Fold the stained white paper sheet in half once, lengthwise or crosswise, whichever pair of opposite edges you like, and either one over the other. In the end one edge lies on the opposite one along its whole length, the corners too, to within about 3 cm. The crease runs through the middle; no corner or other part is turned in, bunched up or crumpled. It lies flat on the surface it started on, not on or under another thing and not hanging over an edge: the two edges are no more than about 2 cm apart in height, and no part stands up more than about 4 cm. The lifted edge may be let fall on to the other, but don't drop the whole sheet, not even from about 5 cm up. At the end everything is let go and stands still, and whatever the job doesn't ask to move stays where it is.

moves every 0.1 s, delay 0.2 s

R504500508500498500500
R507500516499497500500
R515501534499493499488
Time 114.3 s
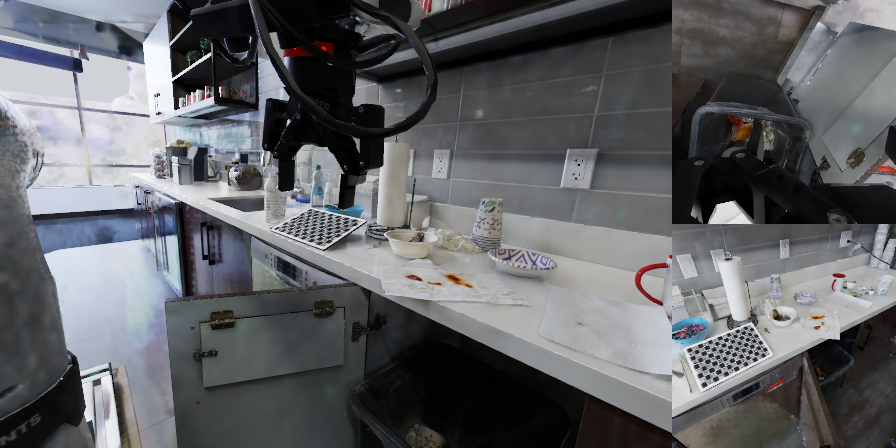C512 R494514336495599513420488559088e394434269

R522501549498491499488
R530502566497488499480
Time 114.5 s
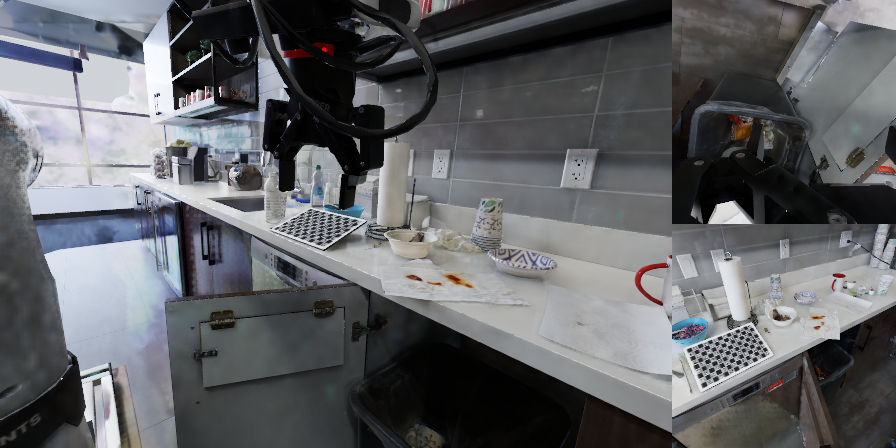C512 R495514338496599513419489558086e395433269

R536504576496486500489
R540508583495485501479
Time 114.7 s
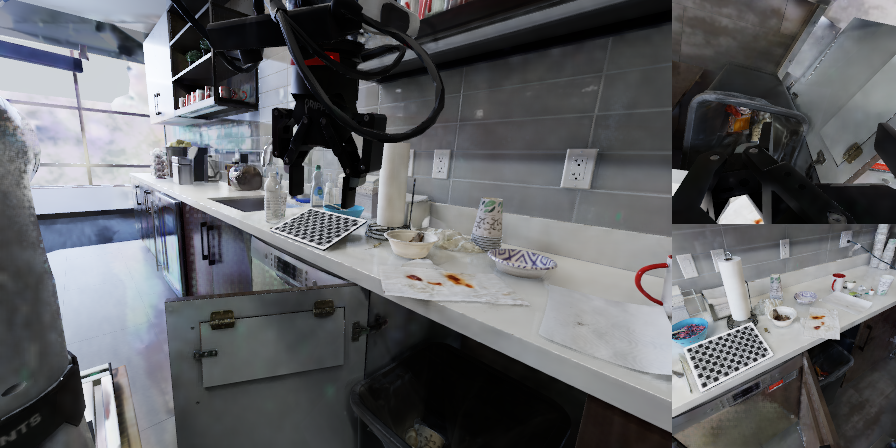C512 R498514346498599512416491554075e401430271

R543512585495484501488
R544518586495484501479
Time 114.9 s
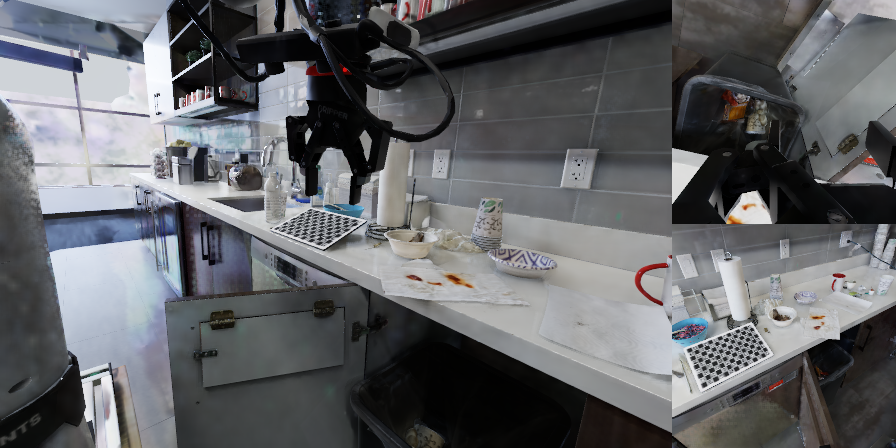C512 R501514353498599511413493549065e407426275

R545522585495484501488
R544527584496484500482
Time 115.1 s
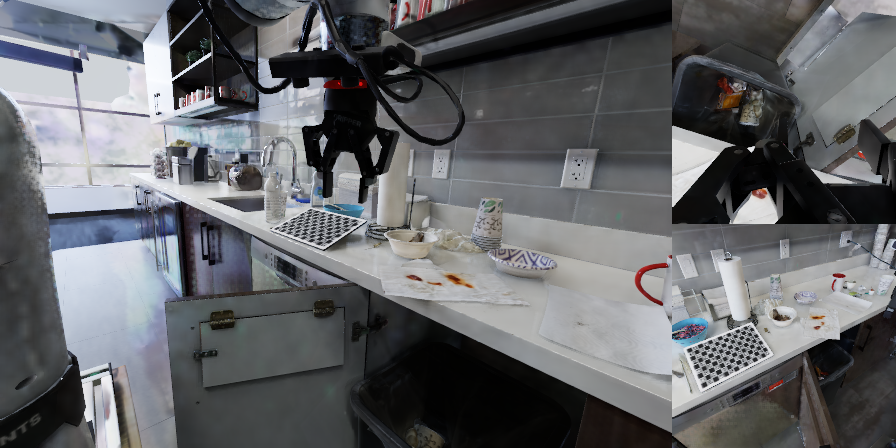C512 R505516365498600509410495543055e418421283

R543531583496484500490
R541539580496483500493
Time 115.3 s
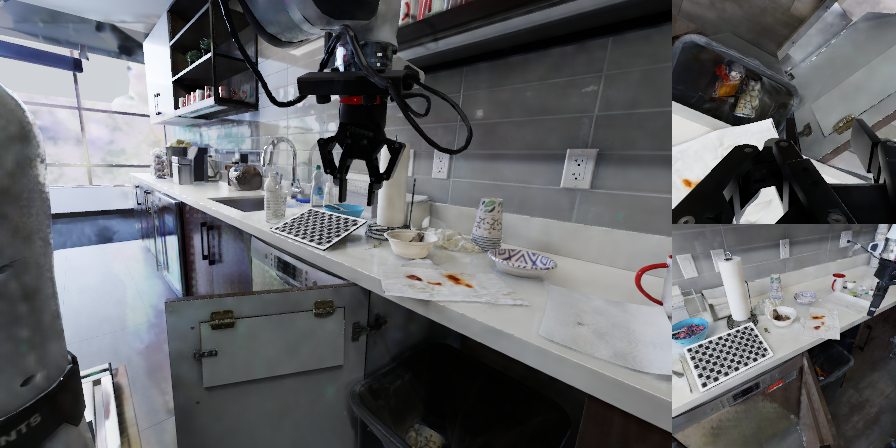C512 R512520379498600506406497534043e429418296

R539546577497483500500
R534550567497485500500
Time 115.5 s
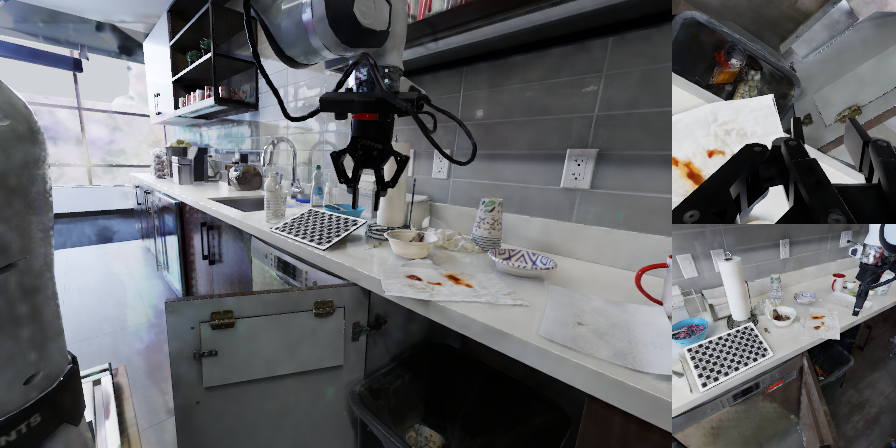C512 R517524389499600504404498526036e437418307

R529551557498487500500
R523544543498489500500
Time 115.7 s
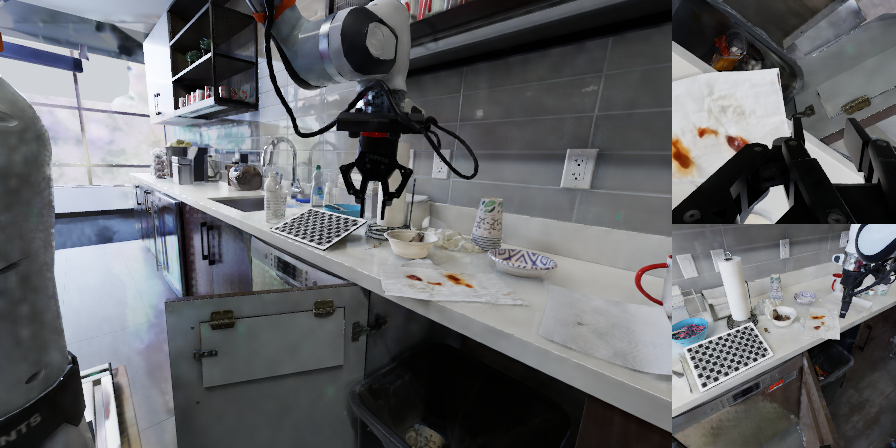C512 R520530396499600502402499520036e443419315

R518535533499491500500
R513520523500494500500
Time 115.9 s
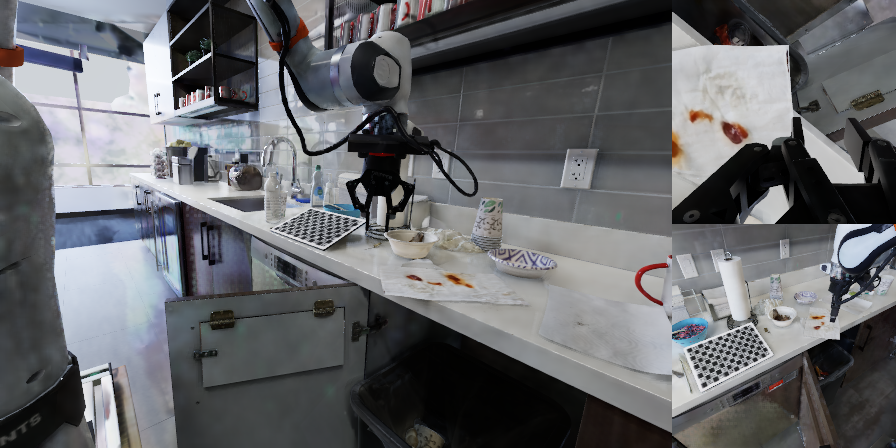C512 R524539404499600500401499513036e450423325

R509508516501497500500
R507501512
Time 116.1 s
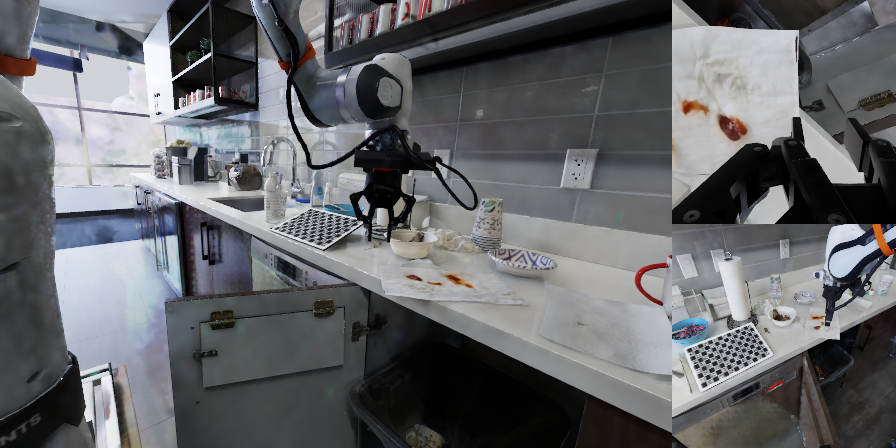C512 R526544407499600498400499510036e452425329

R505498510
R504498509
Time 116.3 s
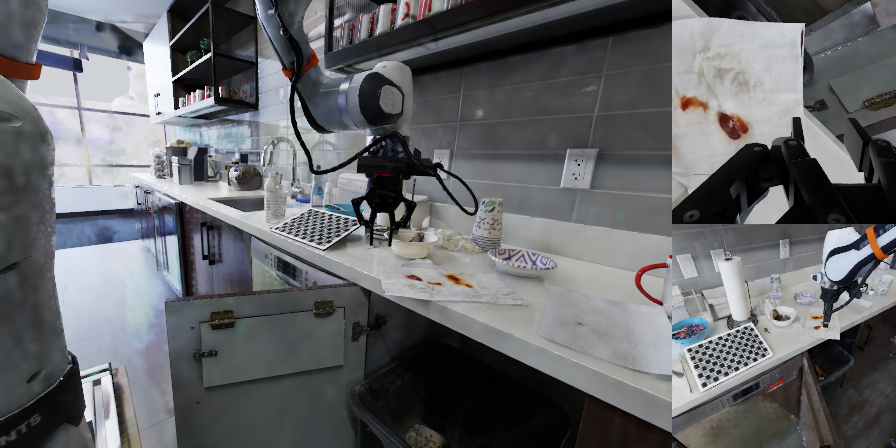C512 R526545408499600498400500509036e453426330

R503499508
R502500507
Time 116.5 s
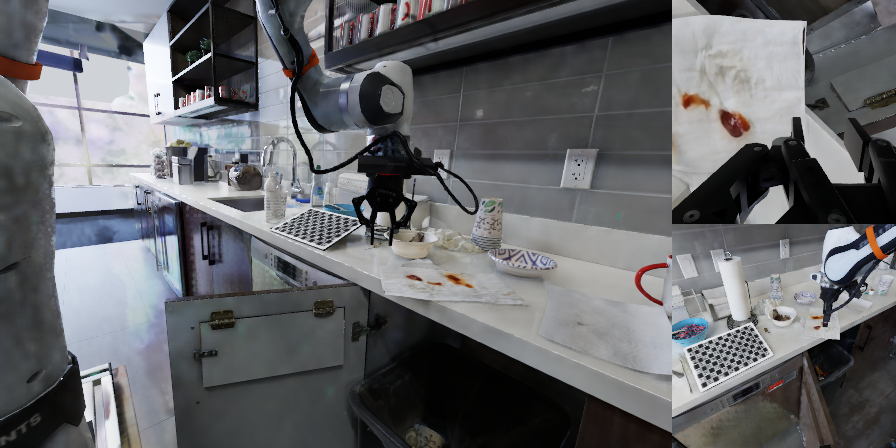C512 R527544408500600499400500509036e453426330

R502501506
R501502504
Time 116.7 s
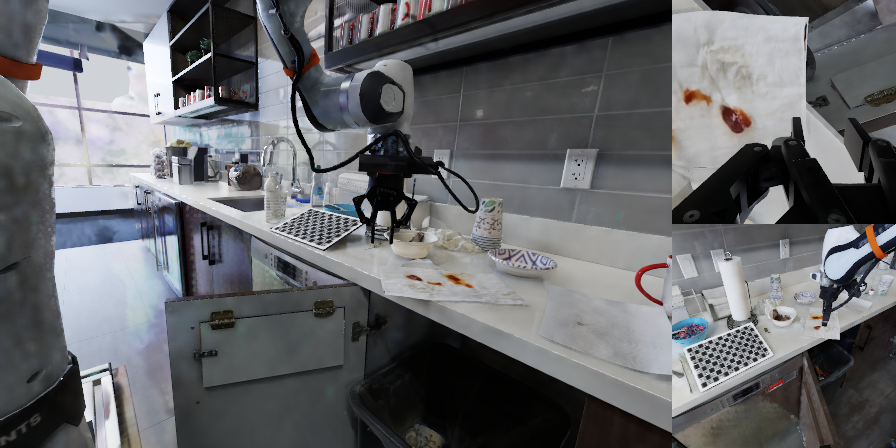C512 R527544409500600499400500508036e454426331

R501501502
hold
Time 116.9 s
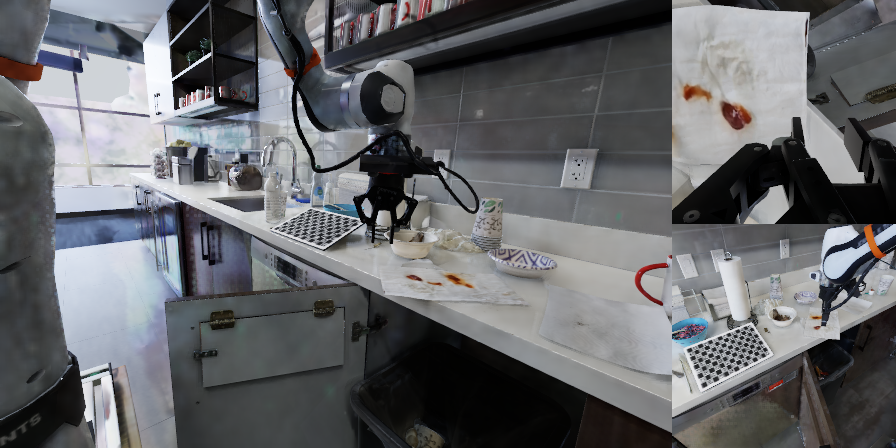C512 R527544410499600500400499508036e454426331

hold
hold
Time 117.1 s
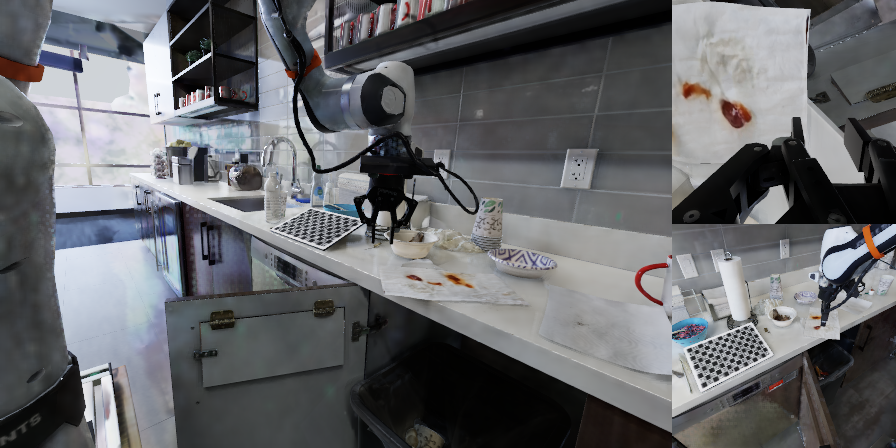C512 R527545410499600500400499508036e454427332

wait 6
R501514497
R502528495500499500500
R503540495
R503545495
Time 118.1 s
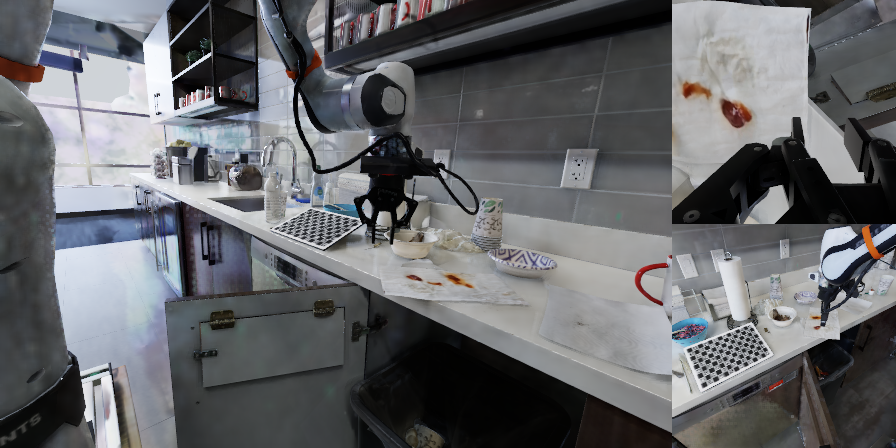C512 R527545410499600500400499508036e454427332

R503542495
R503534496
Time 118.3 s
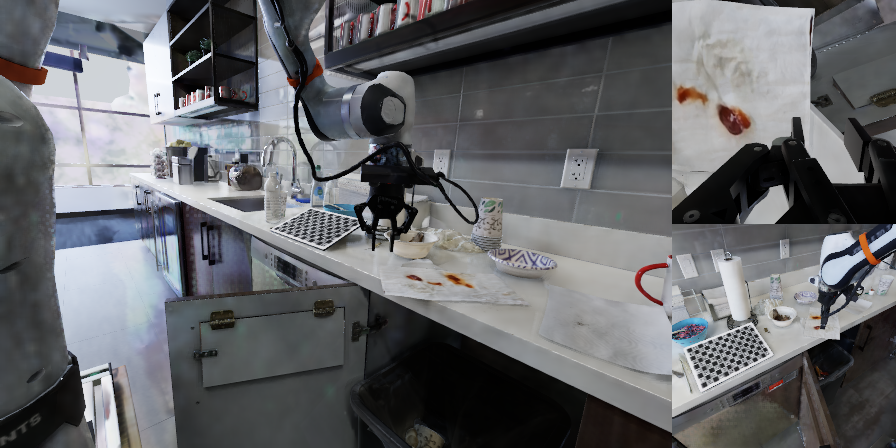C512 R528551410499600500400499508036e456428334

R502526497501499499500
R502520497
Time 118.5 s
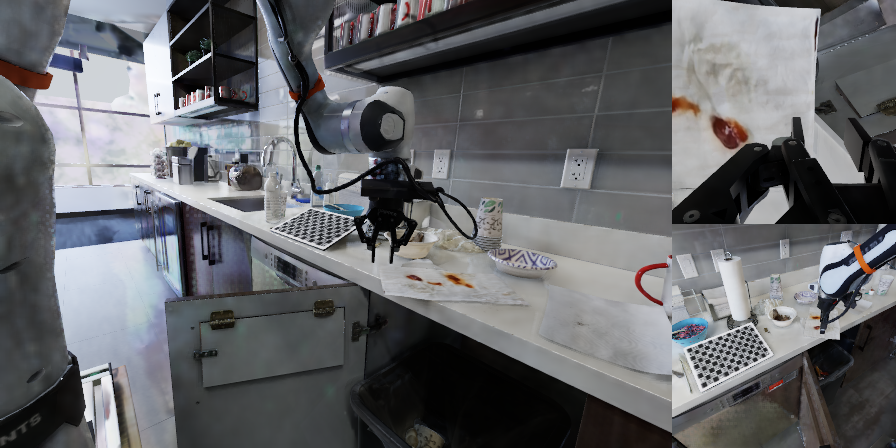C512 R528558409499600499400499507036e458430337

R501516497
R501514497
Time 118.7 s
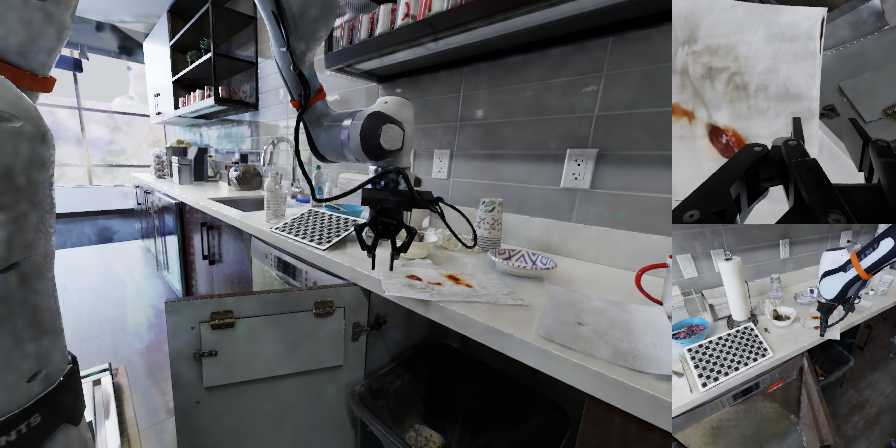C512 R528561409499600499400499507036e459431338

R500514497
R500514497
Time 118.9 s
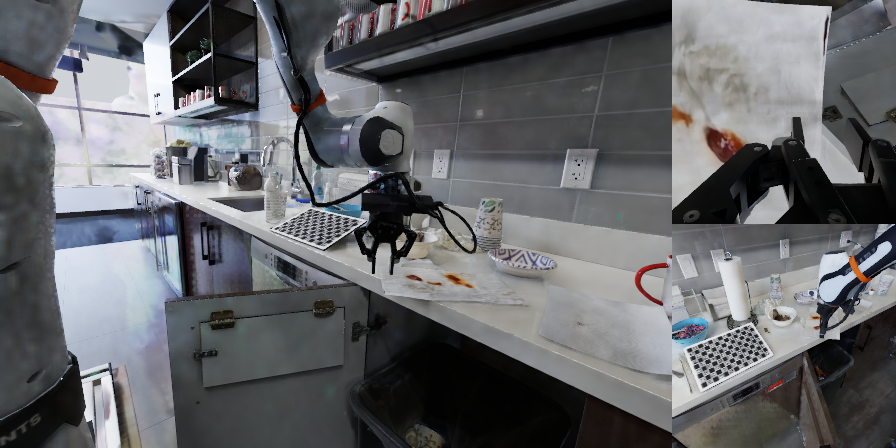C512 R528563409500600499400500507036e459432339

R500514497
R500512497
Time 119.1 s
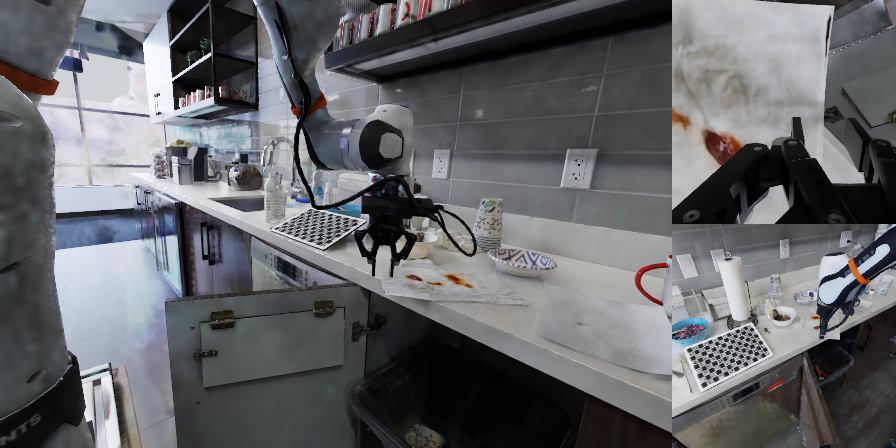C512 R529564409500600499400500507036e460432339

R500509497501499500464
R500506497501499500464
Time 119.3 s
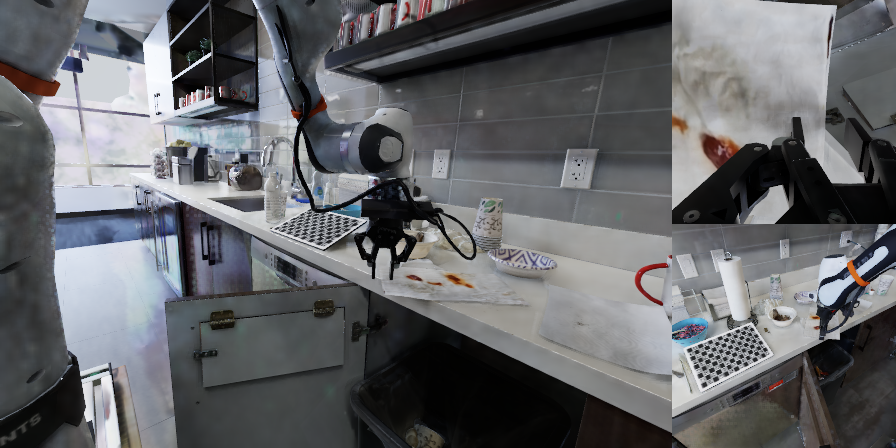C512 R529566409500600499400500507036e460433340

R499506497501500500467
R496506497500500501477
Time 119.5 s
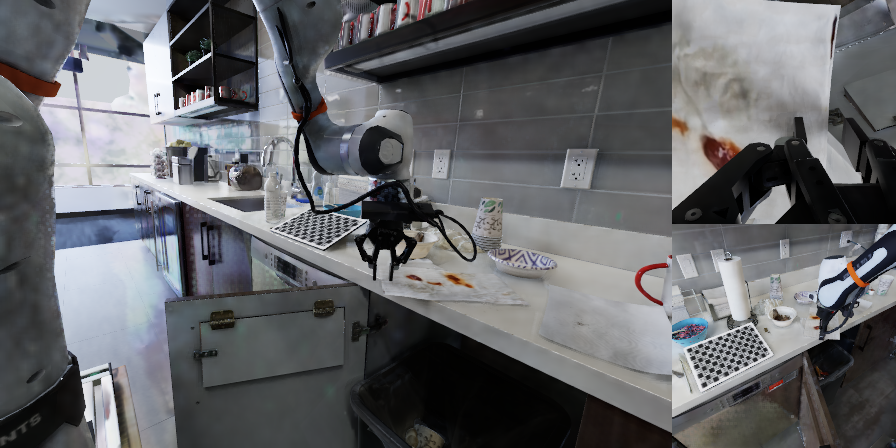C512 R530566409500600500400500506023e460433340

R495507497500500501486
R496507496500500501491
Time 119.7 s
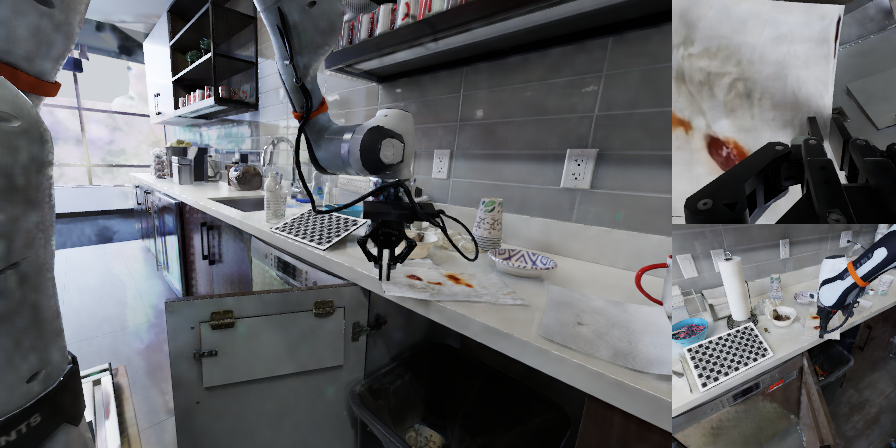C512 R530566409500600500400500506011e460433340

R496506496500500501491
R496506496500500501491
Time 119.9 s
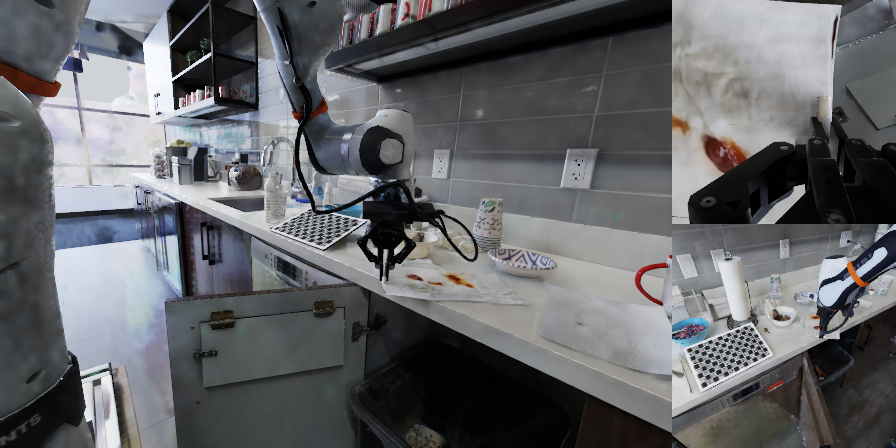C512 R529566409500600500400500506009e461433340

R496506496
R496506496
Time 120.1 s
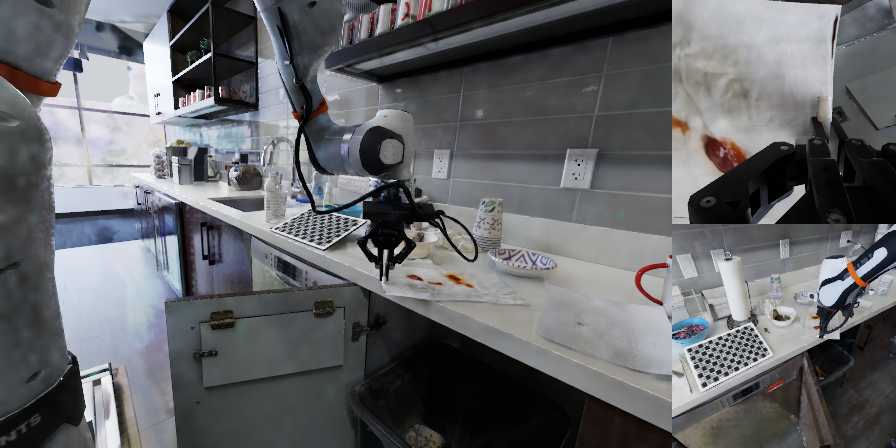C512 R529566409500600500400500506009e461433340

R496506496
R496506496
R496506496
R496506496
R496506496
R496506496
R496506496
R496506496
R496506496
R496506496
R496506496
R496506496
R496506496
R496506496
R496506496
R493494497
R489482497
R493460497
R498439497
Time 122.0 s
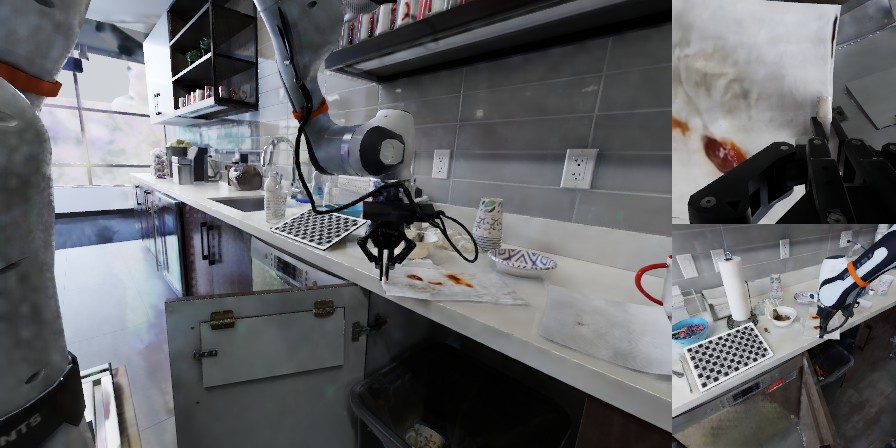C512 R529566409500600501400500506009e461433339

R514424496
R529418495
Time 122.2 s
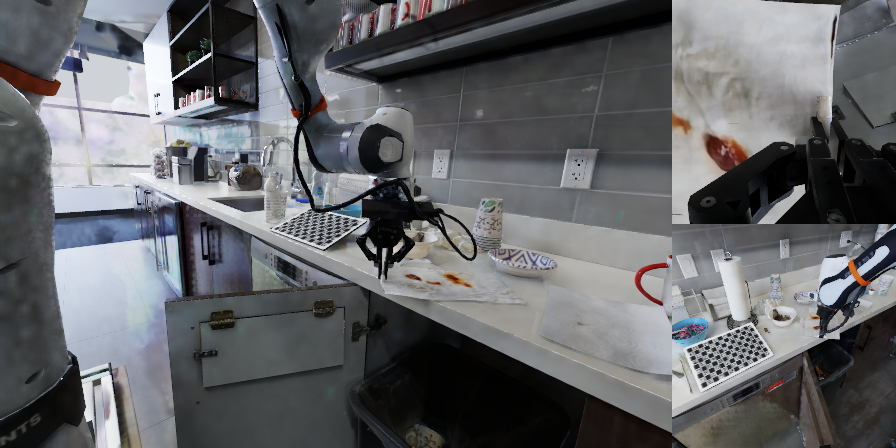C512 R529563410500600501400500506009e460432338

R546424493
R557434492
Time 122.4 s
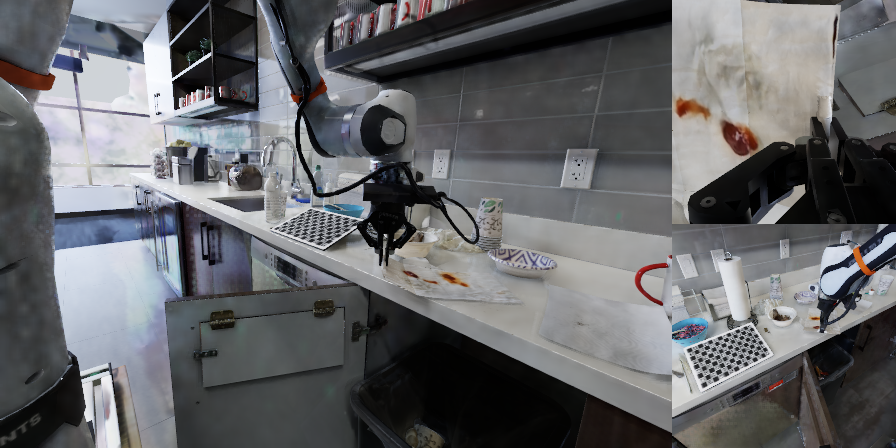C512 R531551410499600502400499506009e458429334

R559452493497500499491
R557466495497500500491
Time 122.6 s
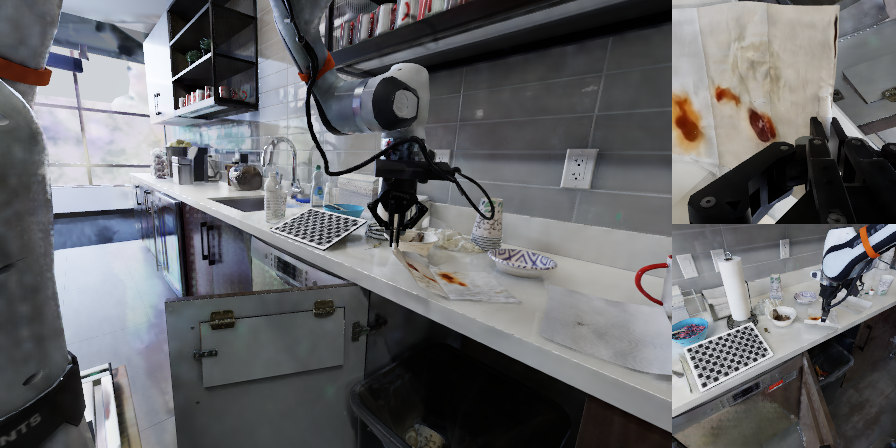C512 R538541409499600503400499506009e458428332

R555477498497499500491
R541486502497499500491
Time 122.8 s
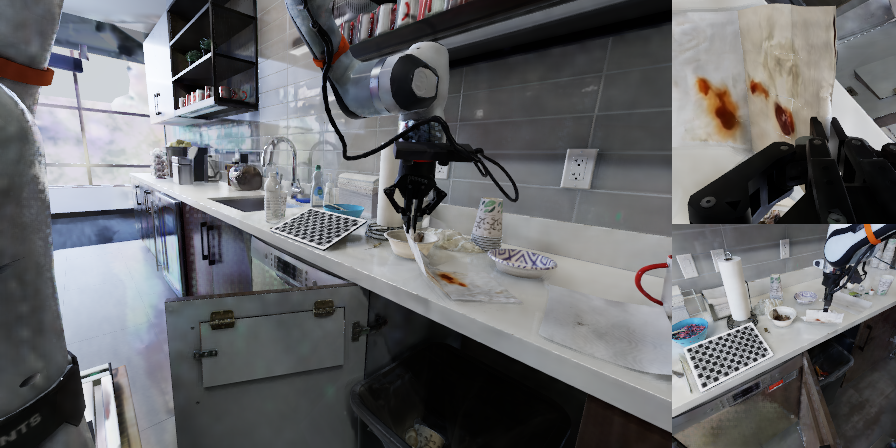C512 R544536407500600503400500507009e459429332

R541491503
R544493503
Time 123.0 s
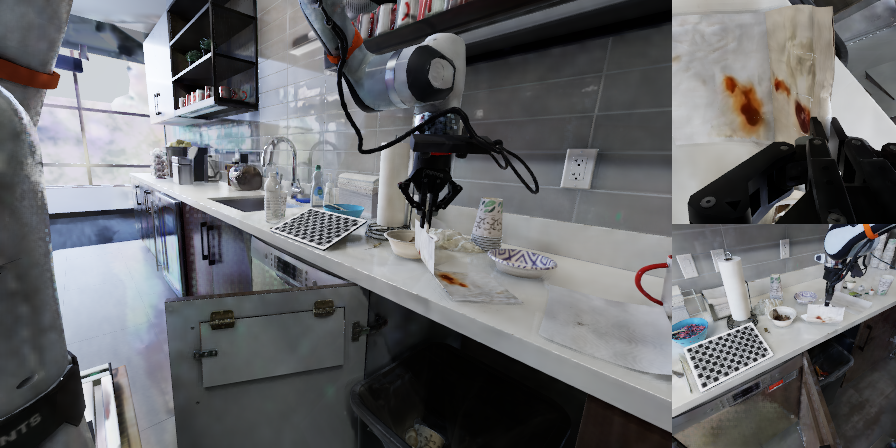C512 R552534406500600502400500506009e462431333

R550493502
R541492501
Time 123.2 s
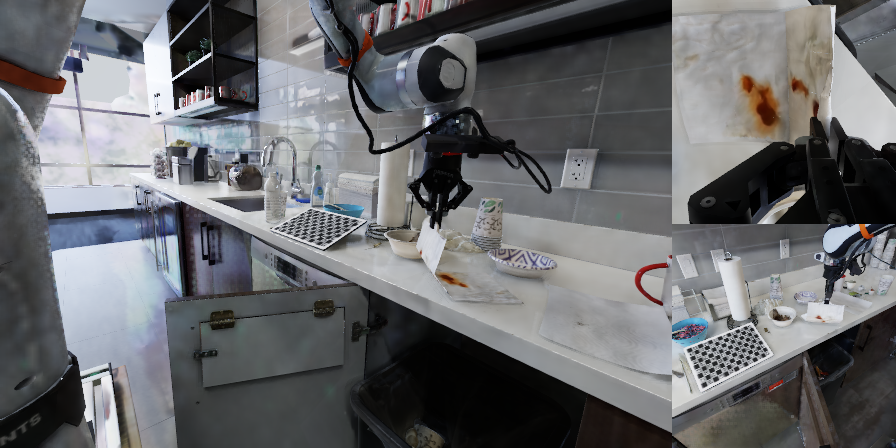C512 R556534406501600502400500506009e465432335

R542497501
R543502502
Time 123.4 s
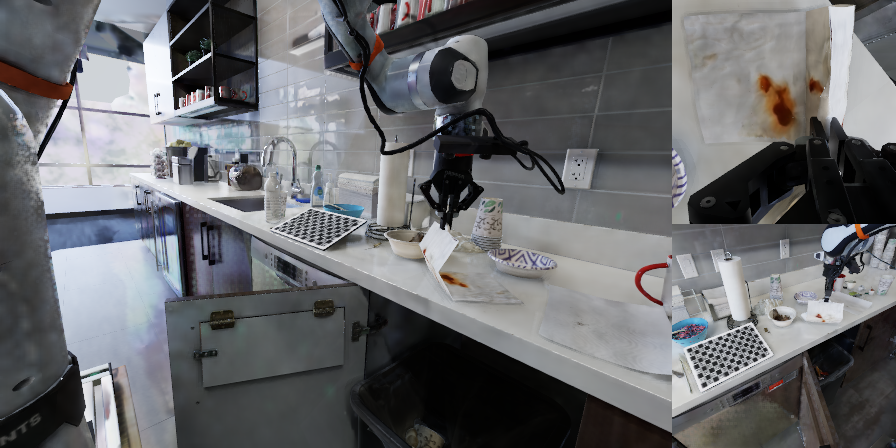C512 R563535406501600502400500505009e469436337

R547505502
R538502502
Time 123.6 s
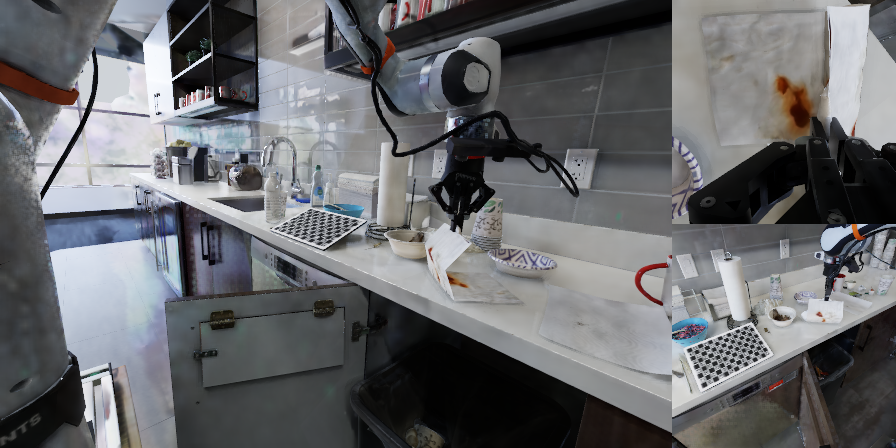C512 R568536406500600501400500505009e472439338

R538507502
R538511503
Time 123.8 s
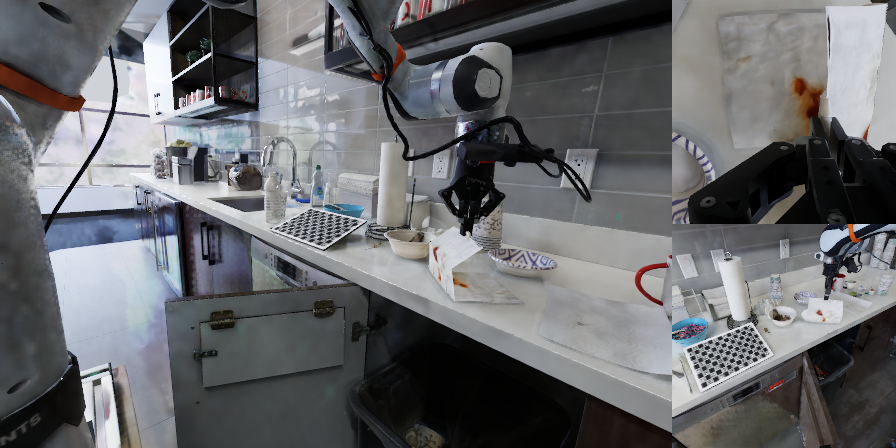C512 R572538405500600501400500505009e475442339

R541516503
R532510503
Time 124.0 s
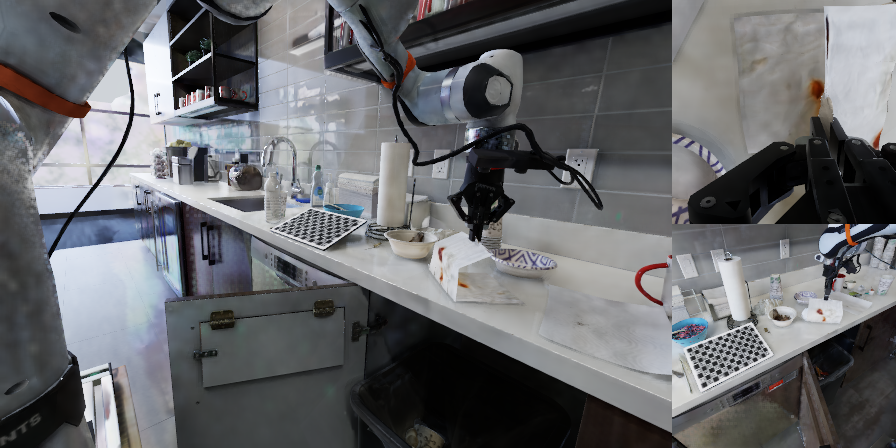C512 R578541405500600501400500506009e479447341

R530515503
R527517503
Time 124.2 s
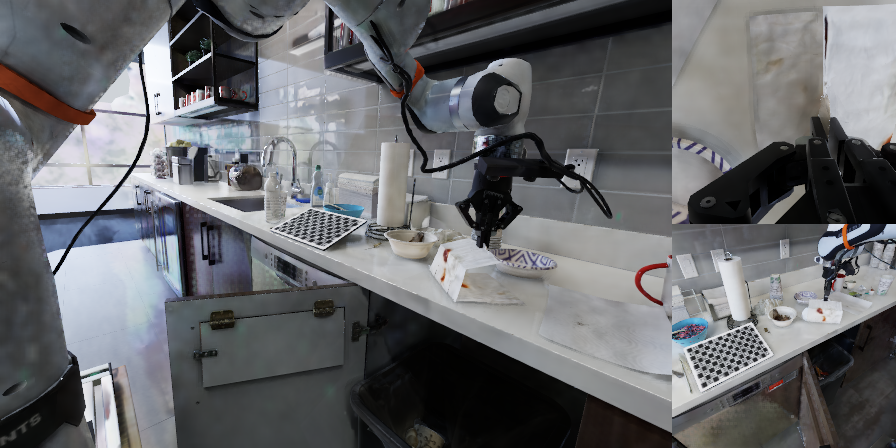C512 R581545405500600501400500506009e482450342

R525518504
R524517503
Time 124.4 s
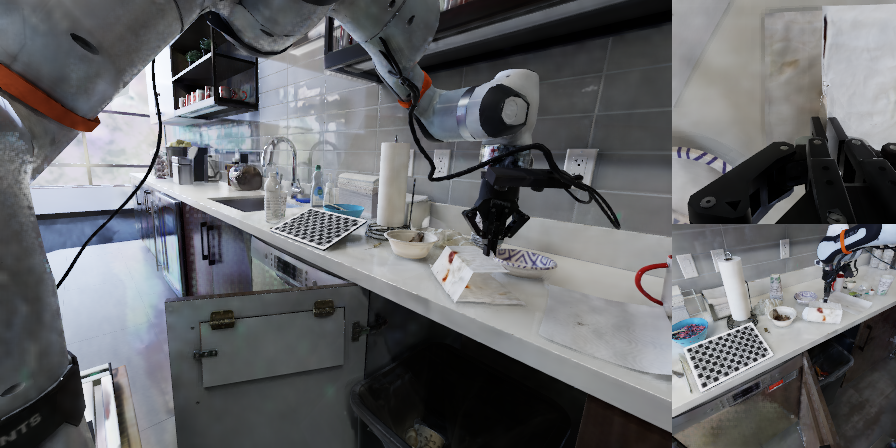C512 R586550404500600501400500506009e485455343

R520514504
R517509505
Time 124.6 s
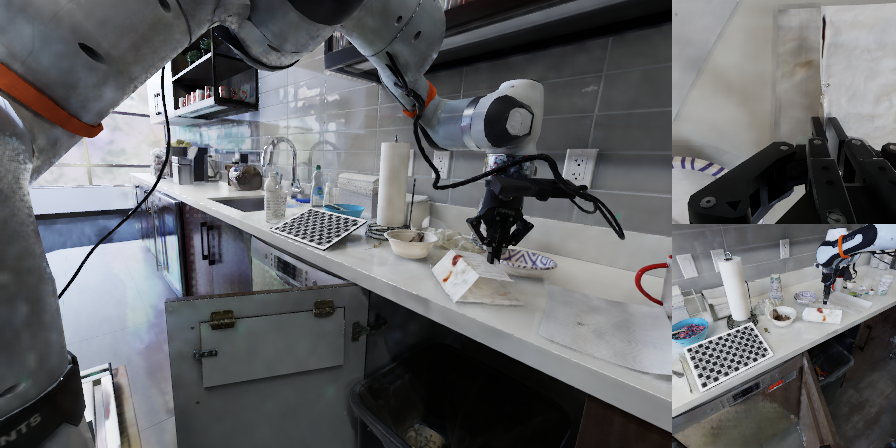C512 R588554404499600500400499506009e488459344

R514504506
R512500506
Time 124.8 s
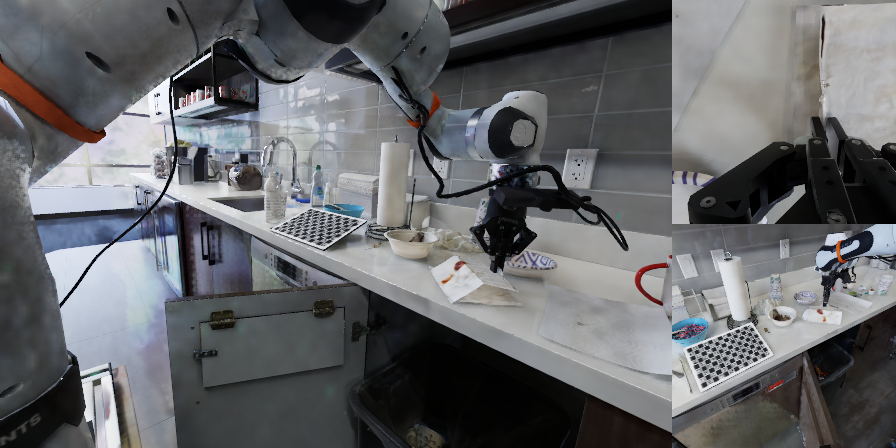C512 R590558403499600500400499506009e489462345

R511498506
R510497506
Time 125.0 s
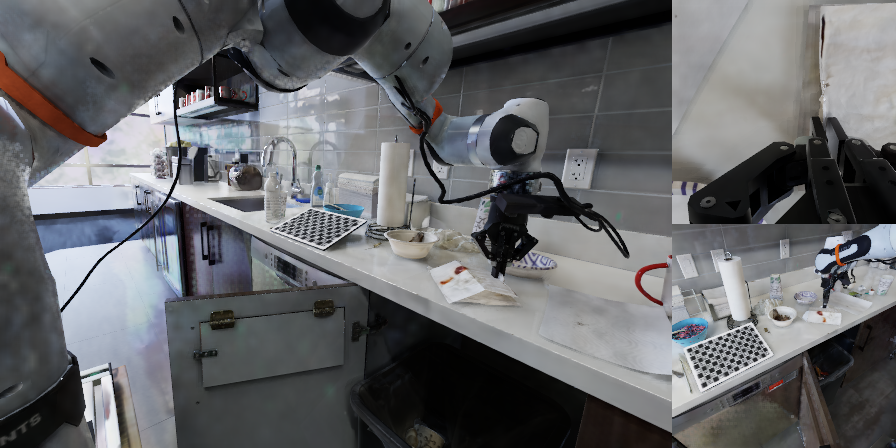C512 R590561404499600500400499506009e490464345

R510497506
R510497506
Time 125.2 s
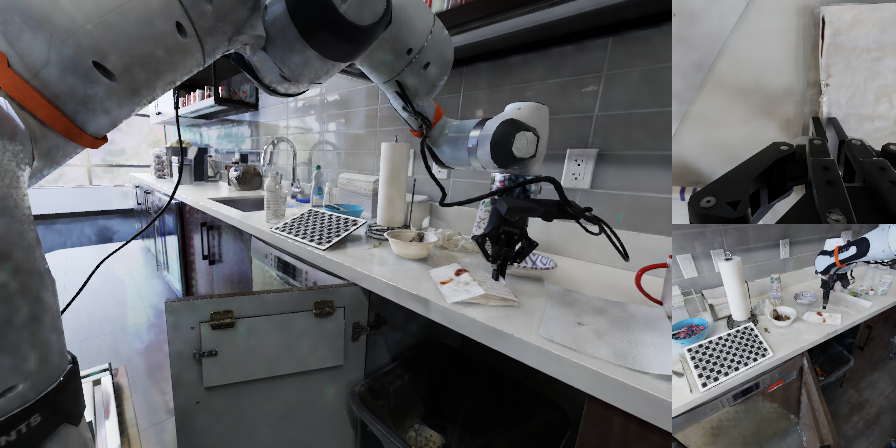C512 R591562404499600500400499506009e491465345

R510496506
R510493506
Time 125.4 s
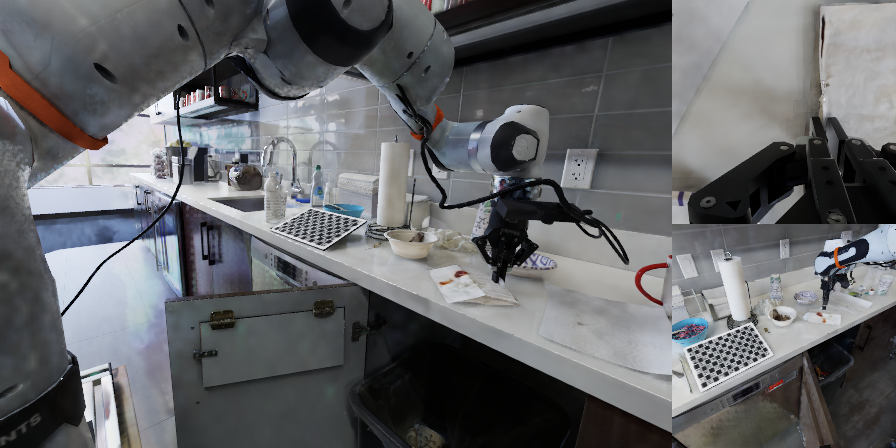C512 R591563404499600499400499506009e491466346

R510491506
R510489506
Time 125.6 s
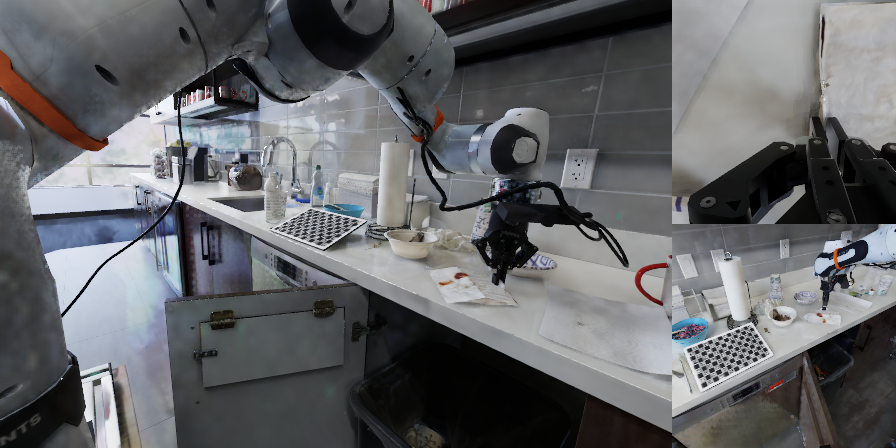C512 R591564404498600499400498506009e492467346

R509489506
R509489506
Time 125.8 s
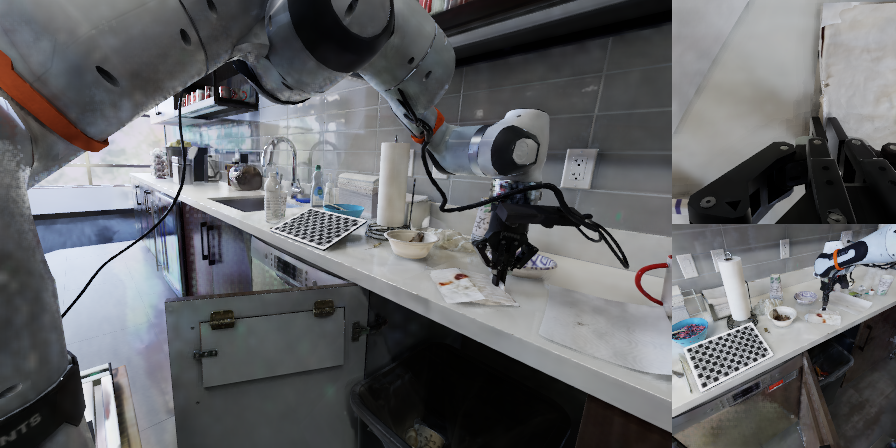C512 R591564404498600499400498506009e492467346

R507490505
R504494503
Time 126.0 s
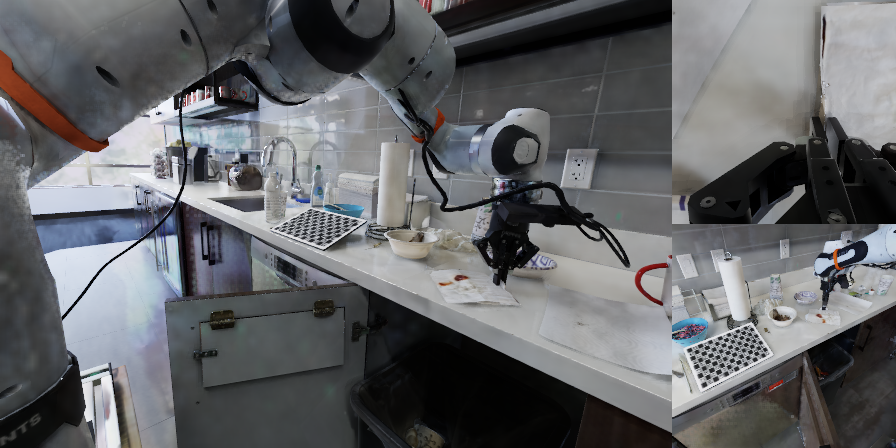C512 R592564404499600500400499506009e492467346

R501497501
hold
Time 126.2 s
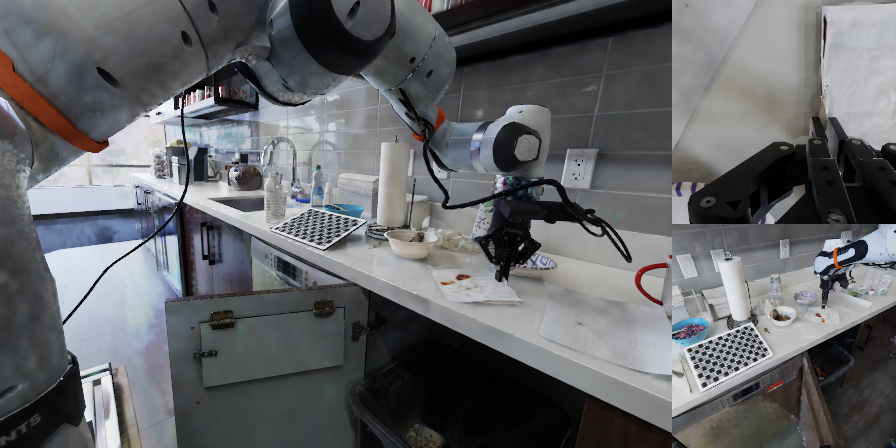C512 R594562405501600501400501505009e492468346

R498500499
R498500499
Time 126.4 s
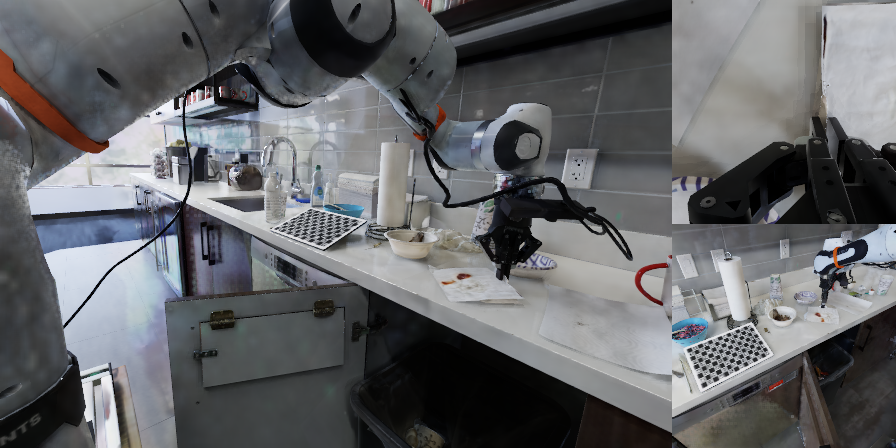C512 R594562405501600501400501505009e492468346

R498500499
hold
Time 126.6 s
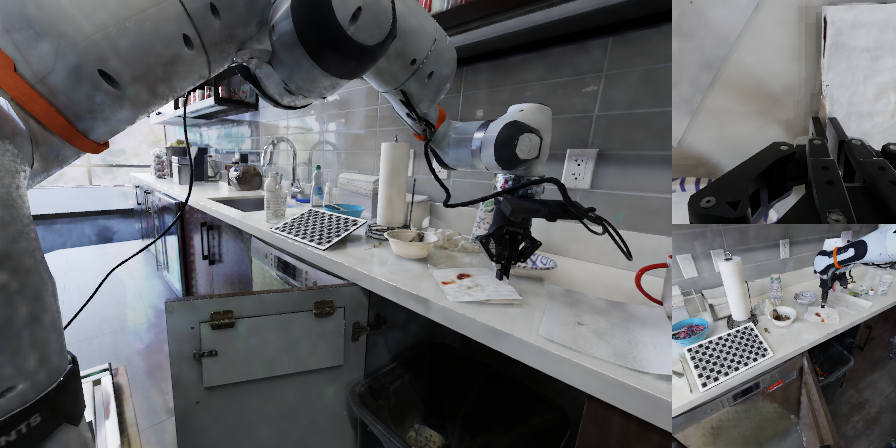C512 R594562405500600500400500505009e492469346

hold
hold
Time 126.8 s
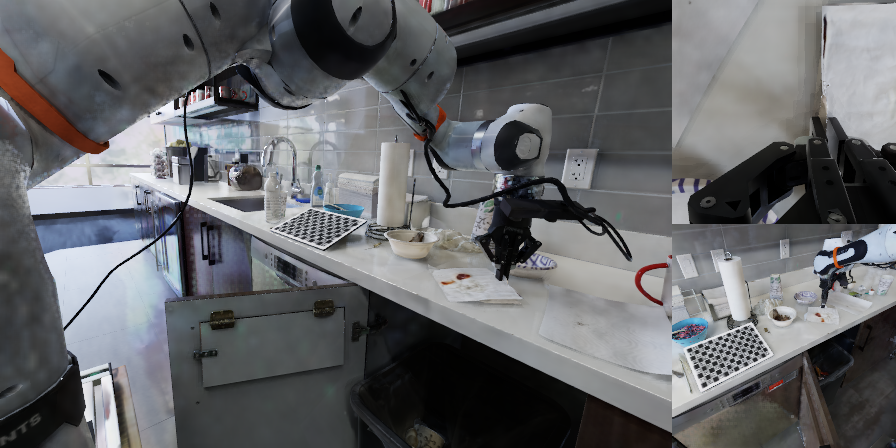C512 R594562405500600500400500505009e492469346

R499499499499501500527
R499498499499501500527
R500492499500501500526
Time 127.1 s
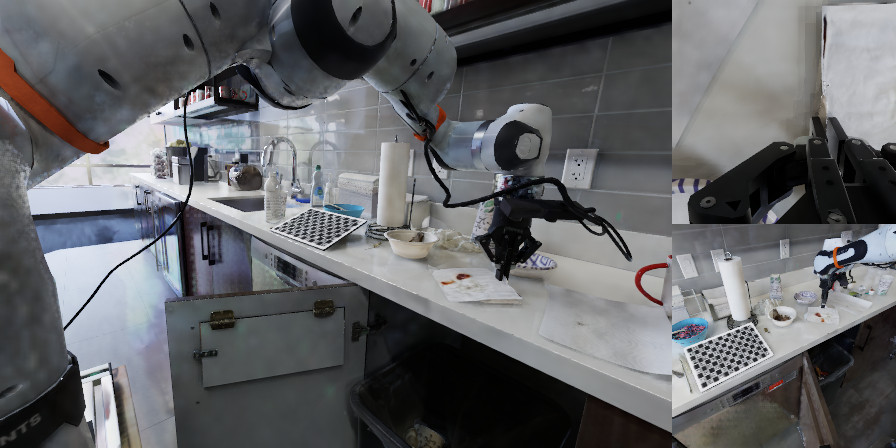C512 R594562405500600500400500505010e492469346

R500486499500500500517
R497468497500500500508
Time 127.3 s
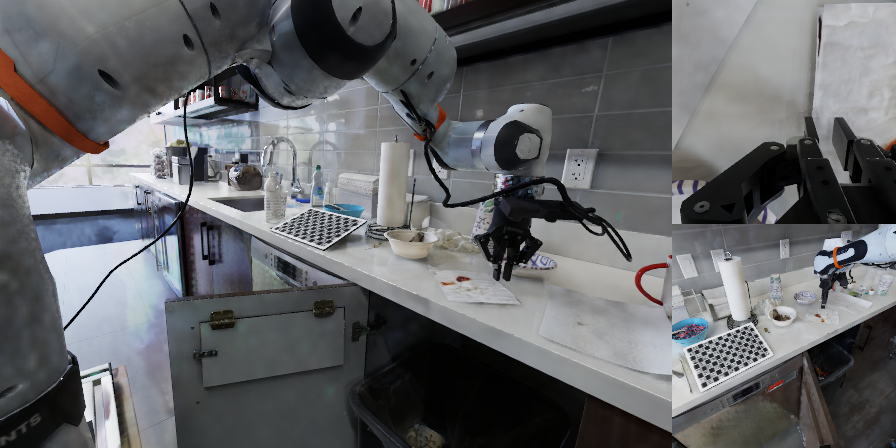C512 R593562405500600500400500506024e492469346

R492451494
R486440490
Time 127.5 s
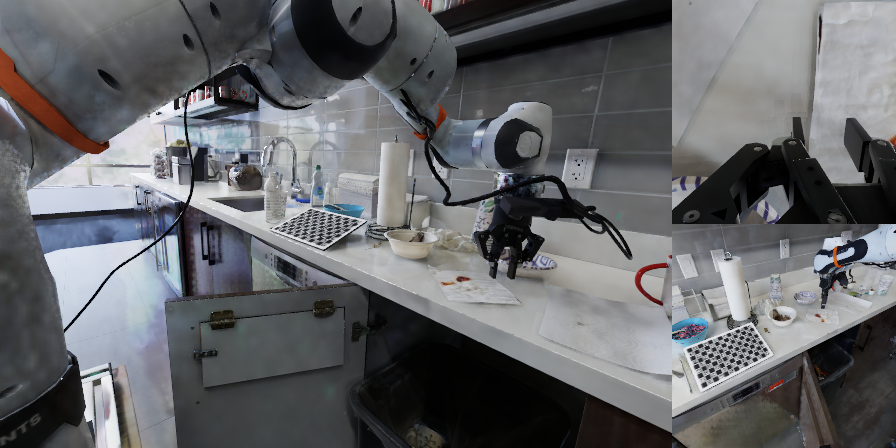C512 R594560406500600500400500506036e492468346

R481435486
R482454485
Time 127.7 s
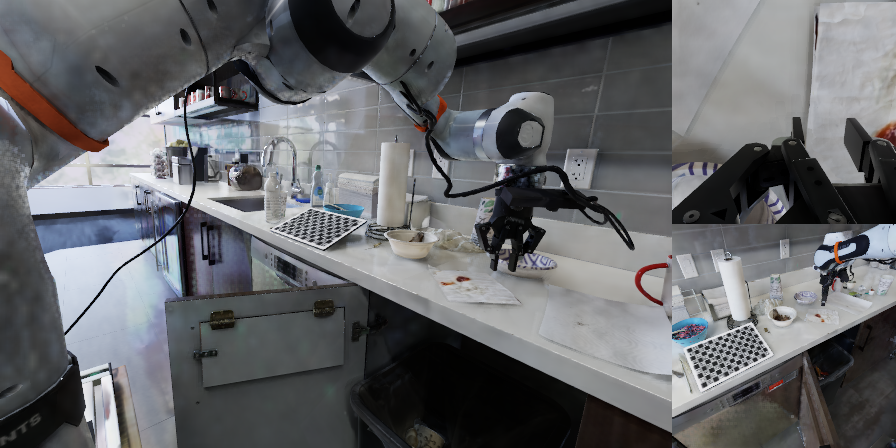C512 R593552406500600501400500506036e491465345

R484475486
R487493488
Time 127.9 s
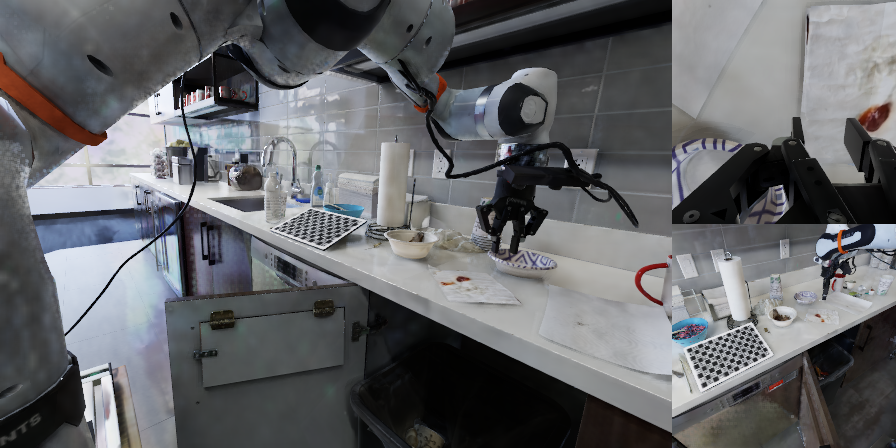C512 R592542405500600502400500506036e489460343

R490502490497500500500
R492504492
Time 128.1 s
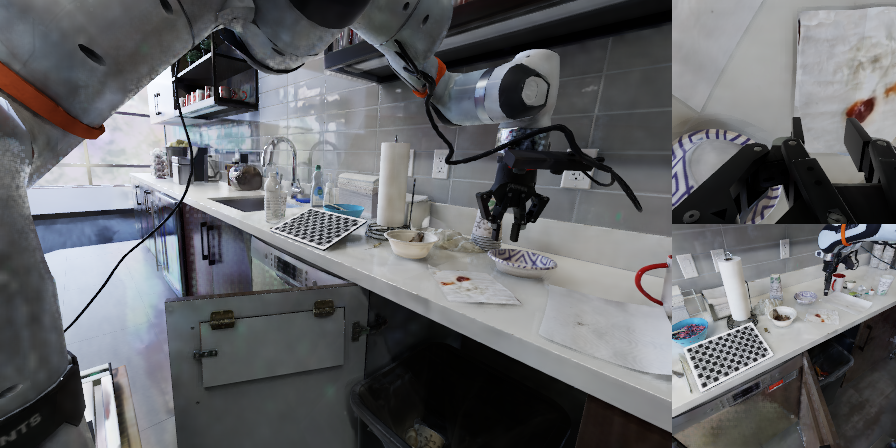C512 R591539404500600502400499506036e488458343

R493501493
R494499495
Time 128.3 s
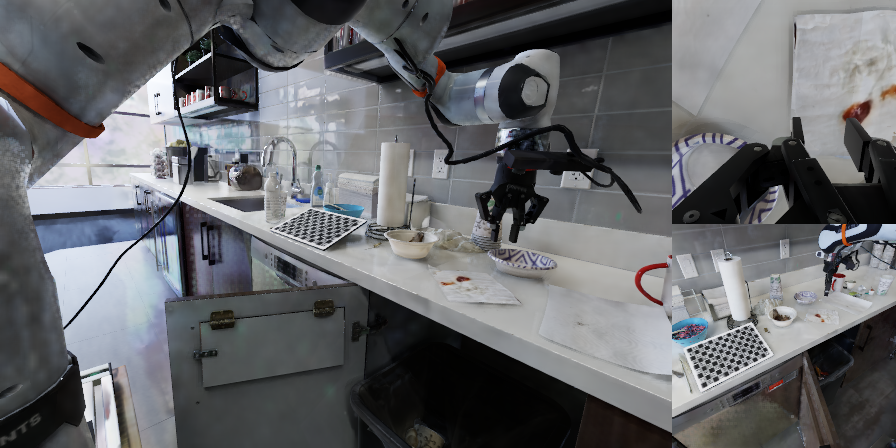C512 R590540403499600502400499506036e488457342

R496499496
R499500497
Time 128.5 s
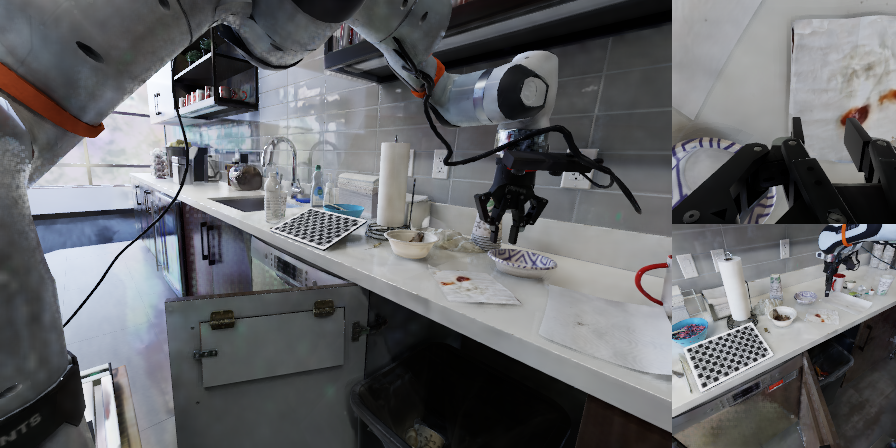C512 R589540403499600500400499506036e487456342

R501502498
R502503499
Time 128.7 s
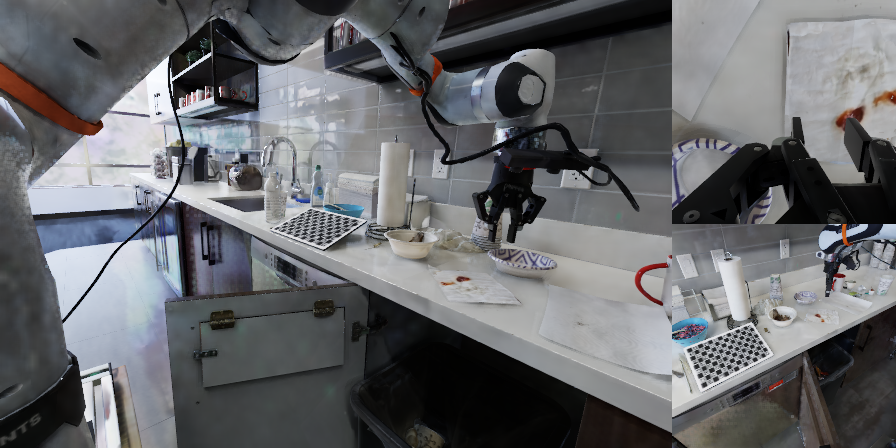C512 R588540402499600500400499506036e486455342

R503503500
R502501501
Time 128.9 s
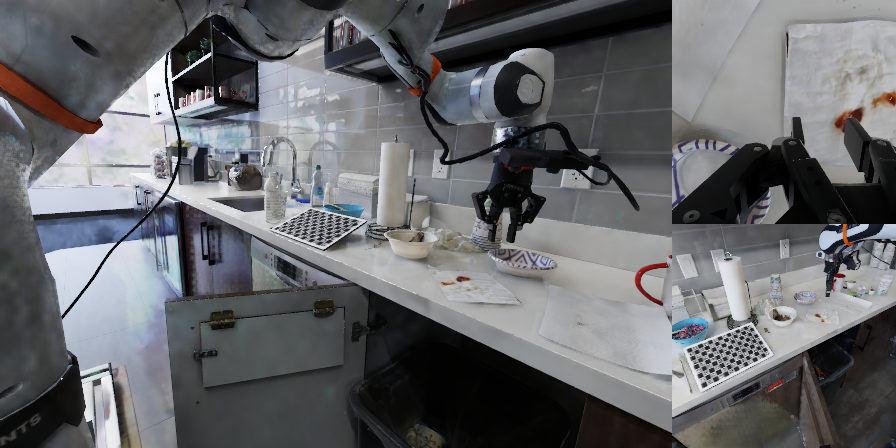C512 R588540402499600500400499506036e486455342

R502500501
R502500501
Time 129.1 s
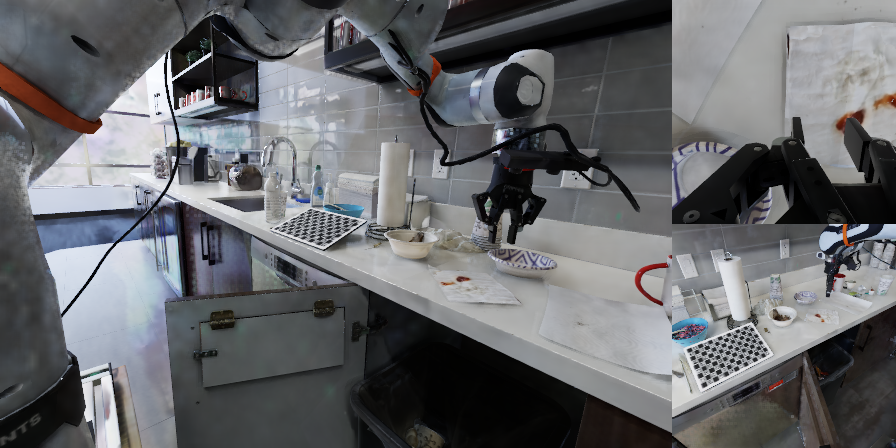C512 R588540402500600500400500506036e486454342

R502500501
hold
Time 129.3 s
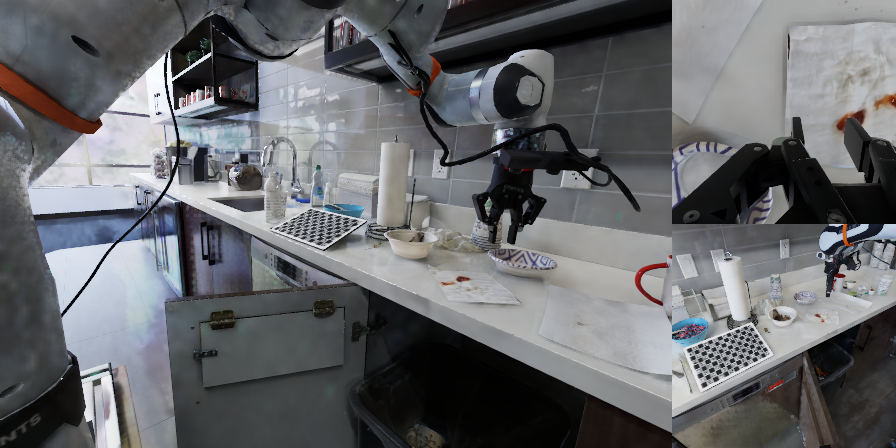C512 R588540402500600500400500506036e486454342

R501500501
R501500501
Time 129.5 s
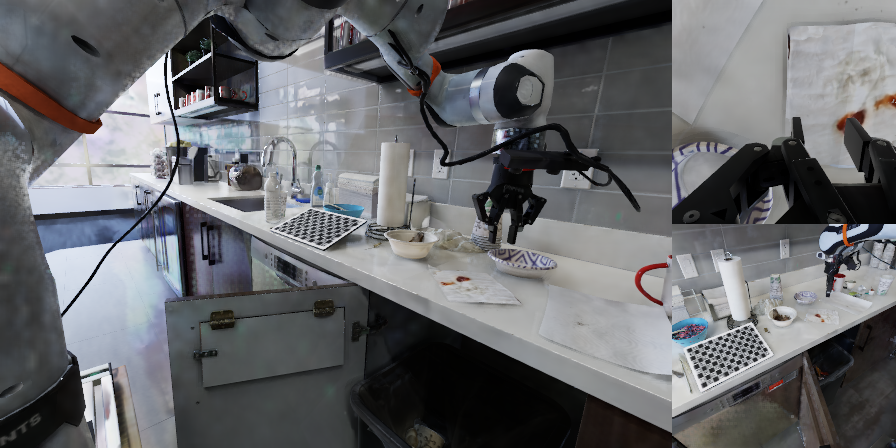C512 R589540402500600500400500506036e486454342

R501500501
R501500501
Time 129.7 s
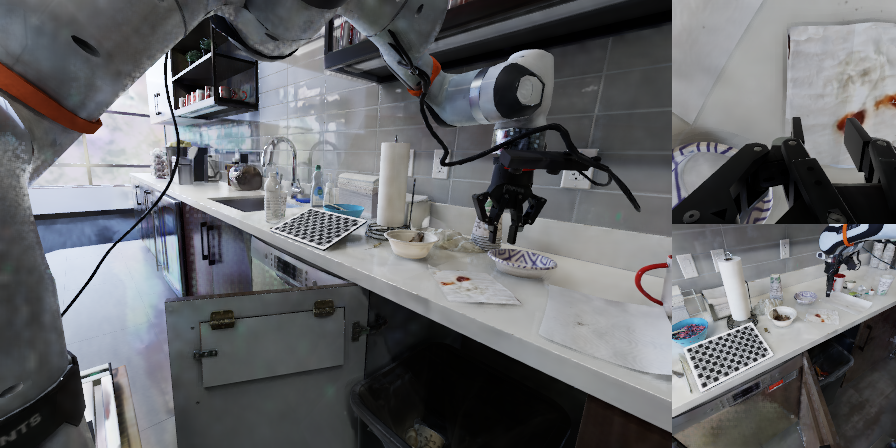C512 R589540402500600500400500506036e486454342

R501500501
R501500502
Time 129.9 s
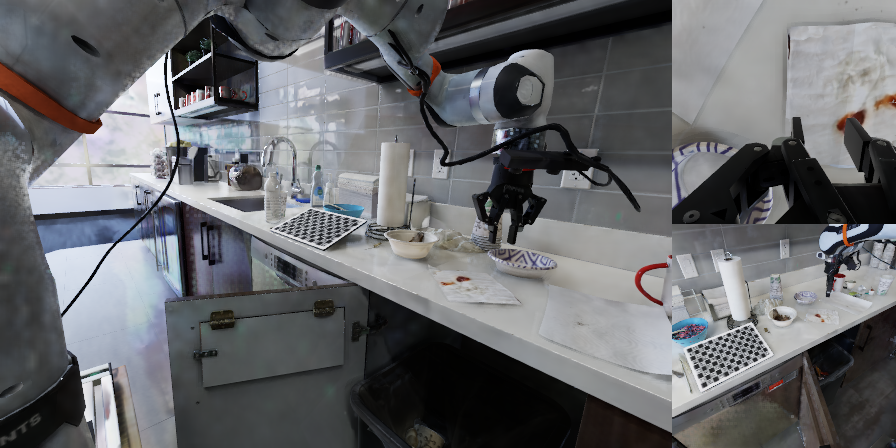C512 R589540402500600500400500506036e486454342

R501500502
R501500501
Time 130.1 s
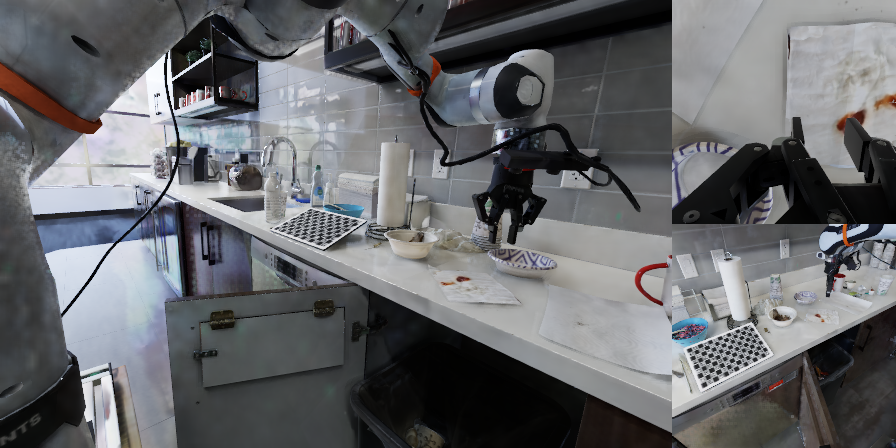C512 R589540402500600500400500506036e486454342

hold
hold
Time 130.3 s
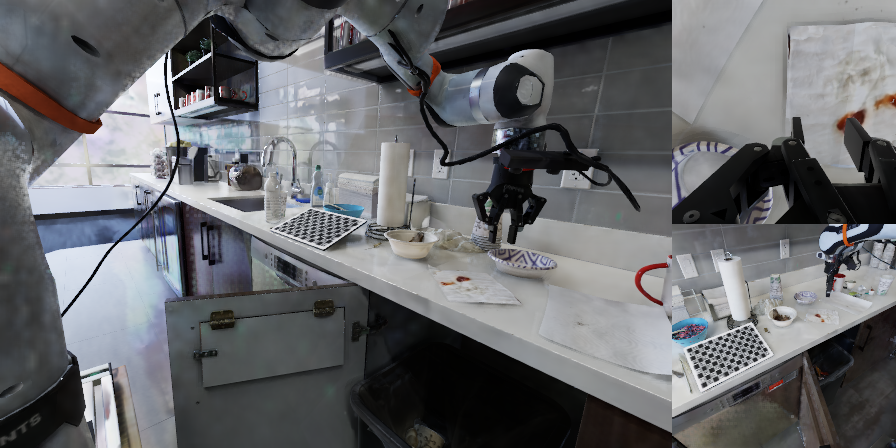C512 R589540402500600500400500506036e486454342

done
